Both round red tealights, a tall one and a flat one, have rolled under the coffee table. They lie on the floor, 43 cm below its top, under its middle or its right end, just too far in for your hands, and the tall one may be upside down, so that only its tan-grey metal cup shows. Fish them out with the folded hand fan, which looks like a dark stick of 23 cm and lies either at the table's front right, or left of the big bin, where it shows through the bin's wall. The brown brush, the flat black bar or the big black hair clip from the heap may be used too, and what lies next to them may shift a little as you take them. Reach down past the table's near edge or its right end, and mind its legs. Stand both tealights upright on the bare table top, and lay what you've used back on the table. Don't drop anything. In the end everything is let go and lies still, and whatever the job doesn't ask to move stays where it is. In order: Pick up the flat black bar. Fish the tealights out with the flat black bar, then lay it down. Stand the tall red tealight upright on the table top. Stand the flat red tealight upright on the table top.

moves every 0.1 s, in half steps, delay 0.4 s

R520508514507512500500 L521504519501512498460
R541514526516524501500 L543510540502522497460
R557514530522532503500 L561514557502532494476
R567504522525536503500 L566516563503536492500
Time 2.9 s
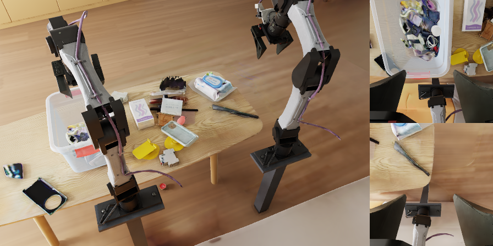C545 R580644492483589542592499538087 L416641431482586548593499537087

R568498518528538502500 L569516562504536491500
R567502519526538501500 L573514560506536492500
R568506518525538503500 L575514557506538492500
R570508519525538503500 L575514557506538492500
R571508517525538503500 L576516555504540491500
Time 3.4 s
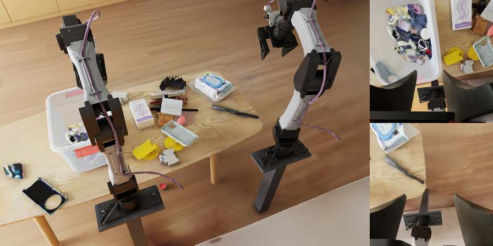C545 R590649499491584554598497521087 L426644440492586550598497521046

R570506515526538501500 L577516553504540491500
R570506512526538501500 L580514553506540492500
R571506510525538503500 L581512551507540493500
R547498503518526503500 L582512550507538493500
R524492497512516501500 L582512547507538493500
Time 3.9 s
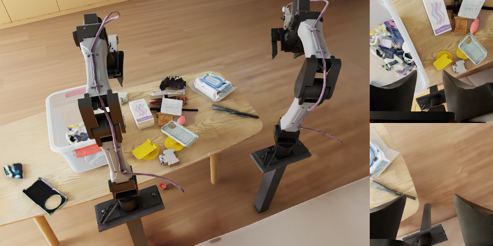C545 R604654505505574567600497495087 L440648451508586551600492498046

R507484497510506500500 L582512547507538493500
R506480499510504500500 L583510545507538493500
R506480499508504498500 L585510546508538491500
R504480501508504498500 L586504548510538492500
R503484499507502500500 L587500546513538492500
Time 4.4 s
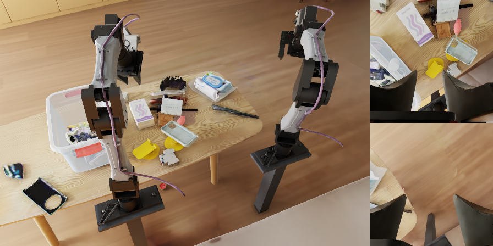C545 R612658506515569571598499480087 L455652460522584549597489476046

R503488499 L587500546516538491500
R502494501 L587502543516538491500
L586502540513538492500
L589504540513538492500
L589504540516536491500
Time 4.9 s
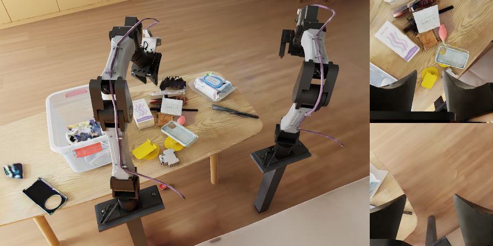C545 R613655506516567573598500478087 L471658468535583544589486457046

L591506537517536490500
L591506534514536490500
L590508531514536490500
L592510532515536489500
L592510529515536489500
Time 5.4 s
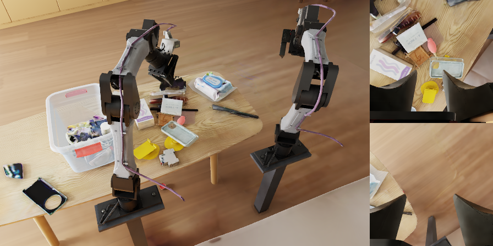C545 R613655506517566573598500478087 L486664475545580540578486439046

L593510528515536489500
L594510526515536489500
L595512524515536489500
L593512523518536488500
L593514520518536488500
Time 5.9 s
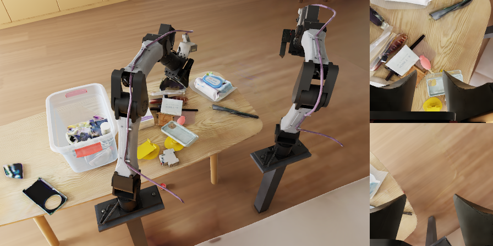C545 R613655506517566573598500478087 L504671481556576533563486424046

L592514518518536488500
L593516516516536487500
L595516514516536487500
L594518512517536485500
L594518512519536486500
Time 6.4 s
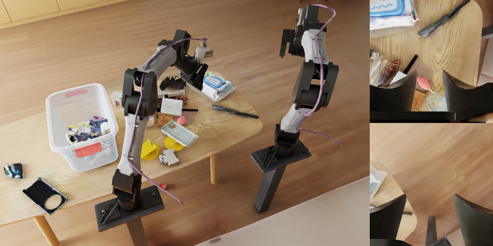C545 R613655506517566573598500478087 L520678485565571527548490413046

L595520507519536486500
L593520506520536485500
L593522503519536484500
L566508499514526487500
L562506499514524487500
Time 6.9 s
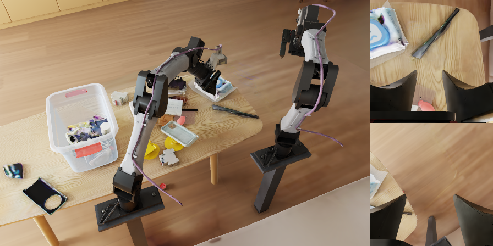C545 R613655506517567573598500478087 L536686488572566520530495405046

L560500500516524487500
L565504501516524487500
L551504496510520490500
L545502495510518490500
L540496498510518490500
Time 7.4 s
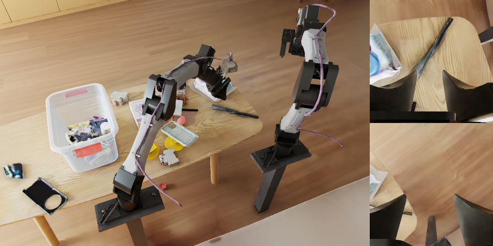C545 R613655506517566573598500478087 L546692488577562514518500402046

L540494498512518489500
L539496496510516490500
L538498495508516491500
L536500493508516491500
L535500495508514491500
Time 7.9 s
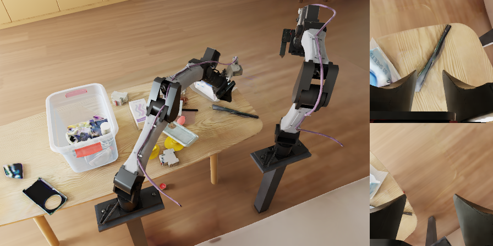C545 R613655506517566573598500478087 L551695488580559512512503401046

L533498494508514491500
L529494493506512492500
L523494494505512493500
L521490498505510493500
L519486496506510492500
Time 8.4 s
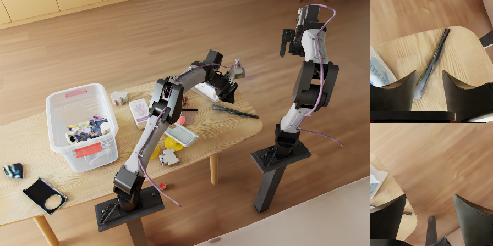C545 R613655506516566573598500478087 L555697488581558510508505401046

L518486495505510493500
L518488495505508493500
L516490494503508495500
L512494494502506497500
L508496498
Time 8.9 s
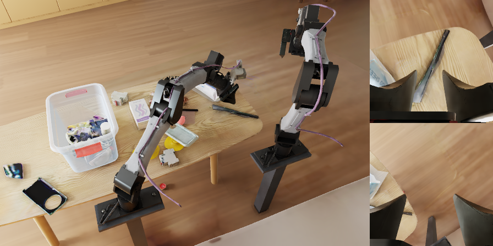C545 R613655506516566573598500478087 L556697488582557509507506400046

hold
hold
hold
hold
hold
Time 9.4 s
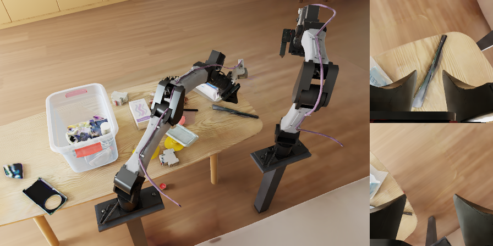C545 R613655506516566573598500478087 L558696487583555507503508400046

L499528502
L499554504
L497582501
L495596494494500505500
L491582492491500506500
L493568493494500505500
L495554497
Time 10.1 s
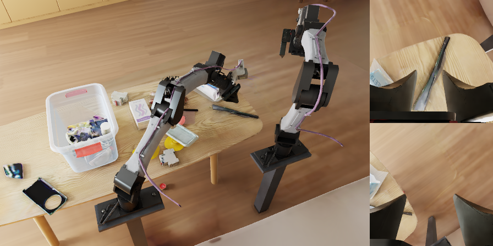C545 R613655506516566573598500478087 L559699489585553509503511401046

L495550497
L493552493
L492546490495498504500
L493540493495498504500
L493538493495498504500
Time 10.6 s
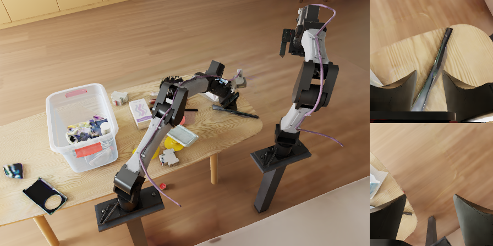C545 R613655506516566573598500478087 L559709489584554508503510401046

L495538494
L493540493
L494544491495498504500
L492538490493498503500
L492532490493498503500
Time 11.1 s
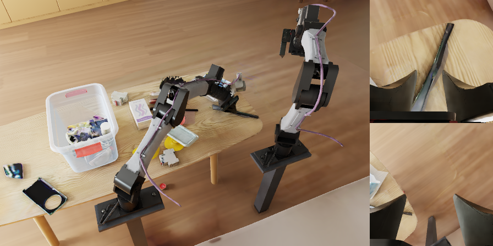C545 R613655506516566573598500478087 L559713489584554508503510401046

L492526490493498503500
L493524493495498504500
L494524491493498503500
L493524493495498504500
L493520493495498504500
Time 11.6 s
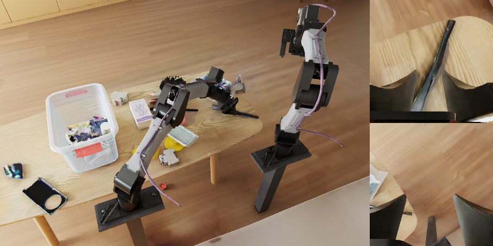C545 R613655506516566573598500478087 L559716489584554508503510401046

L496514495
L495514497
L495514497
L495514497
L495512497
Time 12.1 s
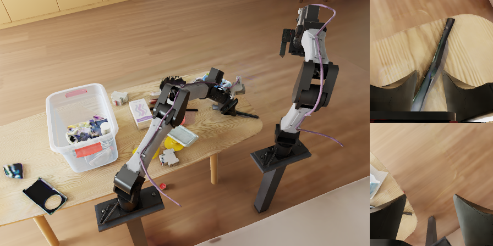C545 R613655506516566573598500478087 L559717489584554507503509400046

L495512497
L495512497
L495512497
L495512497
L495512497
L495512497
L495512497
L495512497
L495506497498500503460
L495498497498500503460
R483516493491504513463 L496498502501498503473
R467532487483506527463 L497494508503498502485
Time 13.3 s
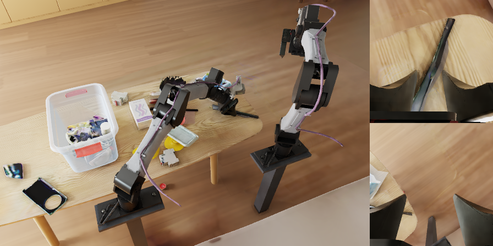C545 R613655506516566573598500478087 L559717488584554507503508400037

R454542483477508537479 L495496507503498502485
R446544482476510545500 L495496507503498502485
R441538483476512545500 L495476507
R436534483477512547500 L497454508
R434532483475510546500 L496428509502496501490
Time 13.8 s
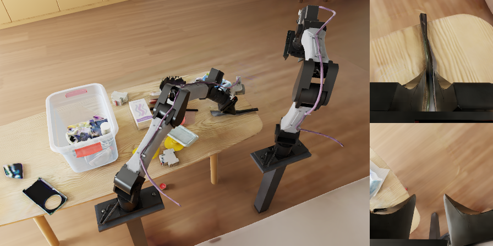C545 R611659504512573567597507475051 L559717488584554506502507400016

R432530482474510548500 L497400515506496499490
R429528483473510547500 L485388519499490497490
R428524482473512547500 L475372526497482493490
R428522482471512546500 L465370527498478492490
R428520482471512546500 L449362528501472491490
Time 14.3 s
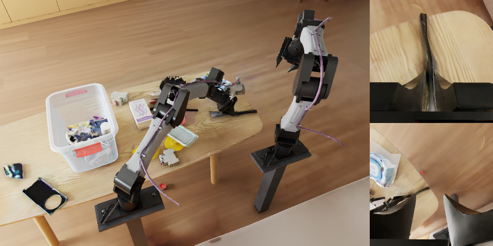C545 R601667501495585552589527464051 L557718485581559502503499400016

R446512487479508534500 L461364529508478488490
R447510485477508533500 L482354529529492486490
R442512479473508535500 L499350529545504487490
R434514479467510540500 L488346528554506489490
R448510484476506532500 L492356529550506488490
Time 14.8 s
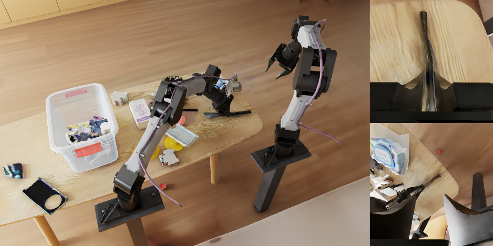C545 R591671498476589538577542452051 L548714483576564503516486402016

R446510482474508533500 L483354532552506488490
R442508479471508536500 L464364534549502485490
R433512473463508540500 L444370532547500484490
R432516472459510542500 L427370525547498481490
R430514471458510544500 L421372519550500481490
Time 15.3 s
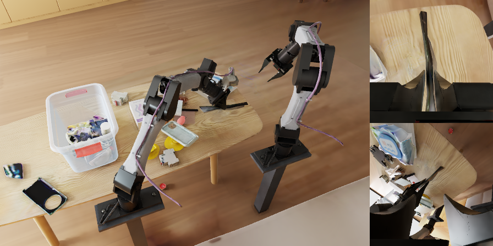C545 R583673496461588528565548441051 L546704484577562513515502401016

R431512467455510544500 L427376500546504479490
R433510466455510544500 L436382490543508476490
R449508472464508534500 L459392493536510479490
R449506472463506533500 L483400500529510483490
R446504472461506536500 L500404507524508487490
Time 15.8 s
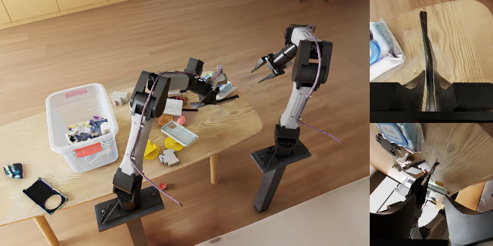C545 R572674494443581515550548428051 L532698485579554527519519404016

R455508474465504529500 L505406511524508487490
R458506473465506529500 L504404512525506488490
R458502473466506528500 L504404512524506490490
R458502473466504528500 L503404514524506490490
R468504476471502521500 L503412514522504489490
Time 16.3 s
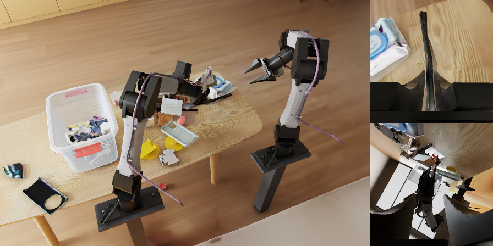C545 R564674493428569505536543417051 L526696483582550528519523405015

R472504478474502521500 L503432514517502493490
R471504475472502519500 L502460511511502495490
R468504476471502521500 L504482508
R468504476470504523500 L501494506
R473502476472502519500 L501498503
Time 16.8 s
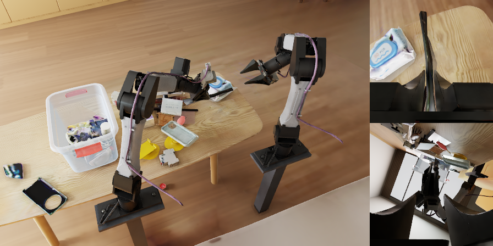C545 R560673492421561500530538412051 L526687484585543530518531407015

R479504478477502516500
R484504481483500510500
R486506481485500507500
R488508482487498505500
R489508480487498505500
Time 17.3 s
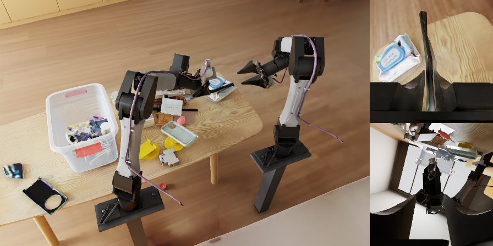C545 R557673491415553496524532408051 L527684484586542531517533407015

R491508482487498505500
R493506485489498505500
R494504491493500503500
R497502493
hold
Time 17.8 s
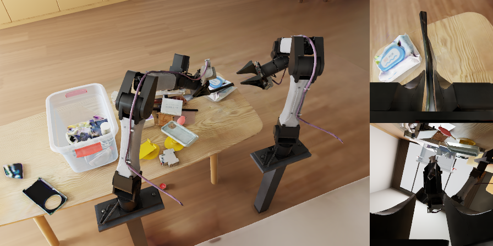C545 R556673490414551494524529407051 L527684484586542531517533407015

hold
hold
R490504500513496502500
R480510501527494504500
R471512499537492506500
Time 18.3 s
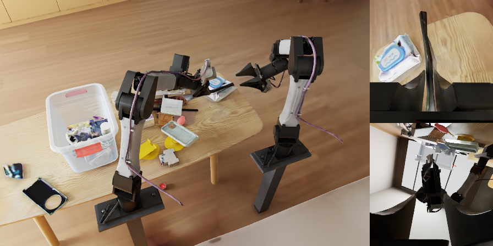C545 R555674489414550492524526406051 L527684484586542531517533407015

R468506497539492507500
R469500496540492508500
R469500496539492510500
R472500495536492508500
R475498495529494508500
R478496497525494505500
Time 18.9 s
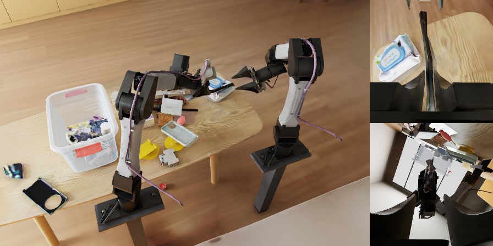C545 R549679490412548499528550418051 L527684485585542531517533407015

R487492498517498504500
R490492498517498504500
R488492499519498504500
R486492500524496504500
R484494499524496504500
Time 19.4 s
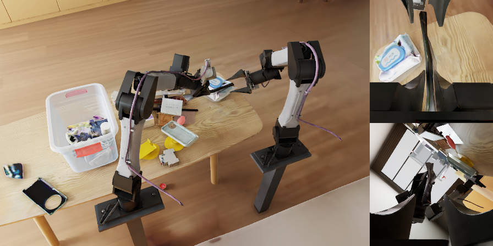C545 R544682489410544503529564429051 L527684485585542531517533407015

R490492498518496503500
R494490498509498501500
R499488502509500501500
R499488502509500501500
R499488502509500501500
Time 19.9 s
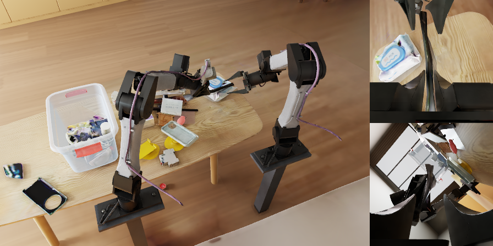C545 R542683489409541505529571436051 L527684485585542531517533407015

R499486502507500500500
R499488502506500502500
R499492502
hold
hold
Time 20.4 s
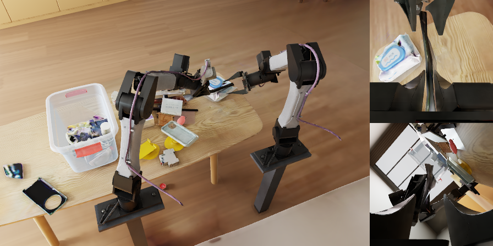C545 R542682489409541506529573438051 L527684485585542531517533407015

hold
R500500500500500500460
R500500500500500500460
R500500500500500500467
R500500500500500500485
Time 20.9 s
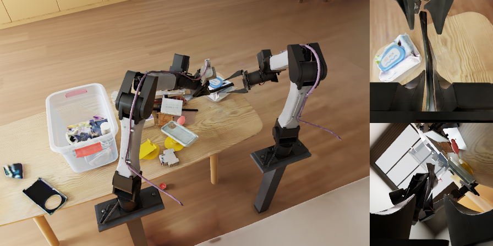C545 R542681489409541507528574439051 L527684485585542531517533407015

R500500500500500500486
R500500500500500500486
L500502500499500502530
L500502500497500501530
L500502500497500501524
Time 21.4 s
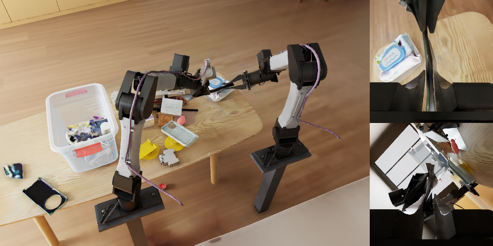C545 R542682489409541507528574439015 L527684485585542531518533407018

L501504498
L501504498
L500506500
L500504500
L478490492
L456478486500498500500
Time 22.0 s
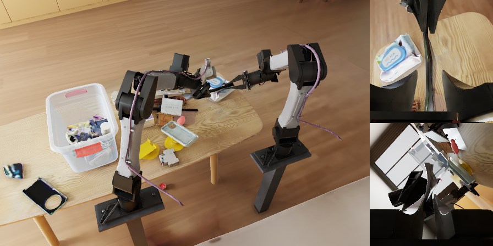C545 R542682489409541507528574439015 L527684485585542531518533407044

L438456491501492498500
L430436493501486498500
L432430497499478497500
L433438505498472496500
R483480486502494497490 L429448512493464495500
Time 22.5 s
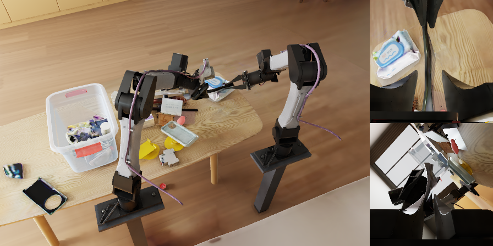C545 R542682489409541507528574439015 L522684485584544532520530407044

R465460473506490495490 L425456514488458496500
R452448464510486490490 L420456513488454496500
R450444468512488486490 L420450513491452496500
R447448471513488485490 L419442515495452494500
R447454471513490485490 L418440514495452494500
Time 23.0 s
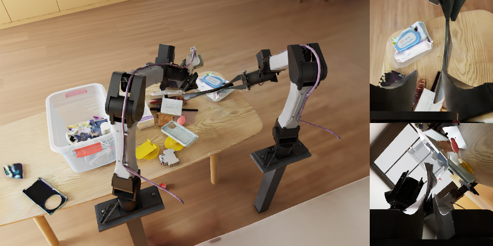C545 R538679484409541502532574441015 L508672488577544546539526411044

R448460466514490483490 L417442511493450493500
R447464464513490482490 L416440512496450492500
R449466462514492480490 L414434511498450492500
R451468461515492481490 L413430510500450493500
R455472456518494481490 L412432507500448493500
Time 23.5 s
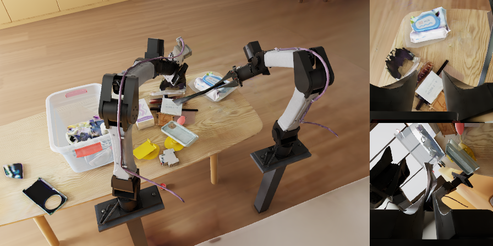C545 R528670474412547493544575451015 L495667491564547561560519423044

R457472456518494481490 L413434506501448491500
R463474452518494481490 L413436503501448491500
R465476452520494482490 L410438501501446491500
R470480448521494480490 L435448499503460495500
R476482447523496482490 L461458497505476496500
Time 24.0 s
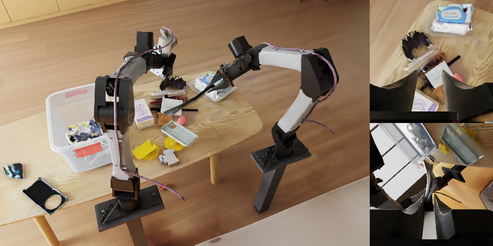C545 R518665460419557485558573463015 L479660493545548575581513443044

R482484446525496481490 L479466495507486497500
R487486445525496481490 L485472494506492499500
R492492445528496481490 L486472495507494500500
R495498448528496481490 L487470494507494500500
R499506448530496482490 L491474496507496500500
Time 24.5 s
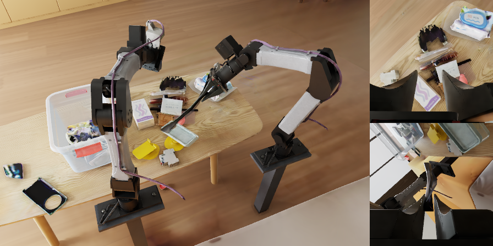C545 R512663443429567481570568478015 L470655494530549582591509461044

R500512451531496483490 L495482497
R501522457531498483490 L497494501
R498528460533498484490
R495538465534500487490
R492552470534502487490
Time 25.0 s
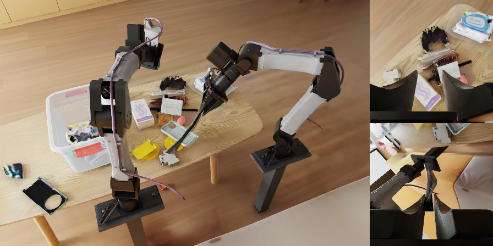C545 R513665424441579481580559497014 L468651493528547584592510463044

R488570475533504484490 L500504500
R486586481533506481490 L500504500
R486596485534508482490 L500506500
R484596489534508487490 L500506500
R482596495534508489490 L500506500
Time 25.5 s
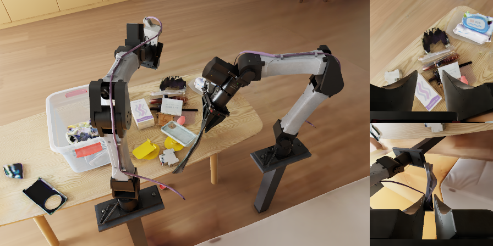C545 R514672409449585488583552517014 L468651494528546584593511464044

R481600499534510489490 L501506498
R481600504536510491490 L501506498
R479600505536512493490 L501506498
R480600511538512495490 L501506498
R481600514538512497490 L501506498
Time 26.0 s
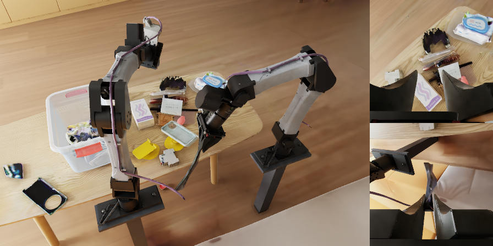C545 R511687401454589498585545526014 L468651494528546584593511464044

R484602520538514497490 L501506498
R486602524540514498490 L501506498
R488602528542514500490 L501506498
R490600532543514501490 L501506498
R494600537544514504490 L501504498
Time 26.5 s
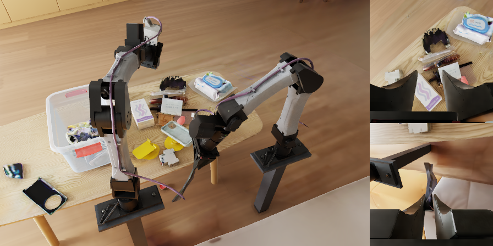C545 R507706396455588513586539532014 L468651494528546584593511464044

R495598538545514505490
R501598544547514506490
R501596547549514507490
R504592554552516509490
R507590556552516512490
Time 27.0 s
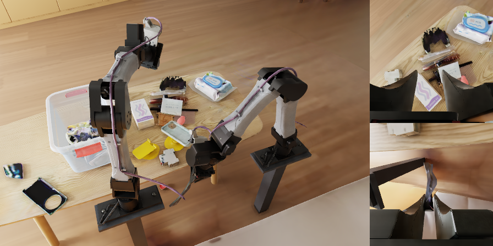C545 R505723395454584528586535536014 L468651494528546584593510464044

R505584559553514515490
R506580562552514516490
R507576568554512518490
R502572567552512519490
R499566568550510520490
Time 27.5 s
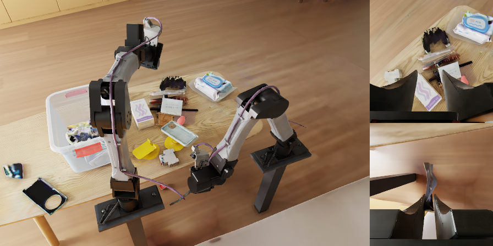C545 R505743398452574547587530540014 L468651494528546584593510464044

R496560565546510522490
R499556568544510521490
R503556570544510518490
R506556575542512517490
R510554577540512516490
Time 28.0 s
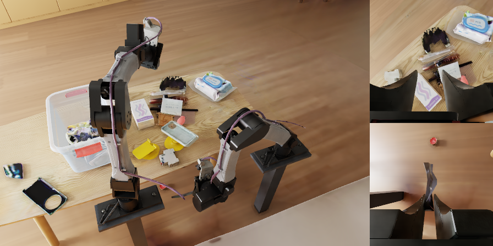C545 R508762408450557565586527543014 L468651494528546584593510464044

R512552581539514515490
R516552586537514513490
R511530568532512510490
R515524566533512506490
R511522561531510507490
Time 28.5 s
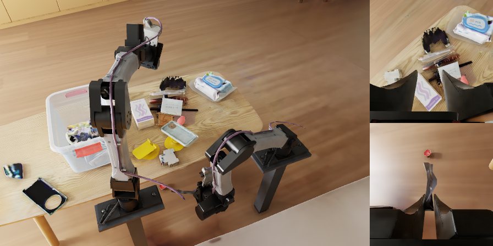C545 R509776415449545574586527544014 L468651494528546584593510464044

R516526565530510509490
R523518558529508503490
R523512555529508501490
R514508546525510503490
R516508547525510503490
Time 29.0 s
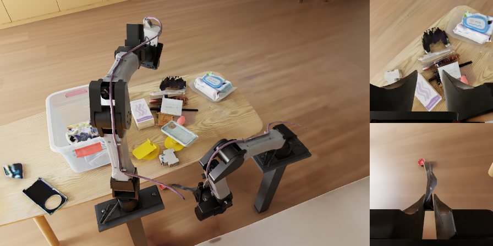C545 R509784423450536579586530541014 L468651494528546584593510464044

R519508547525510503490
R523508548524508500490
R521506544523508502490
R521506544523508502490
R521506544523508502490
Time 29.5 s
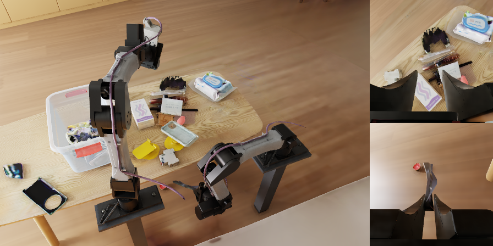C545 R510788427452532582587528540014 L468651494528546584593510464044

R520502541522508500490
R521498536523506499490
R517496531520506499490
R517496529520506499490
R518496530520506499490
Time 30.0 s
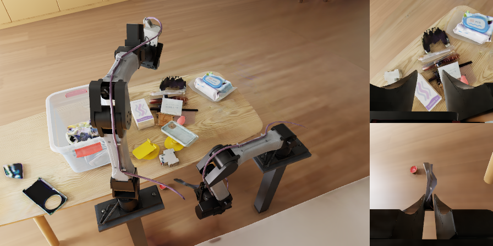C545 R511790430454529584588529539014 L468651494528546584593510464044

R518494530519506501490
R519494528517504500490
R512492518513504499490
R506492509510502500490
R498494503
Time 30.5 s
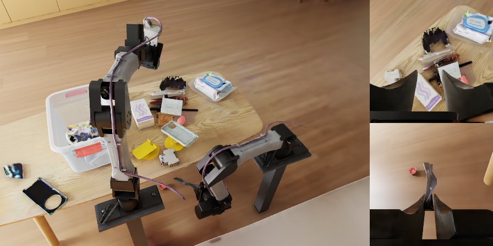C545 R512791432454527585588528539014 L468651494528546584593510464044

R496496499
hold
hold
hold
hold
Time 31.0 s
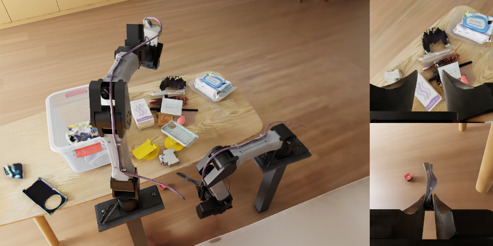C545 R513789434456521587589524539014 L468651494528546584593510464044

R478514500499502502490
R457526499501506503490
R440532502505510503490
R438528506506510502490
R437524510507510505490
R439522514509512504490
R439518518512512501490
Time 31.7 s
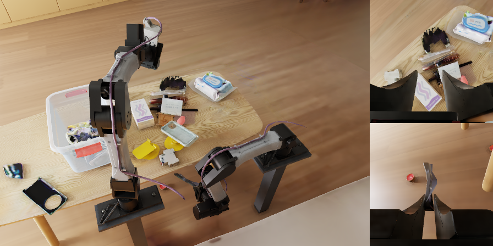C545 R507793434458520588590525537014 L468651494528546584593510464044

R435512521509512504490
R438504523509512504490
R447500524510512500490
R458498519510510500490
R473496508503504499490
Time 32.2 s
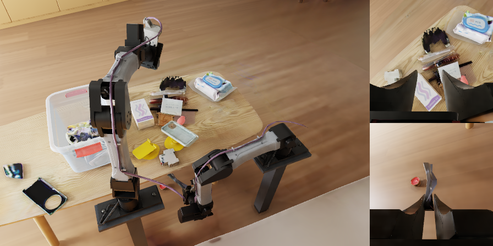C545 R493799436465515592591528530014 L468651494528546584593510464044

R484496499497500501490
R491498492493498495490
R489498488490496493490
R487498484488496492490
R485496480487494491490
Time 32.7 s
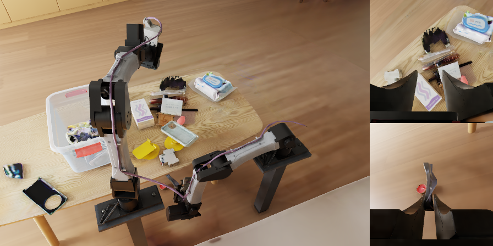C545 R486800439470512595593527526014 L468651494528546584593510464044

R475490476486494495490
R472484473485494494490
R465480473484496499490
R462478474484496501490
R462478474482496505490
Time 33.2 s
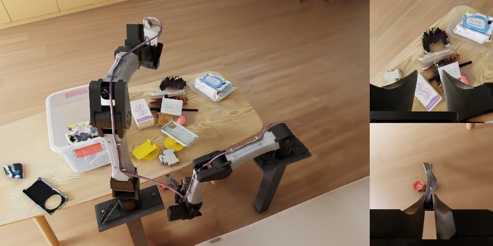C545 R488803439470516594594522526014 L468651494528546584593510464044

R465478473482498505490
R465478473484498506490
R462478474483498507490
R462476474484498509490
R464478475487498505490
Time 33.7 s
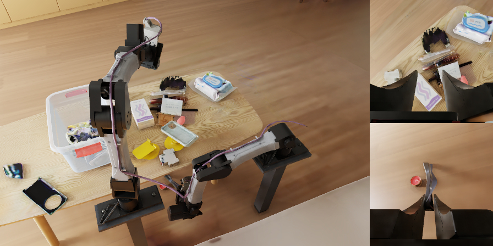C545 R488804438470523592594521526014 L468651494528546584593510464044

R467478477488498504490
R467478477489498505490
R464478478489498505490
R464478478489496505490
R468480480489496505490
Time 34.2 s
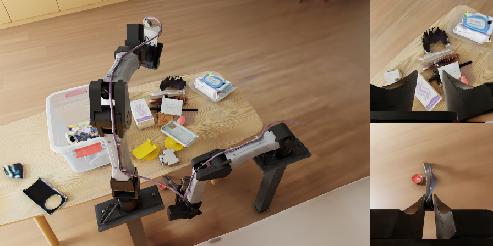C545 R488804437470525592594523524014 L468651493528546584593510464044

R479484485494498501490
R495492494
hold
hold
R503502502
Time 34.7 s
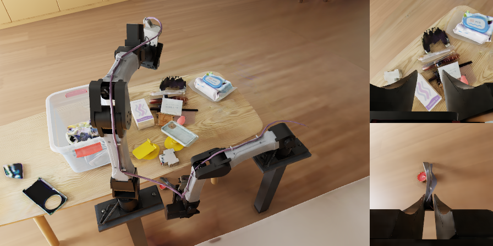C545 R483801435469530590593527524014 L468651493528546584593510464044

R503502502
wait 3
R505502503
R505504503
R507504505
R506504502
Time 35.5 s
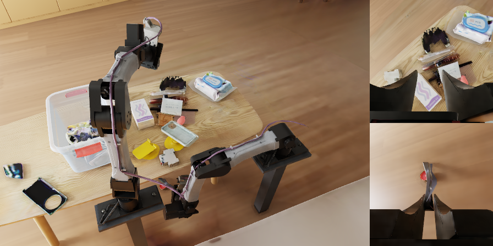C545 R483801434468530590593526524014 L468651493528546584593510464044

R508506503
R508506503
R508506503
R508506503
R508506498
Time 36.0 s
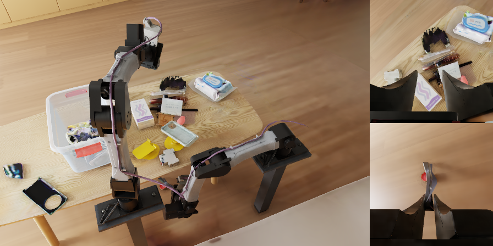C545 R483801434468529590593526524014 L468651493528546584593510464044

R509508497
R505506493
R498502492498500503490
R497500491497500505490
R495500489497500505490
R497500491
R495500489495500504490
R497500491495498504490
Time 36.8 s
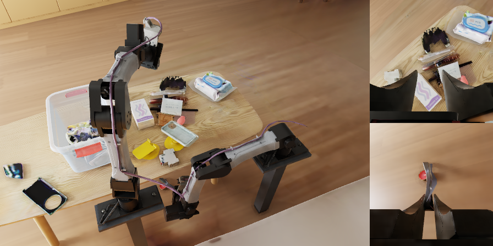C545 R484801433469529590594525524014 L468651493528546584593510464044

R498500489495496504490
R504502488494496501490
R505500486495494497490
R500496483494492498490
R498492482492492497490
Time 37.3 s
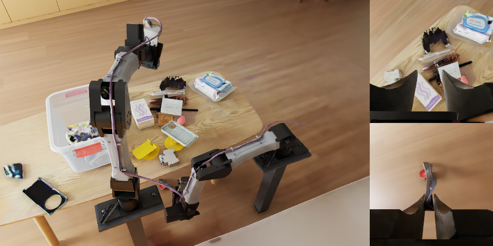C545 R484802432467529590593527525014 L468651493528546584593510464044

R493488478492490494490
R482482473490490498490
R476478469490490498490
R475476466488488499490
R476476464489488502490
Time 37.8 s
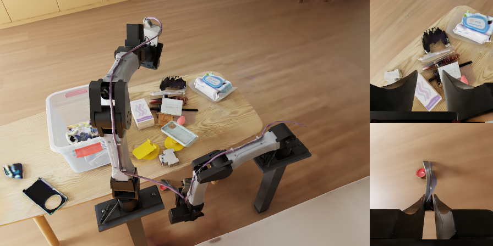C545 R489804432465529589593526528014 L468651493528546584593510464044

R481478465488488499490
R481476465490488498490
R481476465488486499490
R480476462487484501490
R483476461490484498490
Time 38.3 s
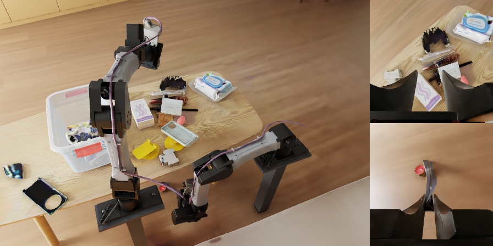C545 R490804429460531586591525533014 L468651493528546584593510464044

R483476461491484496490
R480476462490486498490
R480476466490488500490
R478476465490488500490
R480476466490486500490
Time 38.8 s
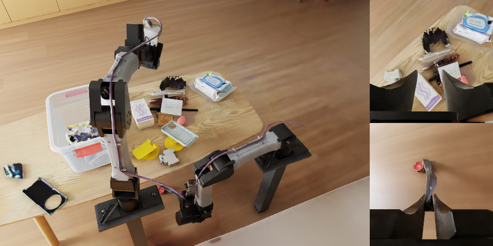C545 R492803425454534582589526539014 L468651493528546584593510464044

R480476466490486500490
R478476472490490500490
R475478476491492499490
R472478478492494502490
R472478478491496503490
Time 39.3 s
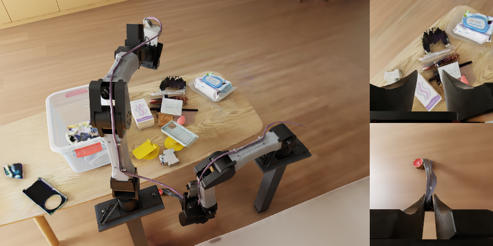C545 R493803422450535579586526543014 L468651493528546584593510464044

R472478478491496503490
R472478478491496503490
R475480480492496504490
R484486489
R497496498
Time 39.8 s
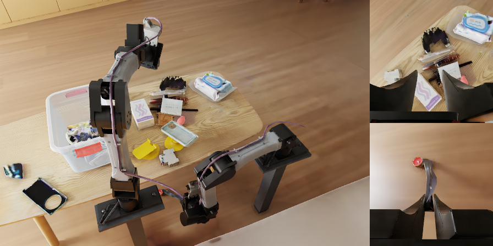C545 R493802421449536578586525545014 L468651493528546584593510464044

R505502503
R503502502
hold
hold
R499488509510500502490
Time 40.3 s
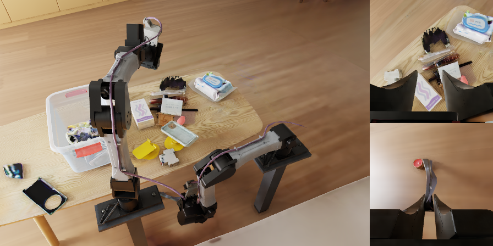C545 R490800419447539575585528545014 L468651493528546584593510464044

R494476515518500505490
R499470526527502504490
R506472533532504500490
R496486541524508497490
R487504550515510496490
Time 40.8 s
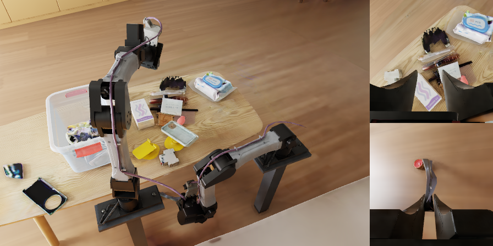C545 R488798418445536575583531546014 L468651493528546584593510464044

R474514552507510500490
R469522559502512504490
R481534562503510499490
R490538556502508497490
R496536544501504496490
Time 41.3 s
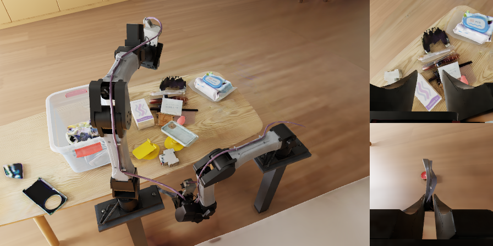C545 R480792421444526579582533547014 L468651493528546584593510464044

R506534523500500490490
R512534508497496486490
R513534499497492483490
R511530495496492485490
R511526495497492483490
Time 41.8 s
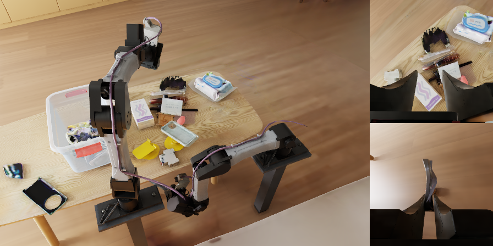C545 R474792429448524582583536542014 L468651493528546584593510464044

R509522494496492485490
R507516493496492485490
R504512491496492485490
R498504489492494490490
R492500487489496495490
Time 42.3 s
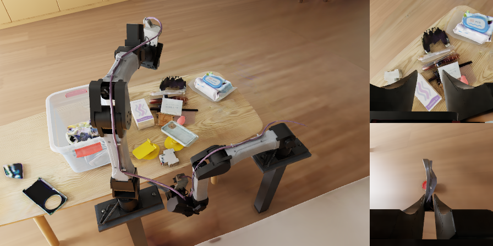C545 R476796428447529579584530545014 L468651493528546584593510464044

R489498485487498498490
R491500484484498501490
R494502484484500501490
R496502485484500501490
R494500488488502504490
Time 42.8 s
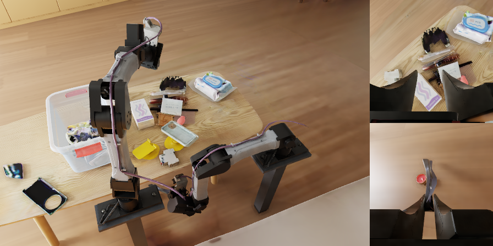C545 R477798427447537576585523548014 L468651493528546584593510464044

R492496490491502503490
R493496493493502503490
R490494493495500504490
R490494493
R492494494
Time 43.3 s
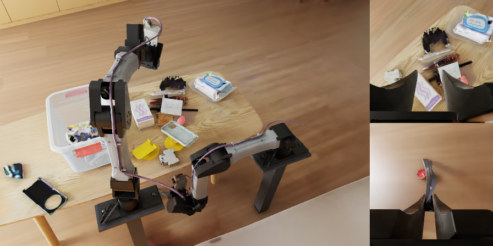C545 R478799425448541575585525546014 L468651493528546584593510464044

R495496497
hold
hold
hold
hold
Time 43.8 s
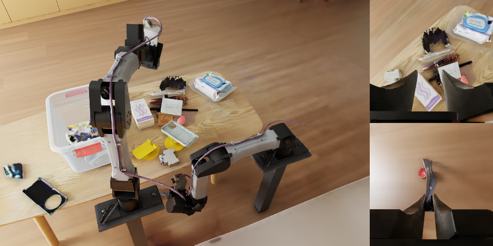C545 R477798424447542574585527546014 L468651493528546584593510464044

R501500498
R501500496
R499498494498500499490
R497496493
R493494493
R492494490497500501490
R494496491
R491494492496498502490
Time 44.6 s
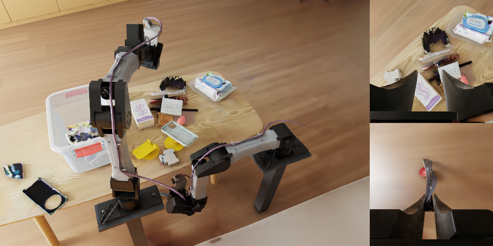C545 R477798424447543573585527546014 L468651493528546584593510464044

R491494492496496502490
R492494490494496501490
R494494491496496499490
R497496491496494499490
R500496490496492499490
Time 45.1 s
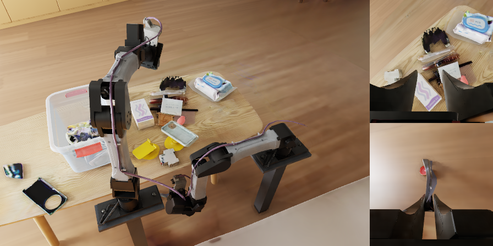C545 R477798422447544572585527546014 L468651493528546584593510464044

R502498490497492498490
R505498489498490496490
R505496486498490496490
R506496485496488495490
R506496485495488497490
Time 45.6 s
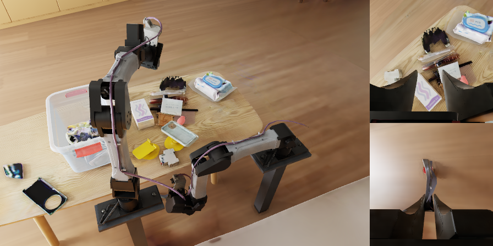C545 R477797421445546569583529547014 L468651493528546584593510464044

R506496485495488497490
R507498486496488495490
R509498484496486495490
R510496482496486495490
R506498487498488496490
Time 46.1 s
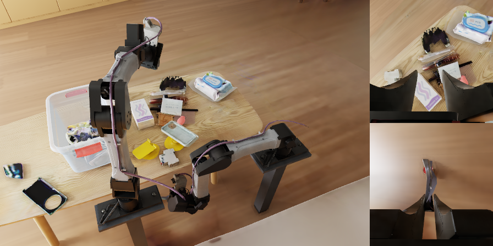C545 R478796419442549565581530550014 L468651493528546584593510464044

R502500490499492497490
R499500494499494497490
hold
hold
hold
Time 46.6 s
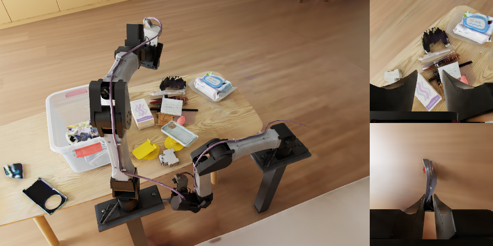C545 R480795416439551560579531554014 L468651493528546584593510464044

hold
hold
hold
hold
hold
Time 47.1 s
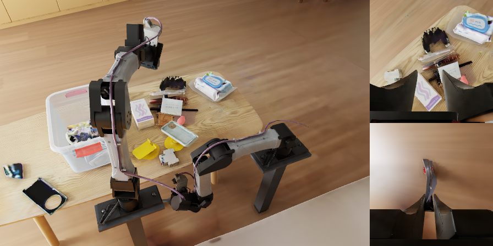C545 R480795416438552559578530555014 L468651493528546584593510464044

R501500498
R505498496498498499490
R507496493496494499490
R510496490496492499490
R513498485495488497490
R515498481496488495490
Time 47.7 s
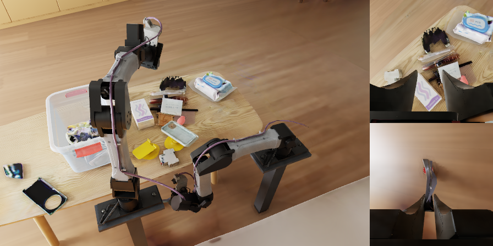C545 R480795416438552559578529556014 L468651493528546584593510464044

R518498478495486494490
R514498476493484495490
R513498477493484495490
R515500479493486495490
R513502482496488495490
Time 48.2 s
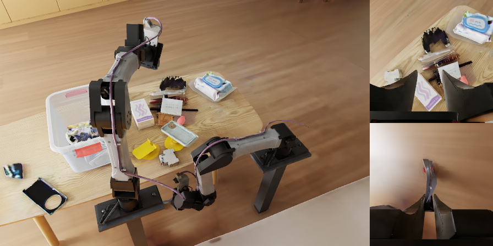C545 R483794413435555552574531560014 L468651493528546584593510464044

R511502481496488495490
R513500482497488498490
R513500482497488498490
R509502487498490496490
R504502491499494497490
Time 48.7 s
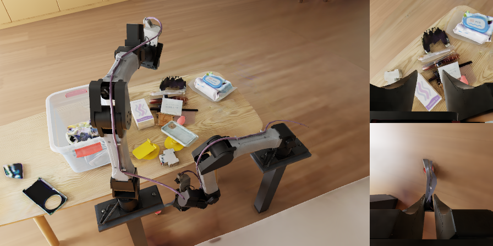C545 R485793411433558546570531564014 L468651493528546584593510464044

R500502493
R501500496
R501500496
hold
hold
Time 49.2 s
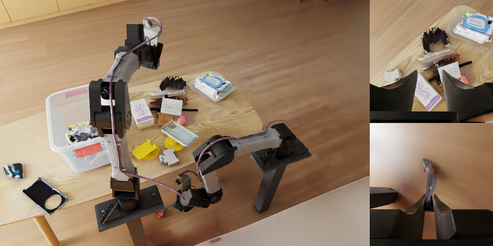C545 R487793409431559542567531567014 L468651493528546584593510464044

hold
hold
hold
hold
R503500499
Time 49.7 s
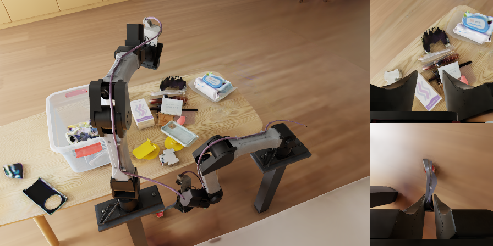C545 R487793409431559541567531567014 L468651493528546584593510464044

R505500496498498499490
R511500495497496498490
R512498494497496498490
R516498491497494498490
R518496488495492497490
R519498486495490497490
R519498484495486497490
R518498481498484496490
R521500480499484494490
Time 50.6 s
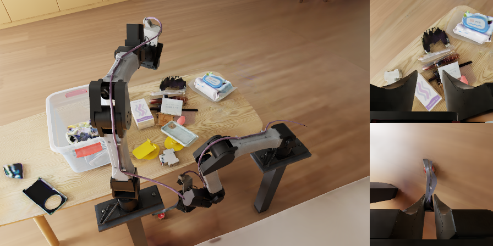C545 R490792407430561538565532569014 L468651493528546584593510464044

R520500482498484496490
R517500483498486496490
R516502487498488496490
R514502487498488496490
R514500487499490497490
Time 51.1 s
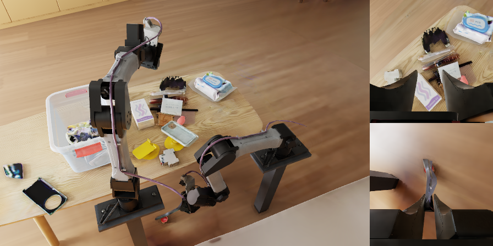C545 R494792404428563530559533574014 L468651493528546584593510464044

R515500489499490497490
R511500491498492499490
R506502495
R502502497
R503504499
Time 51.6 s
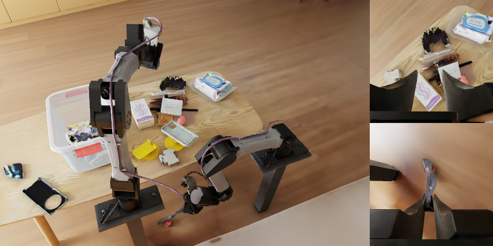C545 R497791402427564525555533577014 L468651493528546584593510464044

hold
hold
hold
hold
hold
hold
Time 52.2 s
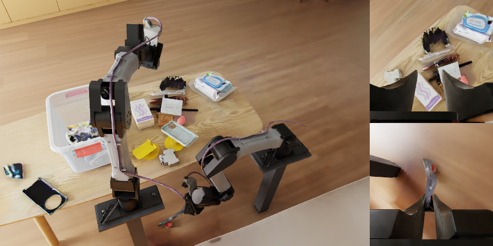C545 R497791401427564523553533578014 L468651493528546584593510464044

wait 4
R510474492510500507490
R520448485517500514490
R520438482519502518490
R514426480517504517490
R513418485514508515490
R519414484511508512490
R506410485505508506490
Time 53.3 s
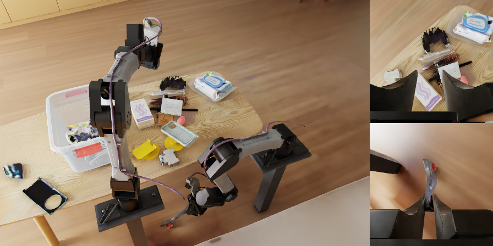C545 R501787398424561523549532581014 L468651493528546584593510464044

R498410489503506499490
R485406490500506500490
R479402488498502499490
R480406491497500493490
R481410492497498491490
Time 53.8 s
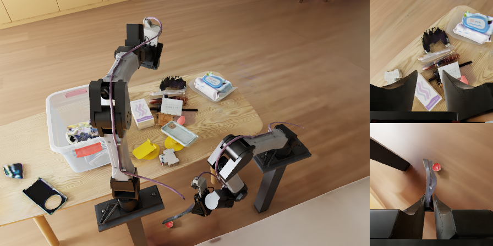C545 R505772394423558526547526584014 L468651493528546584593510464044

R481410492494496491490
R483410500494494491490
R488414504495494489490
R492414504494492488490
R495412504494492488490
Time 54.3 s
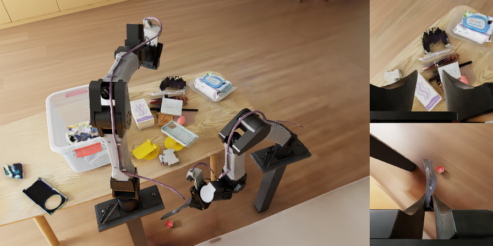C545 R502751391426563524547523585014 L468651493528546584593510464044

R492410502491490492490
R493408500492490494490
R494404498491490496490
R492402497490490498490
R488398496488490499490
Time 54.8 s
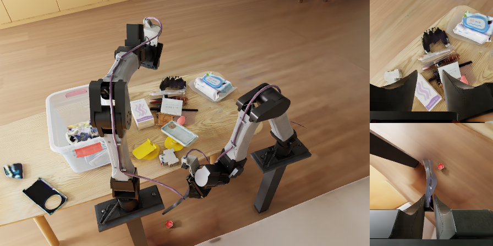C545 R503736392431570520546521586014 L468651493528546584593510464044

R490396498487490501490
R494398498487490501490
R499398502489490502490
R502398504489490502490
R503398507489490502490
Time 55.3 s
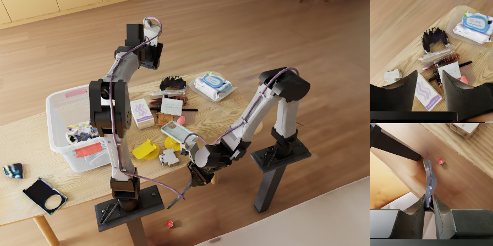C545 R506717394436576512542521588014 L468651493528546584593510464044

R503398509489490505490
R506398512488490506490
R511400512488490506490
R510400517490492508490
R510398517490492508490
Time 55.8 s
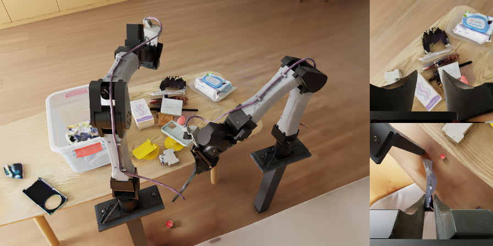C545 R510700397437578505537525589014 L468651493528546584593510464044

R511400520490492508490
R508400523490492510490
R512400525492492512490
R513402526492492512490
R513404531494494513490
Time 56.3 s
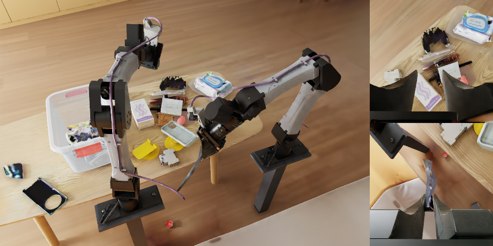C545 R515685402437577499534529589014 L468651493528546584593510464044

R511406537495496514490
R513410538496496512490
R514412544498496513490
R515416549498498513490
R515420552501498513490
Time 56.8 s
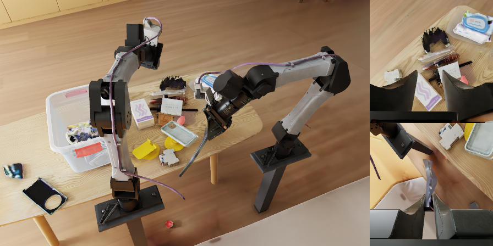C545 R519669409433574495531534589014 L468651493528546584593510464044

R519430557505500511490
R520438562506500509490
R519446567509502508490
R520452570510502507490
R522458571511502505490
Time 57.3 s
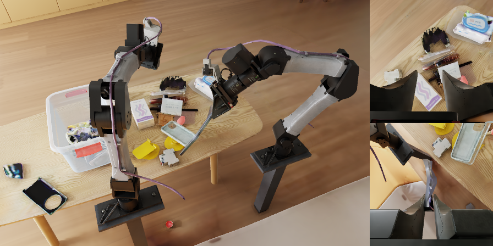C545 R522656422428570499533535588014 L468651493528546584593510464044

R522462571511502505490
R522466571512502504490
R524470570512504504490
R523476572512504501490 L524512490496498499520
R525480573513504499490 L548526477491496499520
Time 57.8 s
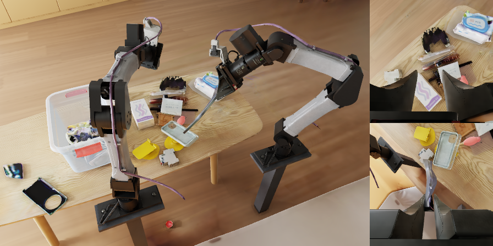C545 R527650439427568509540531586014 L468651493528546584593510464044

R525482573511504498490 L564538464488494499512
R526484574511504498490 L570544456488492499500
R526486574511504498490 L560534456491490499500
R528486573511502498490 L556528458492488497500
R529486574511502498490 L554530457494486498500
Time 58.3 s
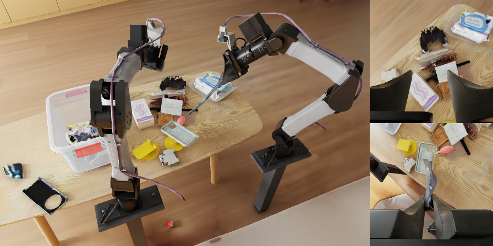C545 R534647455429567522548523584014 L474655491528550582592509463064

R530486572511502498490 L554532457494486498500
R532488570511502498490 L553534454494486498500
R533488572511502498490 L551534455494486498500
R533486572511502498490 L551532455494486498500
R534484574513502499490 L549532454494486498500
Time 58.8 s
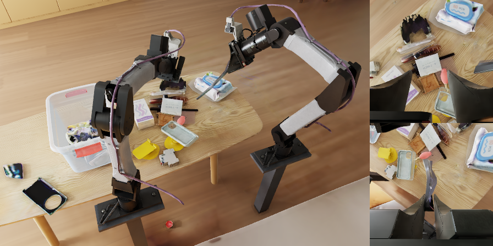C545 R541646472434567533556516581014 L489664482528556578593506463064

R535484576513502499490 L549534454495486497500
R535484576513502502490 L546534454497486498500
R538484575513500502490 L546536451497486498500
R539486573513500502490 L546536451497486498500
R539484573513500502490 L544538450497486498500
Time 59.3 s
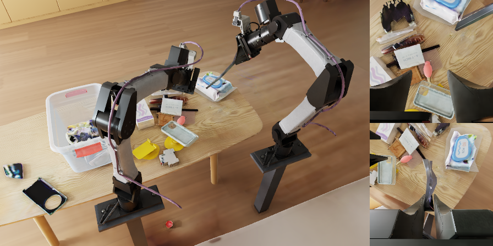C545 R551646487439567542563508577014 L502672472525560576594503466064

R540486572512500501490 L543540452497486498500
R544486574512500501490 L540546450496486499500
R544488574513500502490 L540552450494486501500
R546490573513500502490 L538558449494486501500
R547492569512498504490 L536566447493486503500
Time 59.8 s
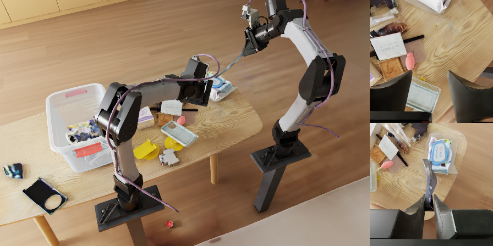C545 R561646502443565551568502574014 L514679461524563574595501469064

R547494569510498502490 L533570445493486503500
R548500567510496502490 L530572446493486503500
R550502569510496502490 L527570443495486504500
R550504569509496504490 L524572444495486504500
R548512567509496504490 L521574444498486503500
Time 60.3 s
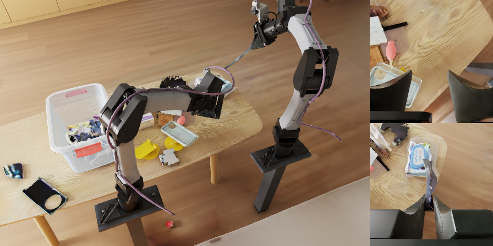C545 R574647518447561558571496570014 L526687448523565573596498471064

R546520563508494506490 L517576444498486503500
R546526561507492505490 L513576443498486503500
R541534560504490505490 L509578445498486503500
R537542559504490505490 L508580447498486503500
R533546557503488507490 L504582449498486506500
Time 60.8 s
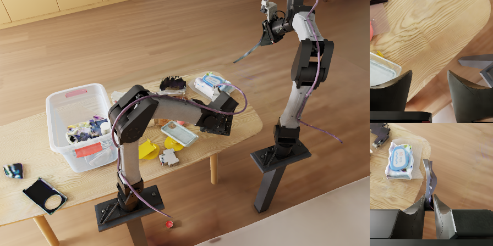C545 R585652529448559562573492568014 L532697437521567571597497474064

R526554550502488508490 L498584450498486506500
R521560546500486510490 L491586453499486504500
R516564543498486510490 L487588455499484504500
R511572537495484511490 L482590459501484506500
R508574537498484510490 L478592461501484506500
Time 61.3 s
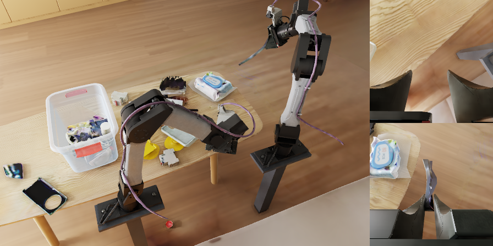C545 R594663540446559560571493570014 L537710425518570569597496478064

R507570536499484512490 L475590463501486506500
R503572531499484512490 L471590465500486507500
R501576527498486513490 L467592467500486507500
R500576524498486513490 L463592469503486507500
R497580518495486514490 L456592472503486507500
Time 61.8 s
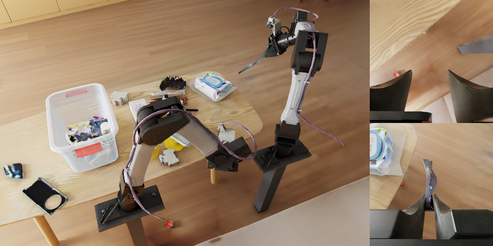C545 R596679546440559553566499576014 L537726416514571569599496484064

R497586515494486515490 L452590474502486508500
R497584515495486514490 L451588476502486508500
R496582512497486515490 L448588476503486507500
R495580511498486513490 L444588479503486507500
R495578511500486514490 L440586481502484508500
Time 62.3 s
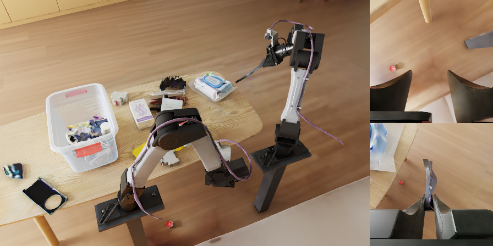C545 R597696549433559546560505580014 L533743409509573567599497490064

R493580510499488516490 L437584486502484508500
R493582507499488516490 L437582486501484506500
R492582504499488516490 L434582486501486506500
R490582500500490517490 L429582487500486507500
R490584498500490517490 L424580486500486507500
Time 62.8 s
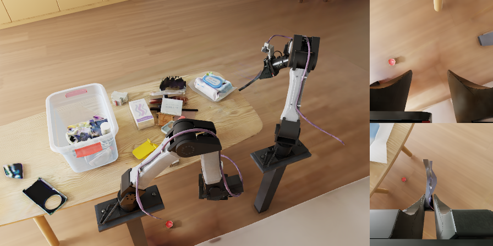C545 R596714549428558537553512584014 L526759404502575566600499498064

R489582495497490518490 L423578488498486506500
R487586491497490518490 L420576489497484505500
R488586489497492518490 L416576491495482507500
R486584488499492519490 L414574494495482507500
R485582487499492519490 L412570497495480507500
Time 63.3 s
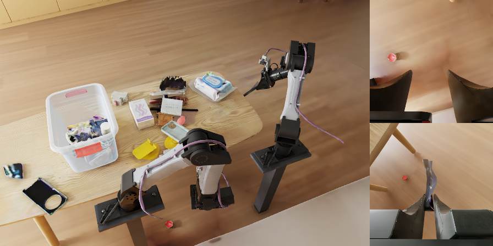C545 R594732548423555531547517587014 L517774402497576565600498507064

R483582486500494517490 L408568500495480507500
R484582484500494517490 L408564500495480507500
R482582480499494519490 L406564498495480507500
R479584478499494519490 L407562497495478507500
R478582475499494519490 L409560495495480507500
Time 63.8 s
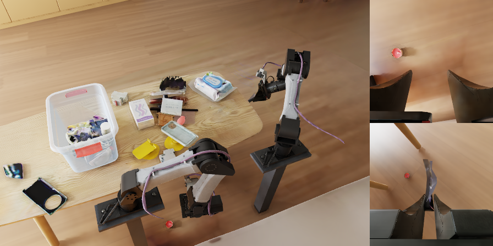C545 R591750544418552524541523589014 L505788401491579561599498517064

R477582474499494519490 L410558493495480504500
R477580474502496518490 L411556492496480502500
R476574471499496519490 L410552489495480504500
R480552476499498516490 L430538488495486507500
R482542480500498514490 L452524491498490506500
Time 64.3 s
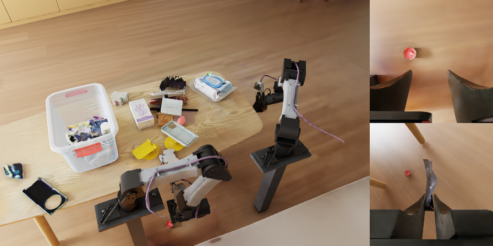C545 R589769539414548520535526590014 L490802401484581556595497531064

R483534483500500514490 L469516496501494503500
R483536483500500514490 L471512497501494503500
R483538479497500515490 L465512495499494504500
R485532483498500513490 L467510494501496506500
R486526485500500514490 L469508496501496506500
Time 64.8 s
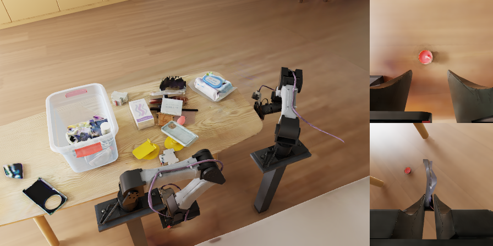C545 R587778535412545518532527591014 L482808400480582553593498538064

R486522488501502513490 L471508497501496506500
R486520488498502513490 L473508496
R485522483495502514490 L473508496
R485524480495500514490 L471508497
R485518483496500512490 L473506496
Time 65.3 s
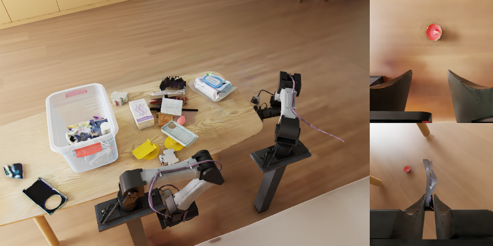C545 R586783534411543517531526591014 L480809400479583552592498539064

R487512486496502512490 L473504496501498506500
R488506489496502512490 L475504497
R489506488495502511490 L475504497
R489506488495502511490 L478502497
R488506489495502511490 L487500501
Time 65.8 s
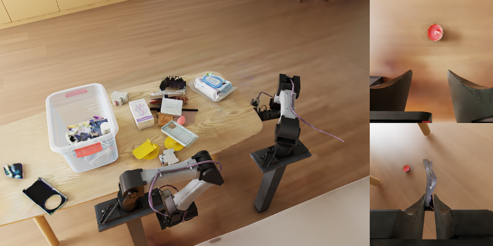C545 R585786533411542517530526592014 L480809399479583552592498540064

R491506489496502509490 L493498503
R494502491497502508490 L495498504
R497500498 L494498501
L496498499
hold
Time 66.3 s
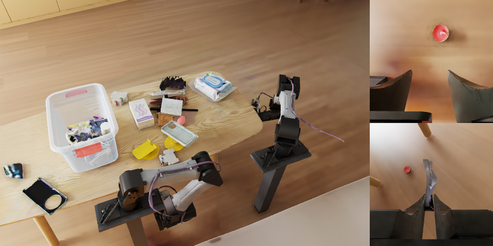C545 R584787532410540517530528591014 L477810399477582552591500541064

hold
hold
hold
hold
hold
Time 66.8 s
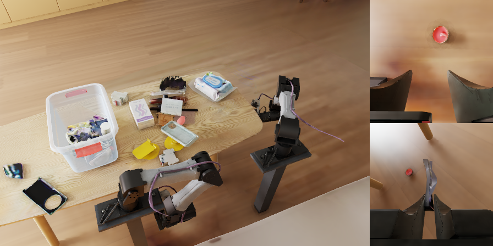C545 R584787532409538517529529591014 L477810399477582553591500541064

hold
R477510494502496501490 L495500518508496506500
R456520489505494503490 L494500537519492511500
R435528482507492507490 L498502552527490514500
R419530466502490511490 L507502563534488511500
R419530451498490513490 L507500568536488511500
R422526448497490515490 L504500568538488512500
R426520449497490515490 L502498567537488513500
R427516447497488515490 L504496568537488513500
R429514444497488515490 L508496552529492508500
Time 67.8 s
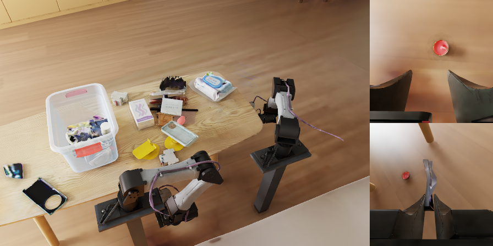C545 R573791531407534515524521595014 L475811407466571561589503546064

R437512444498488513490 L508494535519496501500
R451508451495492511490 L505496518510498500500
R476504464491496503490 L503498509
R495500475487500498490 L504500508
R505500482487502494490 L505502506
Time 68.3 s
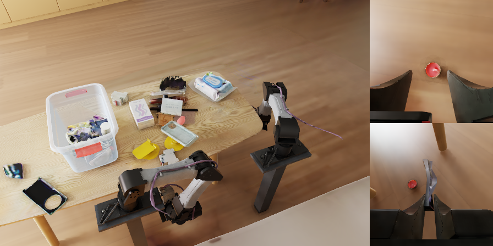C545 R560796524404527509514518597014 L475811416457556570586501552064

R510500485488502489490 L505502506
R514500490489502485490 L505502503
R516496499491502484490 L503500502
R517492504495502482490
R518486510495502482490
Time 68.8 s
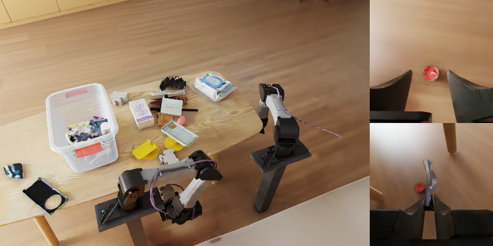C545 R557798518404527506513525596014 L475810417456555571585500552064

R520484516496502481490
R522480525501502481490
R522480528502500480490
R523482523501500481490
R524486521502500480490
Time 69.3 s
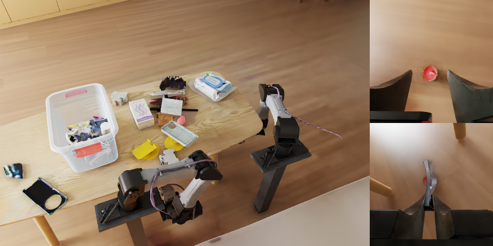C545 R559800513406535503515533593014 L475810417457555571585500552064

R526486523504500481490
R523484523505500482490
R520486524506500485490
R518486523507500486490
R517486524506500487490
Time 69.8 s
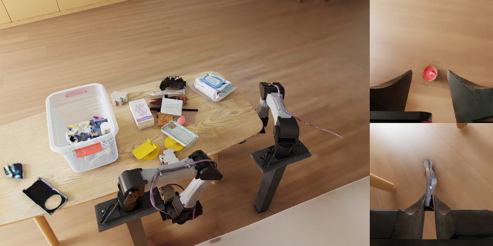C545 R561801512409542501518536592014 L475810417457555571585500552064

R517486524506500487490
R517486524508500488490
R516488523507500490490
R510490517506500495490
R503494507
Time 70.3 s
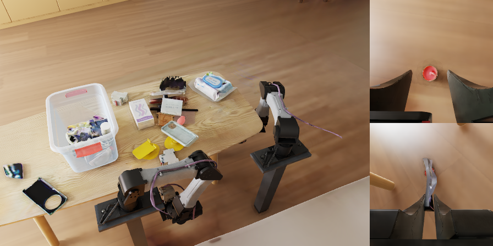C545 R562800513411545501519535592014 L475810417457555571585500552064

hold
R497498498
R496498499
R496498499
R496498499
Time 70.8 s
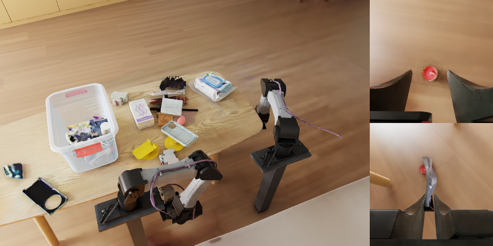C545 R564799515413549502520532592014 L475810417456555571585500552064

R496498499
R496498499
R496498499
hold
hold
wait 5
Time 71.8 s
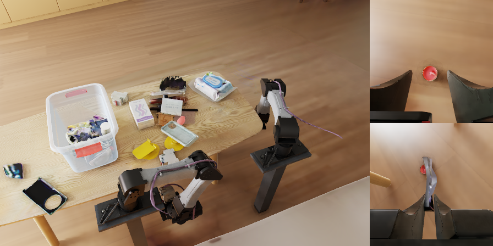C545 R564799515412548502520532593014 L475810417456555571585500552064

R503500499 L500514500
R506500499499500497490 L500528500
R507500497 L496542499
R508500496498500496490 L481548492
R509498497497500493490 L475548490498500506500
R514498497497500493490 L480546491
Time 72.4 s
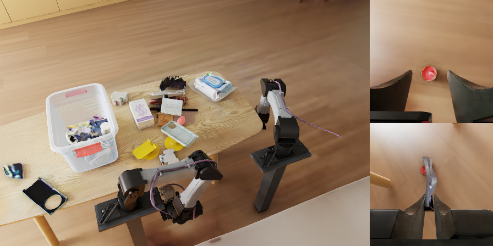C545 R564799515412548502520532593014 L477811419457555572585497552064

R514496500498500492490 L483544493
R517496504498500492490 L483542493
R518494505500500490490 L481530492
R520494506500500490490 L481516492
R522492508500500490490 L483508493
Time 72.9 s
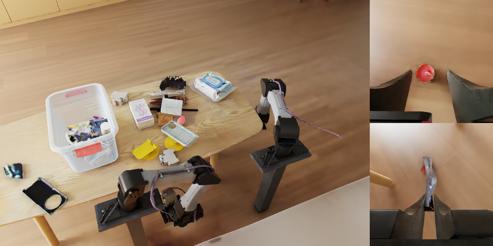C545 R564799514412548501520533592014 L477820419457555572585498553064

R523492506500498490490 L485506494
R524494504501498488490 L485506494
R524494504502498487490 L483506493
R524492504500500486490 L485504494
R524492500499500487490 L491502496
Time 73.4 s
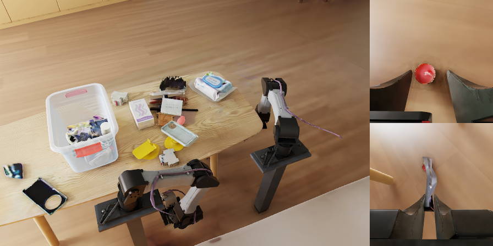C545 R566798513414550500520535591014 L477823418457555572585498553064

R528494498497500486490
R529494496497500486490
R531494494497498486490
R531494494497498486490
R529494496499498484490
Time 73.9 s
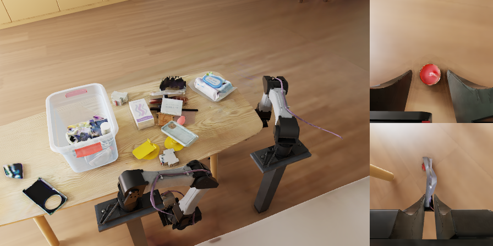C545 R568797513416554500522534591014 L475824418456555571585499553064

R529494496499498484490
R527496497497498486490
R528496495497498486490
R529496493497498486490
R529496493497498486490
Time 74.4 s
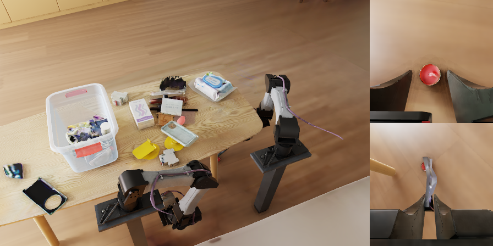C545 R572796511419558498523535591014 L475824418456554572585499553064

R525498495498498489490
R520500499500498490490
R517500500500498490490
R514500500501498491490
R514500500500498493490
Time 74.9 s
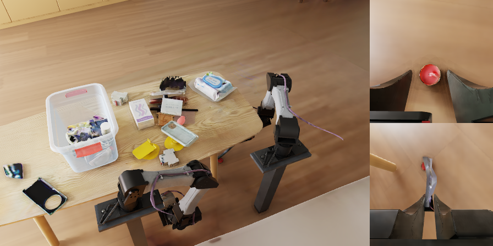C545 R574795510421561497524536590014 L475824418456554572585499553064

R514500500500498493490
R513500502500500493490
R510500502500500493490
R508502503
R504502501
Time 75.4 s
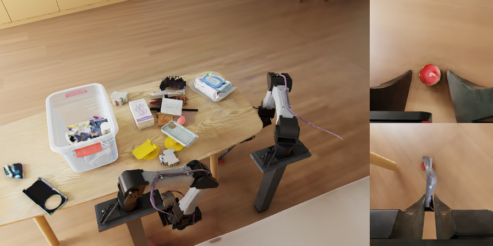C545 R575795510421561496524536590014 L475824418456554572585499553064

hold
hold
R504502498 L500502500500500500460
R508500496499500497490 L500504500500500500460
R513500492498500496490 L500506500500500500460
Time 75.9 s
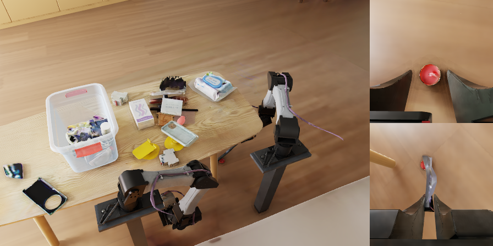C545 R576795510423563496524535591014 L475824418456554572585499553064

R516496491496498495490 L500506500498500499466
R518494488497496493490 L498506499498500499466
R521494488499496494490 L499506497498500499466
R521492488499496494490 L501476498
R519494486499496494490 L504446498
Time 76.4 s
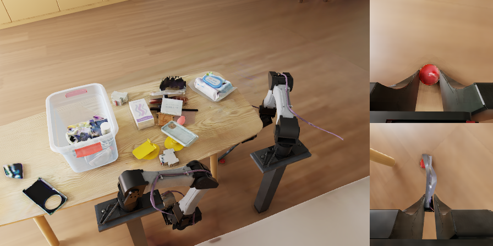C545 R578795509424565496526536590014 L475824418456554572585499552034

R511494488 L507442500
R511494488499496497490 L541432511500504493490
R516494484498498496490 L562426519502506490490
R520494482496498495490 L571418517501510491490
R521494483 L582422515502514494490
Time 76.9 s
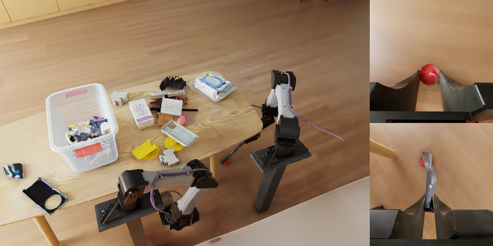C545 R583794508428569494526535590014 L469819416453553571585505552034

R514494487 L590428511501518496490
R503496492 L592432508501520498490
R496496495 L569450506502514497490
R493496495 L568450503502514497490
R493494495 L568444501503516499490
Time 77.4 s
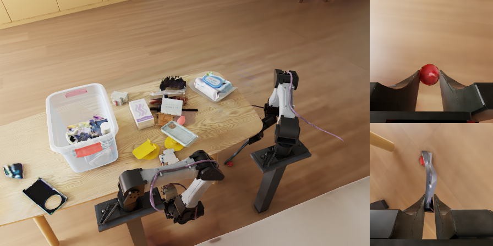C545 R588794505431572492528536589014 L481805418460553574588502547034

R492494497 L561450503503514499490
R492496497 L574446505503516495490
R493496500 L577438502504516498490
R493496500 L560448500503514499490
R493496500 L572442501503516495490
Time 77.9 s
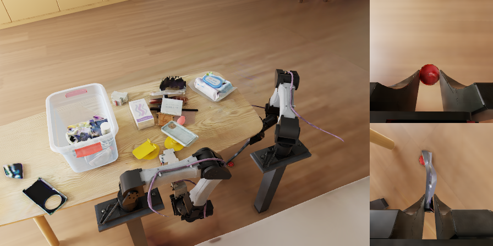C545 R588793505431572492527536589014 L491798417466553578592502539034

R494496501 L573436500504516498490
R495496504 L560446498503514499490
R496498502 L573440497503516495490
R498498503 L574436495504516498490
L564444496504514498490
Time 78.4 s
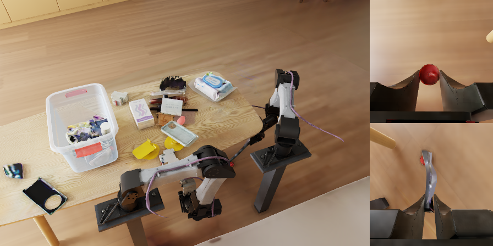C545 R588793504431572491527536589014 L500790417471552580595503532034

L570438497503514495490
L568432496502514497490
L580418497502516497490
L586410496503516495490
L582408501503516495490
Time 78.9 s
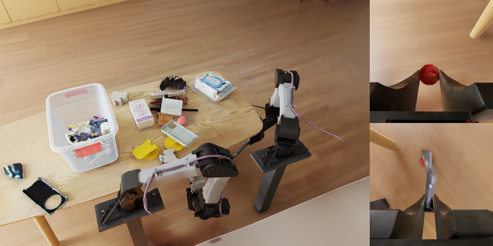C545 R587793504430571492527536589014 L508782415477551583597504525034

L580408504503514495490
L575406508502514494490
L575404508502514494490
L574400510501512496490
L567400512501512496490
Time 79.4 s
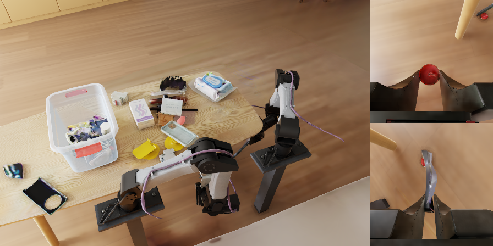C545 R587793504430571492527536589014 L520767415483550585599505517034

L570400515500512493490
L566396517500512493490
L564394517500512493490
L561392520498510492490
L549416517497508493490
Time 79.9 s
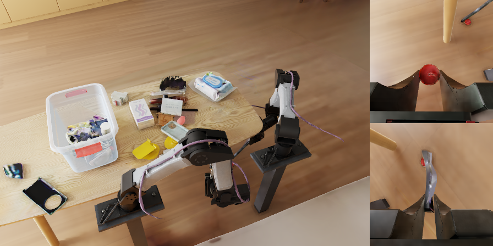C545 R587793504430571492527536589014 L529754416488550586599504511034

L547416516498508492490
L545412516497508493490
L541422514496506492490
L547408520496506488490
L544402521496508488490
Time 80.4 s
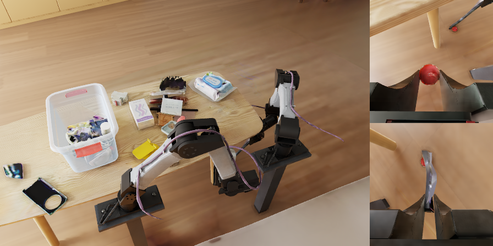C545 R587793504430571492527536589014 L537738419493550586600505505034

L539416517498508489490
L538410526498508489490
L533406533497508493490
L527418528497506493490
L528414541498506489490
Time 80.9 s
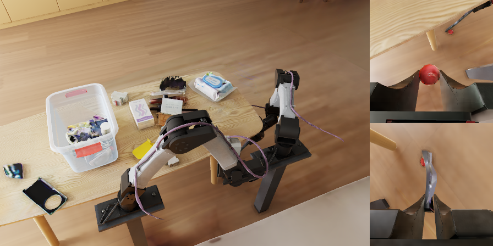C545 R587793505430571492527536589014 L541727422496551586600503503034

L523414548497506491490
L513412565496504492490
L512408574497504491490
L511422554498504492490
L507432556497506493490
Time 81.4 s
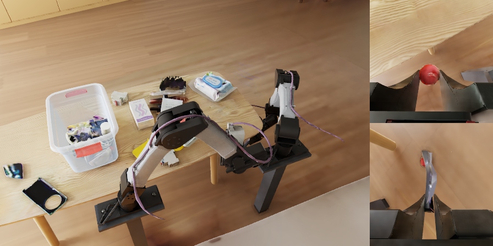C545 R587793505430571492527536589014 L542718428496553585600504502034

L504436564497504493490
L506440555498504492490
L503454563502504490490
L501468562502506490490
L501476552500506493490
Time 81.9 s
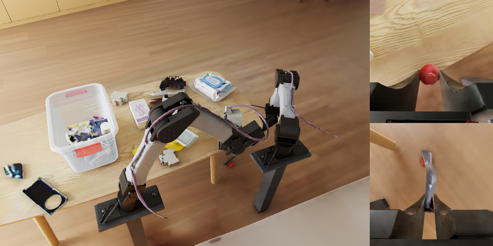C545 R587793505430571492527536589014 L540710442493555583600505504034

L497498532497506498490
L507512515498508496490
L511524505499508497490
L502538501496506502490
L494538498495504504490
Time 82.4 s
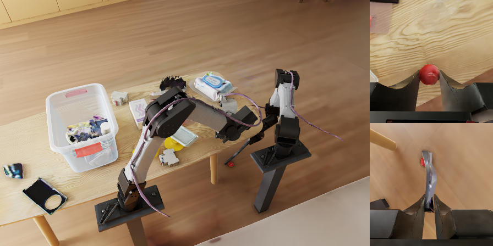C545 R587793505430571492527536589014 L538708452494555583600502506034

L497530498496504502490
L498524499
L498524499
L497528498496504502490
L497528498496504502490
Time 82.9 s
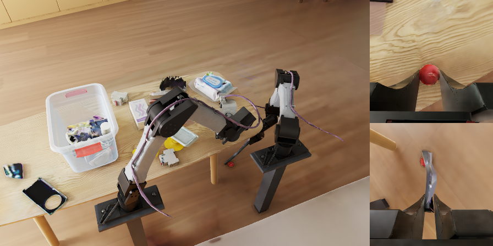C545 R587793505430571492527536589014 L539712453496554584600500504034

L497526498
L497520498
L498514499
L498510499
L500508500
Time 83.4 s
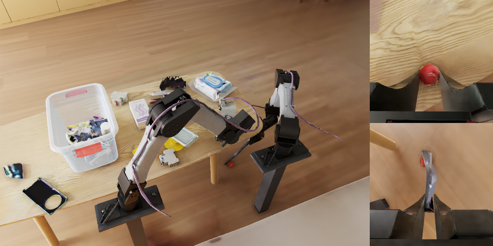C545 R587793505430571492527536589014 L539715453496554584600500504034

L500508500
L500508500
L498508499
L498506499
L498504499
L498504499
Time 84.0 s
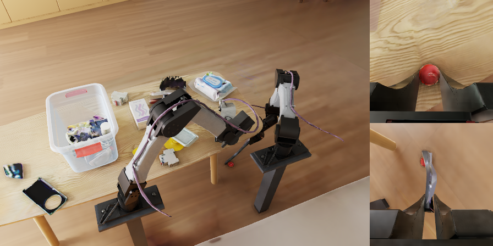C545 R587793505430571492527536589014 L539716453497555584600500504034

L498504499
L498504499
L498504499
L498504499
L498504499
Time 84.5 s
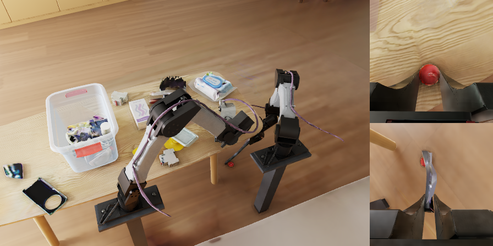C545 R587793505430571492527536589014 L539717453498555584600500503034

L498504499
L498504499
L498504499
R502500497499500497490 L498504499
R506500495 L498504499
R514498490498498496490 L498502499
R518498488498496496490
R525496485499496494490
R532498488500496493490
R535496485500496493490
R535496485500494493490
R535494485500496493490
R535496485500496493490
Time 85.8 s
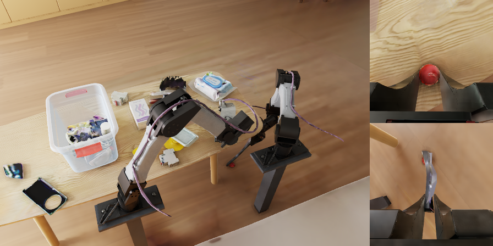C545 R590793503432572490526537589014 L539717453498555584600500503034

R534496482502496494490
R530496482501496496490
R526496479499496494490
R521496480499496494490
R521498480498496496490
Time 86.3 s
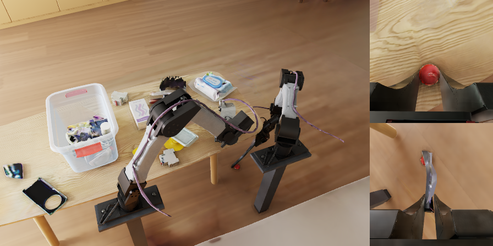C545 R596793501434574489527537589014 L539717453498555584600500503034

R522498479
R523498482
R516500487
R508500491
R503500492
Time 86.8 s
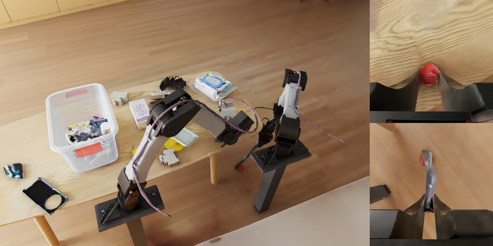C545 R600792499435575488527537589014 L539717453498555584600500503034

R503500492
R503500492
R503500492
R503498492
R503498492
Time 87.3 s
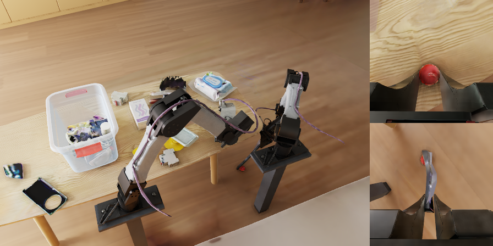C545 R601792498436576488526537589014 L539717453498555584600500503034

R503498492
R501500496
hold
hold
hold
R494472498 L500502500500500500529
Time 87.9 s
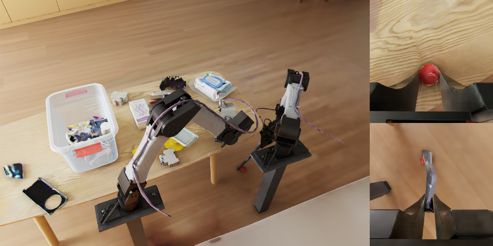C545 R602792497436576487526537589014 L539717453498555584600500503034

R487444498 L498502499500500500529
R487422508502502497490 L498500499500500500525
R491414520505504496490 L506494499
R489418526503506495490 L508496498
R487422525501508496490 L508496498
R485426526499512494490 L508474498
R485426529500514493490 L508454498
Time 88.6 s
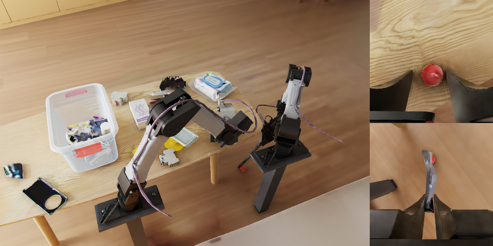C545 R602781497437577488527536590014 L538718453497556583600501503062

R483426532501516491490 L510424500
R484426533502518490490 L515398503503502495500
R484426533502518490490 L517374514508502488500
R484426533502520490490 L519352525513500482500
R487452523502516494490 L523362530515500481500
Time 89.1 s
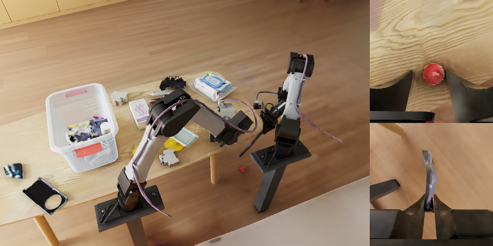C545 R601764503442581494533530589014 L536717452495558581600505503062

R486452520502514494490 L504368537513498482500
R487448515500514493490 L481380538509500487500
R485430521504516491490 L463378540506500487500
R486418524508516491490 L457374541507502486500
R486418520507518493490 L452382535506504487500
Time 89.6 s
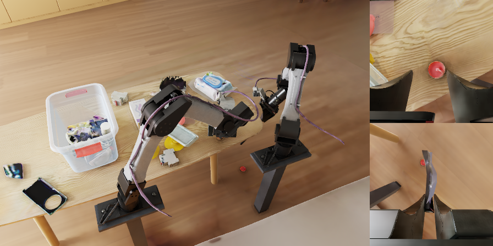C545 R600750508447585502543524587014 L534707451494562578600508501062

R487422515505518493490 L446394528504504491500
R488424511505516493490 L438406523502506494500
R488424511507516493490 L436410519502506494500
R489422509508516491490 L434408518502506494500
R488422506509516494490 L437406517502508494500
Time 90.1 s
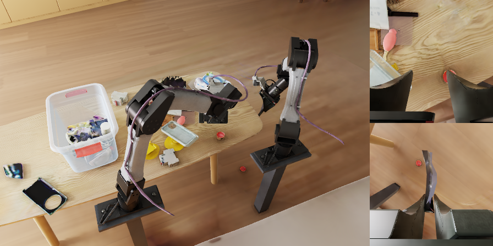C545 R599732513455588514553514584014 L521693458495566575600505502062

R491422503509514494490 L437408517505508493500
R492424502509514494490 L438406516507508493500
R493424500512514494490 L437404514507508493500
R493422500512512494490 L436406512507508493500
R495420497513512495490 L435406513509508494500
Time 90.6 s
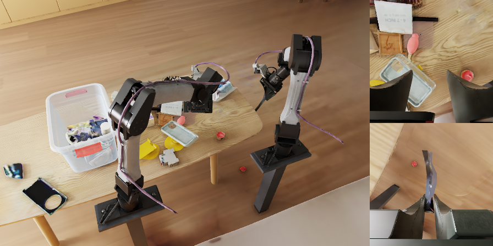C545 R599716514462589523559504580014 L508686460496571570600505501062

R495422497513510495490 L438402513512508494500
R498418499516510494490 L438398513513508492500
R498416499516508494490 L438394513516508491500
R498412499518508495490 L438392513517510493500
R498408503521506495490 L435392509517510493500
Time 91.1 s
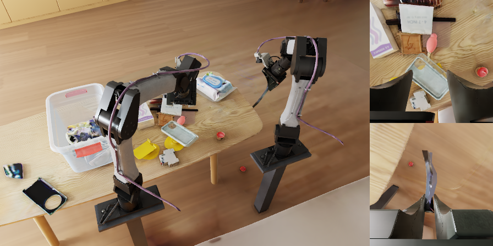C545 R599699512469589534565494576014 L492680461497576565600505499062

R496404499524504497490 L434394508519510494500
R492406494523502499490 L435396506519510494500
R485412483520500502490 L434396503521510495500
R480416476519498504490 L436398502521510495500
R468428468516492509490 L433400498521510498500
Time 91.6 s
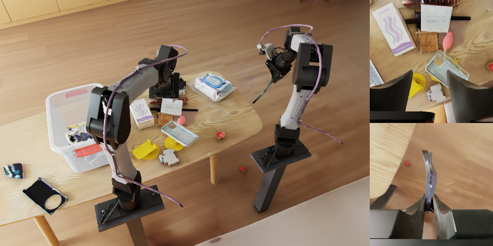C545 R600682506474586544567483572014 L475671461500578562600502498062

R456436465515488513490 L432400497521510498500
R439454465512482518490 L458410500523510499500
R427468464508476523490 L485422504524510500500
R420492461501472527490 L502432504523510502500
R414512460495470528490 L502436504520506502500
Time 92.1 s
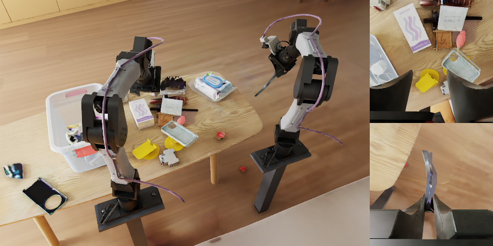C545 R597669496472582551566478572014 L459664459502579561600499498062

R410522462492466529490 L502436504520504502500
R408522461491466530490 L501436506520502502500
R408520461492466533490 L498444503519502501500
R407518462492464533490 L499464502512500501500
R405514466495462535490 L499488502
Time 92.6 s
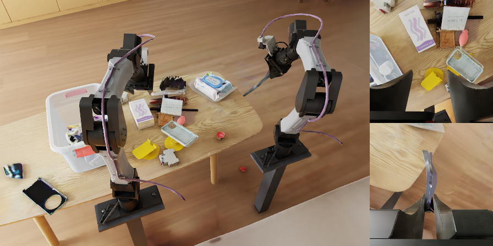C545 R585668488457577547557483580014 L458662459505578562600498494062

R402512469497462537490
R407518470495462538490 L498504503
R410526469495462538490 L498504503
R428544474494470533490 L499504502
R445556477495476525490 L501504503
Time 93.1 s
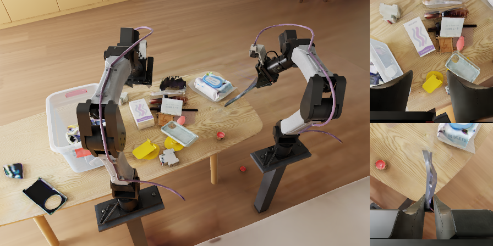C545 R569673479436570532540494591014 L458655459505573568600499493062

R471562482491486516490 L499504502
R487564486491490506490 L499504502
R501564491493492500490 L499504502
R509568497492492497490 L499504502
R518574498491494492490 L499504502
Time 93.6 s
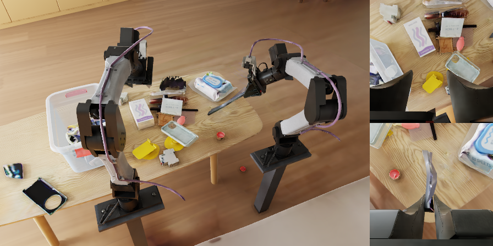C545 R559685475423560521526500597014 L458655459505573569600499493062

R526580498490494486490 L502504501
R527582499491494482490
R528580502493494478490
R523562502494496481490
R520556502495498482490
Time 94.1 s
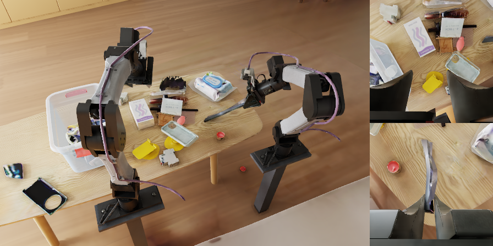C545 R562697472424563515523504597015 L458655459505573569600499493062

R517550504496498485490
R513550502493498485490
R512546501492498487490
R510536500495500489490
R507532500496500492490
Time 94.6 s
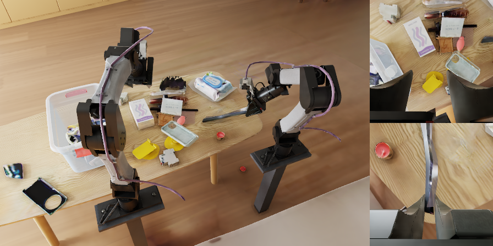C545 R565708472430571512521504598015 L458655460505573568600499493062

R506530502496498492490
R504530501494498491490
R504532501494498491490
R503532499494498491490
R502528497493498493490
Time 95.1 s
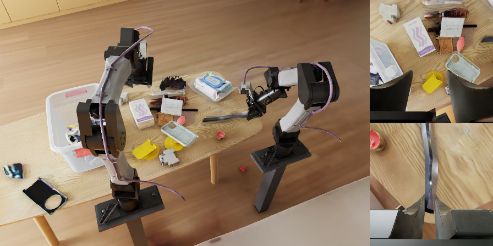C545 R567712472434574511521505598014 L458655460505573568600499493062

R502522497495498494490
R501518498495500497490
R499516497
R498516499
R498514499
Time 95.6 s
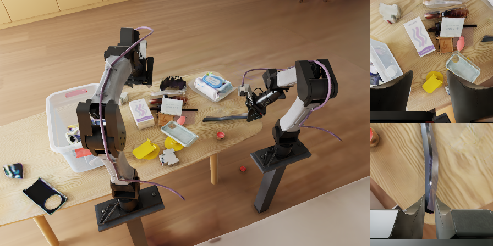C545 R568715473436576510521505598014 L458655460505573568600499493062

R499512497
R499506497
R499504497
hold
hold
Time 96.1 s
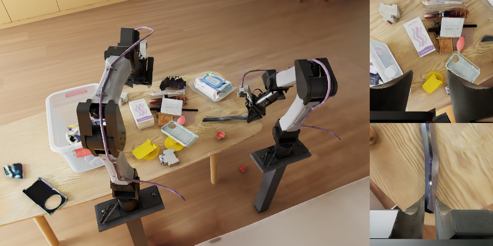C545 R568717473437577509520505598014 L458655460505573568600499493062

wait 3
R497500501500500500514
R497500501500500500509
R499498502500500500507
hold
R499496502
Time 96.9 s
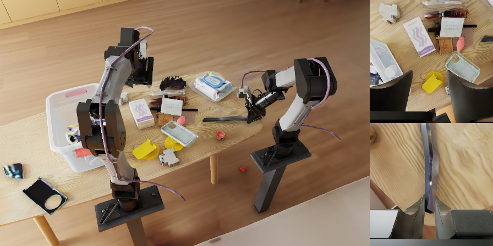C545 R568717472437578508521506598015 L458655460505573568600499493062

R499496502
R499496502502500501517
R499496502502500501517
R499496502502500501510
R499496502
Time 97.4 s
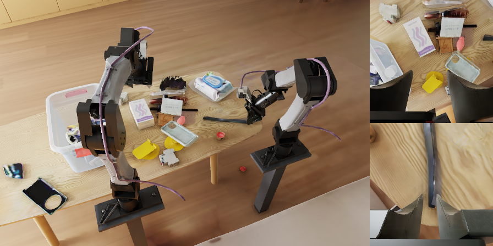C545 R568718472438578508520506598027 L458655460505573568600499493062

hold
hold
R499468504502500501526
R498440506500500500526
R503412524504502501514
R506400548512504501500
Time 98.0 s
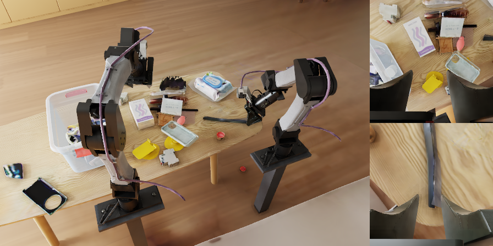C545 R568717472438578508520507598045 L458655460505573568600499493062

R521430565510510500500
R536460581508514496500
R529484559502510497500
R536502554501508496500
R544508562503510495500
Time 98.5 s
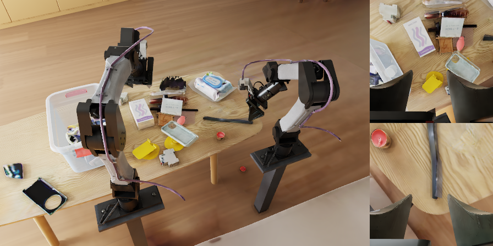C545 R569704474438578508523508597065 L458655460505573568600499493062

R554516576505512493500
R557520583506512492500
R543514561507506493500
R544516560506506495500
R551518567506506495500
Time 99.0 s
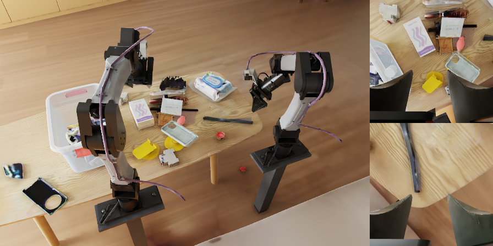C545 R576705485440579513533509594065 L458655460505573568600499493062

R542516558506506495500
R543524557505504493500
R548530560503504495500
R543526554505504496500
R539538546503504495500
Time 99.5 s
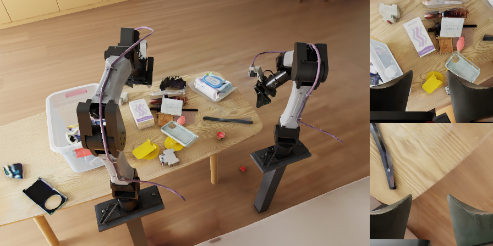C545 R584709496443580518540508591065 L458655460505573568600499493062

R536550549505502496500
R531546543
R528554537498502499500
R525560541
R524552539
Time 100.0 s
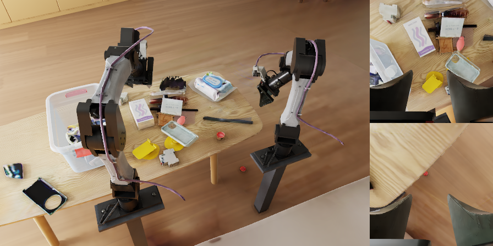C545 R591717505444580521544508590065 L458655460505573568600499493062

R519560528500500500500
R516566533
R514558529502500501500
R510564521
R509568528501500503500
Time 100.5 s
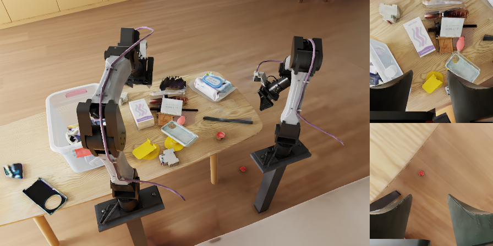C545 R593727509444580520545509589065 L458655460505573568600499493062

R509582528
R506588519498500506500
R505588513500498507500
R507586515503498507500
R505586511503496507500
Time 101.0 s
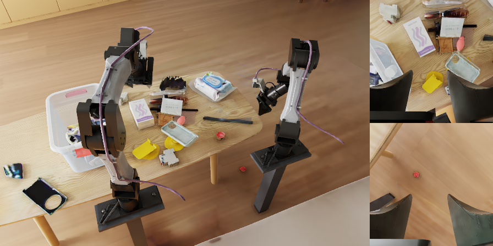C545 R595742513444580520545509589065 L458655460505573568600499493062

R504588505503496507500
R499590497505496506500
R496588492505494506500
R488586479504492505500
R484586474505490506500
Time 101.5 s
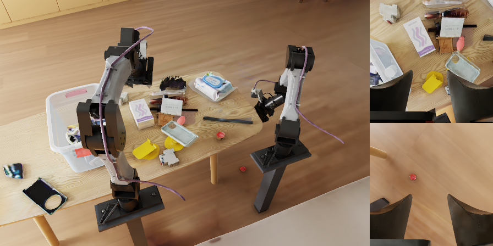C545 R595759514441579519544512589065 L458655460505573568600499493062

R480584466505490506500
R472584456503488507500
R478558465501490506500
R476556457501490506500
R471560458504488505500
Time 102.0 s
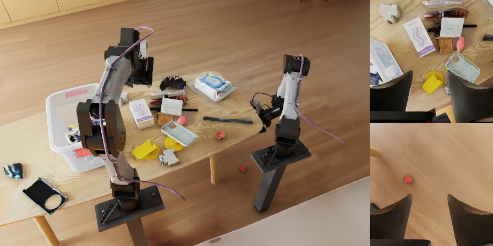C545 R593776511439577520541509591065 L458655460505573568600499493062

R473552455501490506500
R466560437498488506500
R465562442502488504500
R470550448499488504500
R467554436497488505500
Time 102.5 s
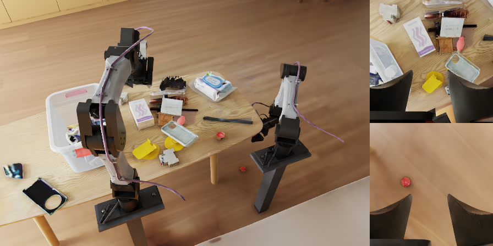C545 R590787506437575520538507592065 L458655460505573568600499493062

R468558441502488504500
R472550446501490506500
R472550439497488505500
R476544450502490504500
R476546454504490505500
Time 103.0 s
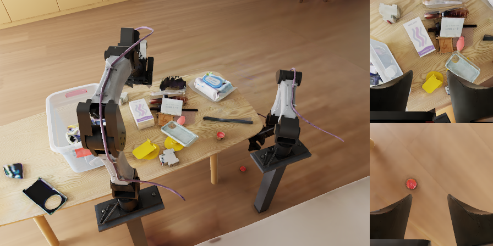C545 R587796500436574520533503594065 L458655460505573568600499493062

R480534462501492506500
R483528469502492504500
R485524480506492502500
R484526477505492503500
R484526470501492503500
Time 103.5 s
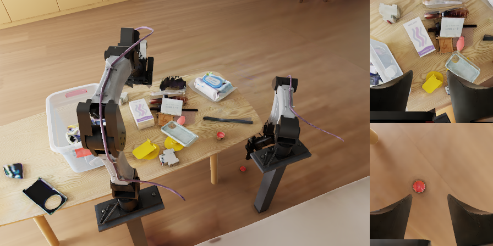C545 R583805491434573517529505596065 L458655460505573568600499493062

R487524474501492503500
R488522479503494502500
R488522482505494503500
R487522476502494504500
R488518479501494503500
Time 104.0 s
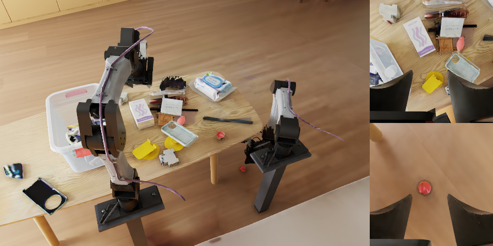C545 R582808488433573517527503596065 L458655460505573568600499493062

R490512483502494501500
R491510489
R494510488
R494510488
R494510488
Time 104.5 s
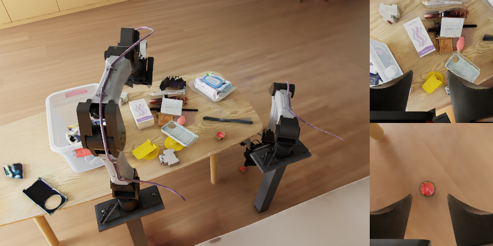C545 R581810487433572516526502597065 L458655460505573568600499493062

R494506488
R496504492
hold
hold
hold
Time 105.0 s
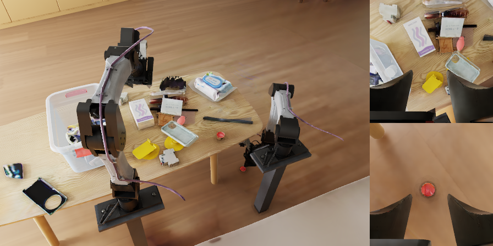C545 R580811485432572516524501597065 L458655460505573568600499493062

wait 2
R499524502
R498544499
R498544496
R497538493
R498532499
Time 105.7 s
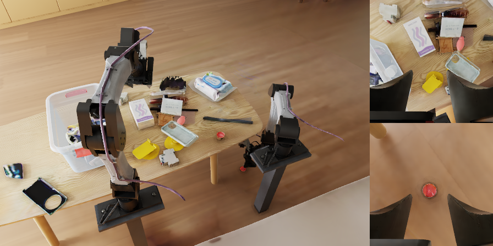C545 R580812486432572516523501597065 L458655460505573568600499493062

R500530500
R498526496
R499518494
R499514494
R499514494
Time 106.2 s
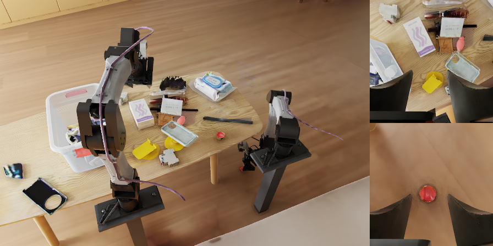C545 R580821486432571516523499597065 L458655460505573568600499493062

R499516494
R498518492494502501500
R498514492494502501500
R498508492494502501500
R498502492494502501500
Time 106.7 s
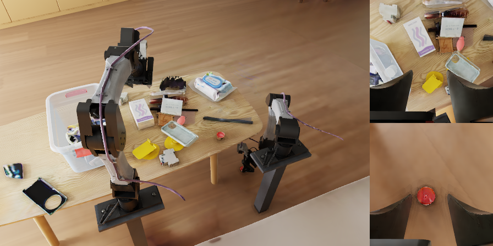C545 R579824486432571517522498597065 L458655460505573568600499493062

R498500492494502501500
R500500493494502501500
R500500493494502501500
R499500494
hold
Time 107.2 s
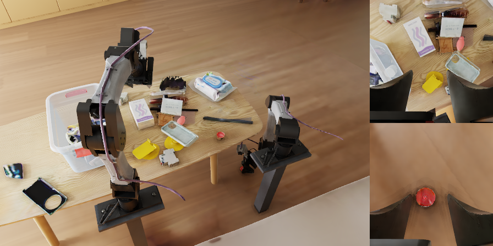C545 R579826486432571517522498597065 L458655460505573568600499493062

hold
R500500500497502501460
R500500500499502502460
R500500500500500500460
R502500501500500500467
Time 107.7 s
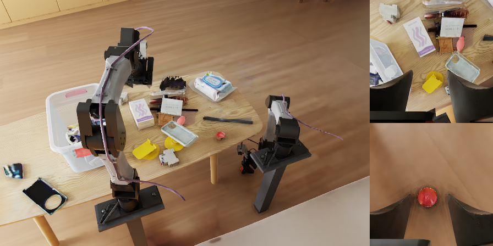C545 R579826485432571516523500597065 L458655460505573568600499493062

R502500501500500500468
R502500501500500500468
R502472504
R501442506
R504416519
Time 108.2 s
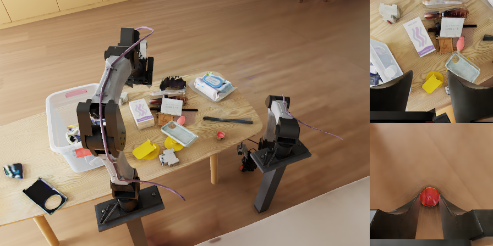C545 R579826485432571516524501597034 L458655460505573568600499493062

R510404548506504499490
R516406575508506498490
R518410573506510499490
R519416571501510498490
R522420566497512501490
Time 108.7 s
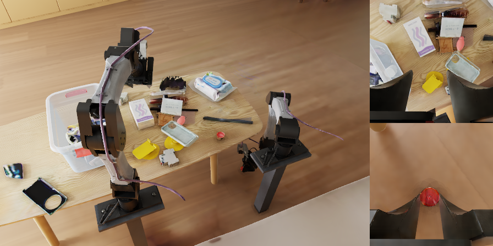C545 R579817483431571513524505597034 L458655460505573568600499493062

R525420573498514499490
R530418579501516498490
R531418578501516498490
R534418574499516497490
R533416572499516497490
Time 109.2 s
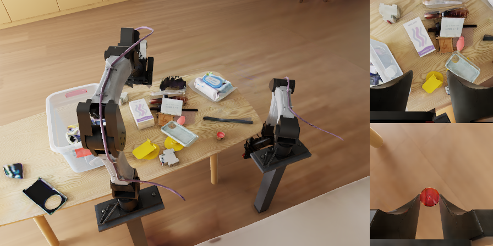C545 R581803494432571516529506596034 L458655460505573568600499493062

R532414570501516498490
R535412573502516497490
R535412573502516497490
R533410572505516496490
R534406574506516495490
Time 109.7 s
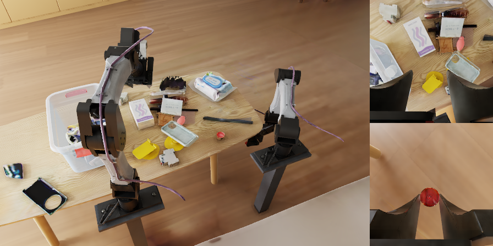C545 R585789505432571518537511592034 L458655460505573568600499493062

R533402572506516495490
R533400569507516493490
R532398566509516494490
R529396559507514493490
R525394551507512493490
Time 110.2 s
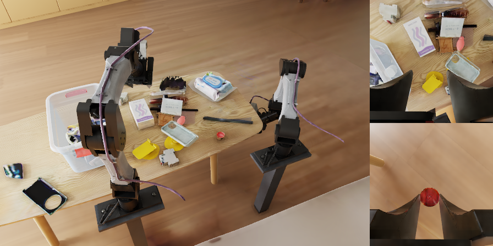C545 R588774513433571521544515589034 L458655460505573568600499493062

R522394549510512492490
R517392546510510492490
R511392534510510492490
R503392527510508492490
R499390519508508491490
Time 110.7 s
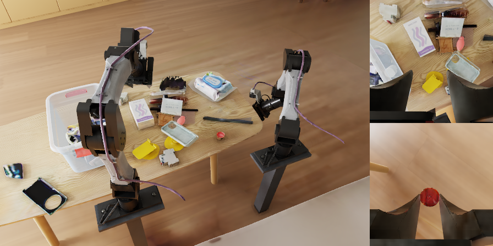C545 R590755520435572526551515585034 L458655460505573568600499493062

R490392508506506492490
R485394504507504493490
R481398499507504493490
R477400494508504491490
R472402488508502491490
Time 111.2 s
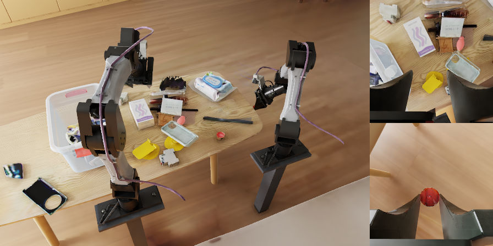C545 R590737524437572531554512583034 L458655460505573568600499493062

R468406483507502493490
R462416474507502493490
R453426465507500493490
R447438456505498493490
R444444454505498493490
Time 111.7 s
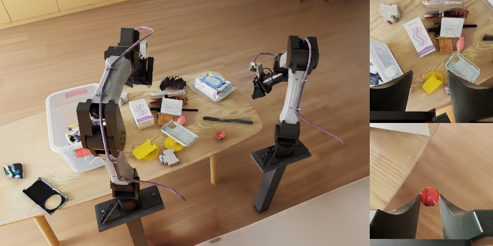C545 R583717522439572533554507584034 L458655460505573568600499493062

R467462467505502493490
R465468463503500495490
R461474458503500495490
R449492450505498496490
R452508457508498496490
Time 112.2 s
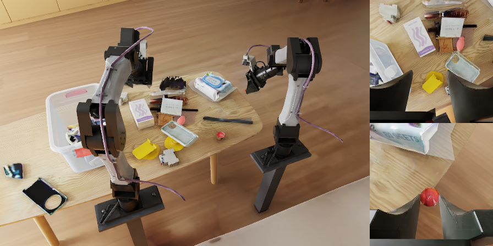C545 R572707515438571533550504586034 L458655460505573568600499493062

R473514472505502496490
R493524483502504494490
R502526497505506496490
R503530499506504495490
R503534495502504494490
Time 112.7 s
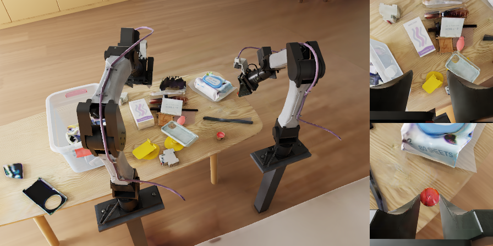C545 R562708506437571530546504589034 L458655460505573568600499493062

R505530493499502494490
R506528495
R507524497
R507524497
R507526497
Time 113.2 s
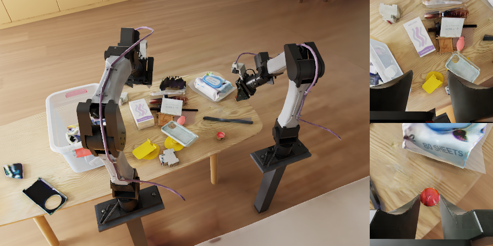C545 R561712506437571532547502588034 L458655460505573568600499493062

R507526497
R507524497
R507516497
R507510497
R506508499
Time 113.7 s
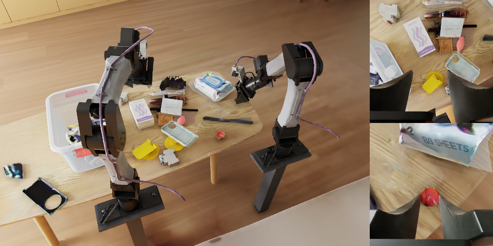C545 R561716506437571532547502588034 L458655460505573568600499493062

R506508499
R506508499
R506506499
R504504501
hold
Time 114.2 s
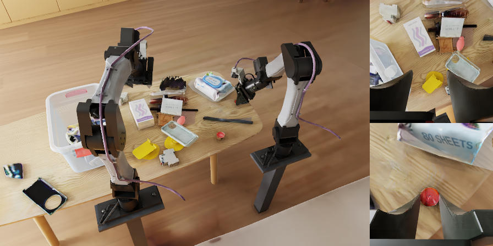C545 R561717506437571532547502588034 L458655460505573568600499493062

hold
hold
hold
R498498499500500500531
R498498499500500500531
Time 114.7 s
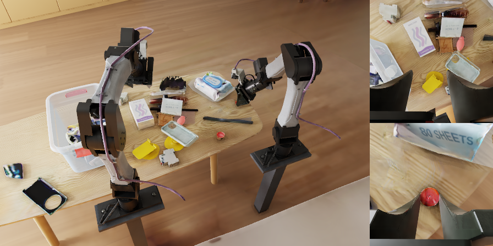C545 R562718506439572533548501588034 L458655460505573568600499493062

R500498500500500500526
hold
hold
hold
hold
R500472500
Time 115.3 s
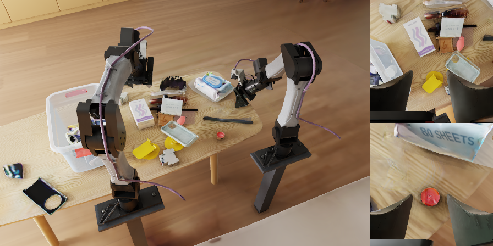C545 R562718505439572532548501588063 L458655460505573568600499493062

R500444500
R499416509
R495392528515500503500
R493388534515500503500
R495392528513500502500
R497420525512500504500
R497446522512500504500
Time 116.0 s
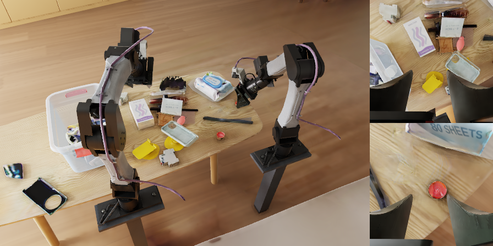C545 R562711502440574529548505588063 L458655460505573568600499493062

R497466518509500501500
R498472513506500502500
R497472515508500503500
R497470518508500503500
R497474515508500503500
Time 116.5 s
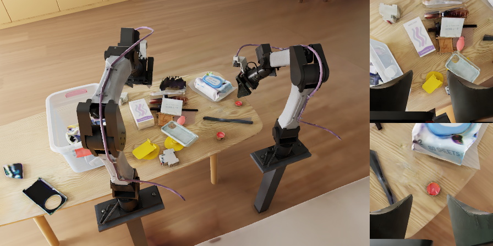C545 R562701504439574530548503588063 L458655460505573568600499493062

R499482509
R499490502
hold
hold
hold
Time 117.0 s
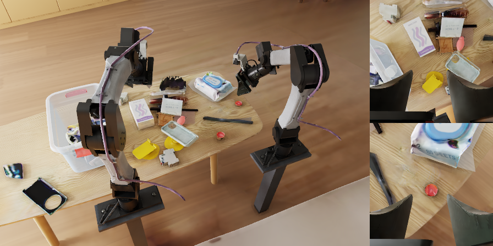C545 R562698506439572533548501588063 L458655460505573568600499493062

hold
hold
hold
hold
hold
hold
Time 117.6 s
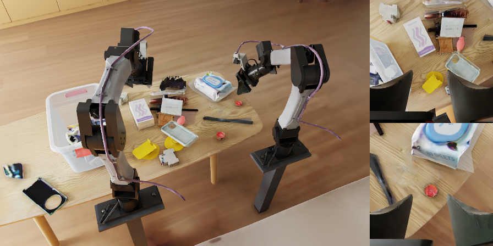C545 R562698506438572533548501588063 L458655460505573568600499493062

hold
hold
hold
hold
hold
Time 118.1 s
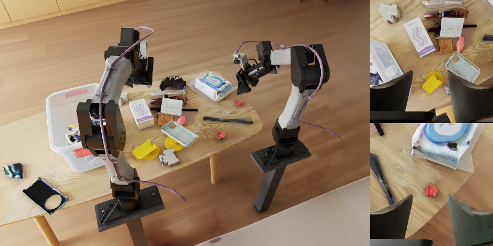C545 R561698506438572533548501588063 L458655460505573568600499493062

done
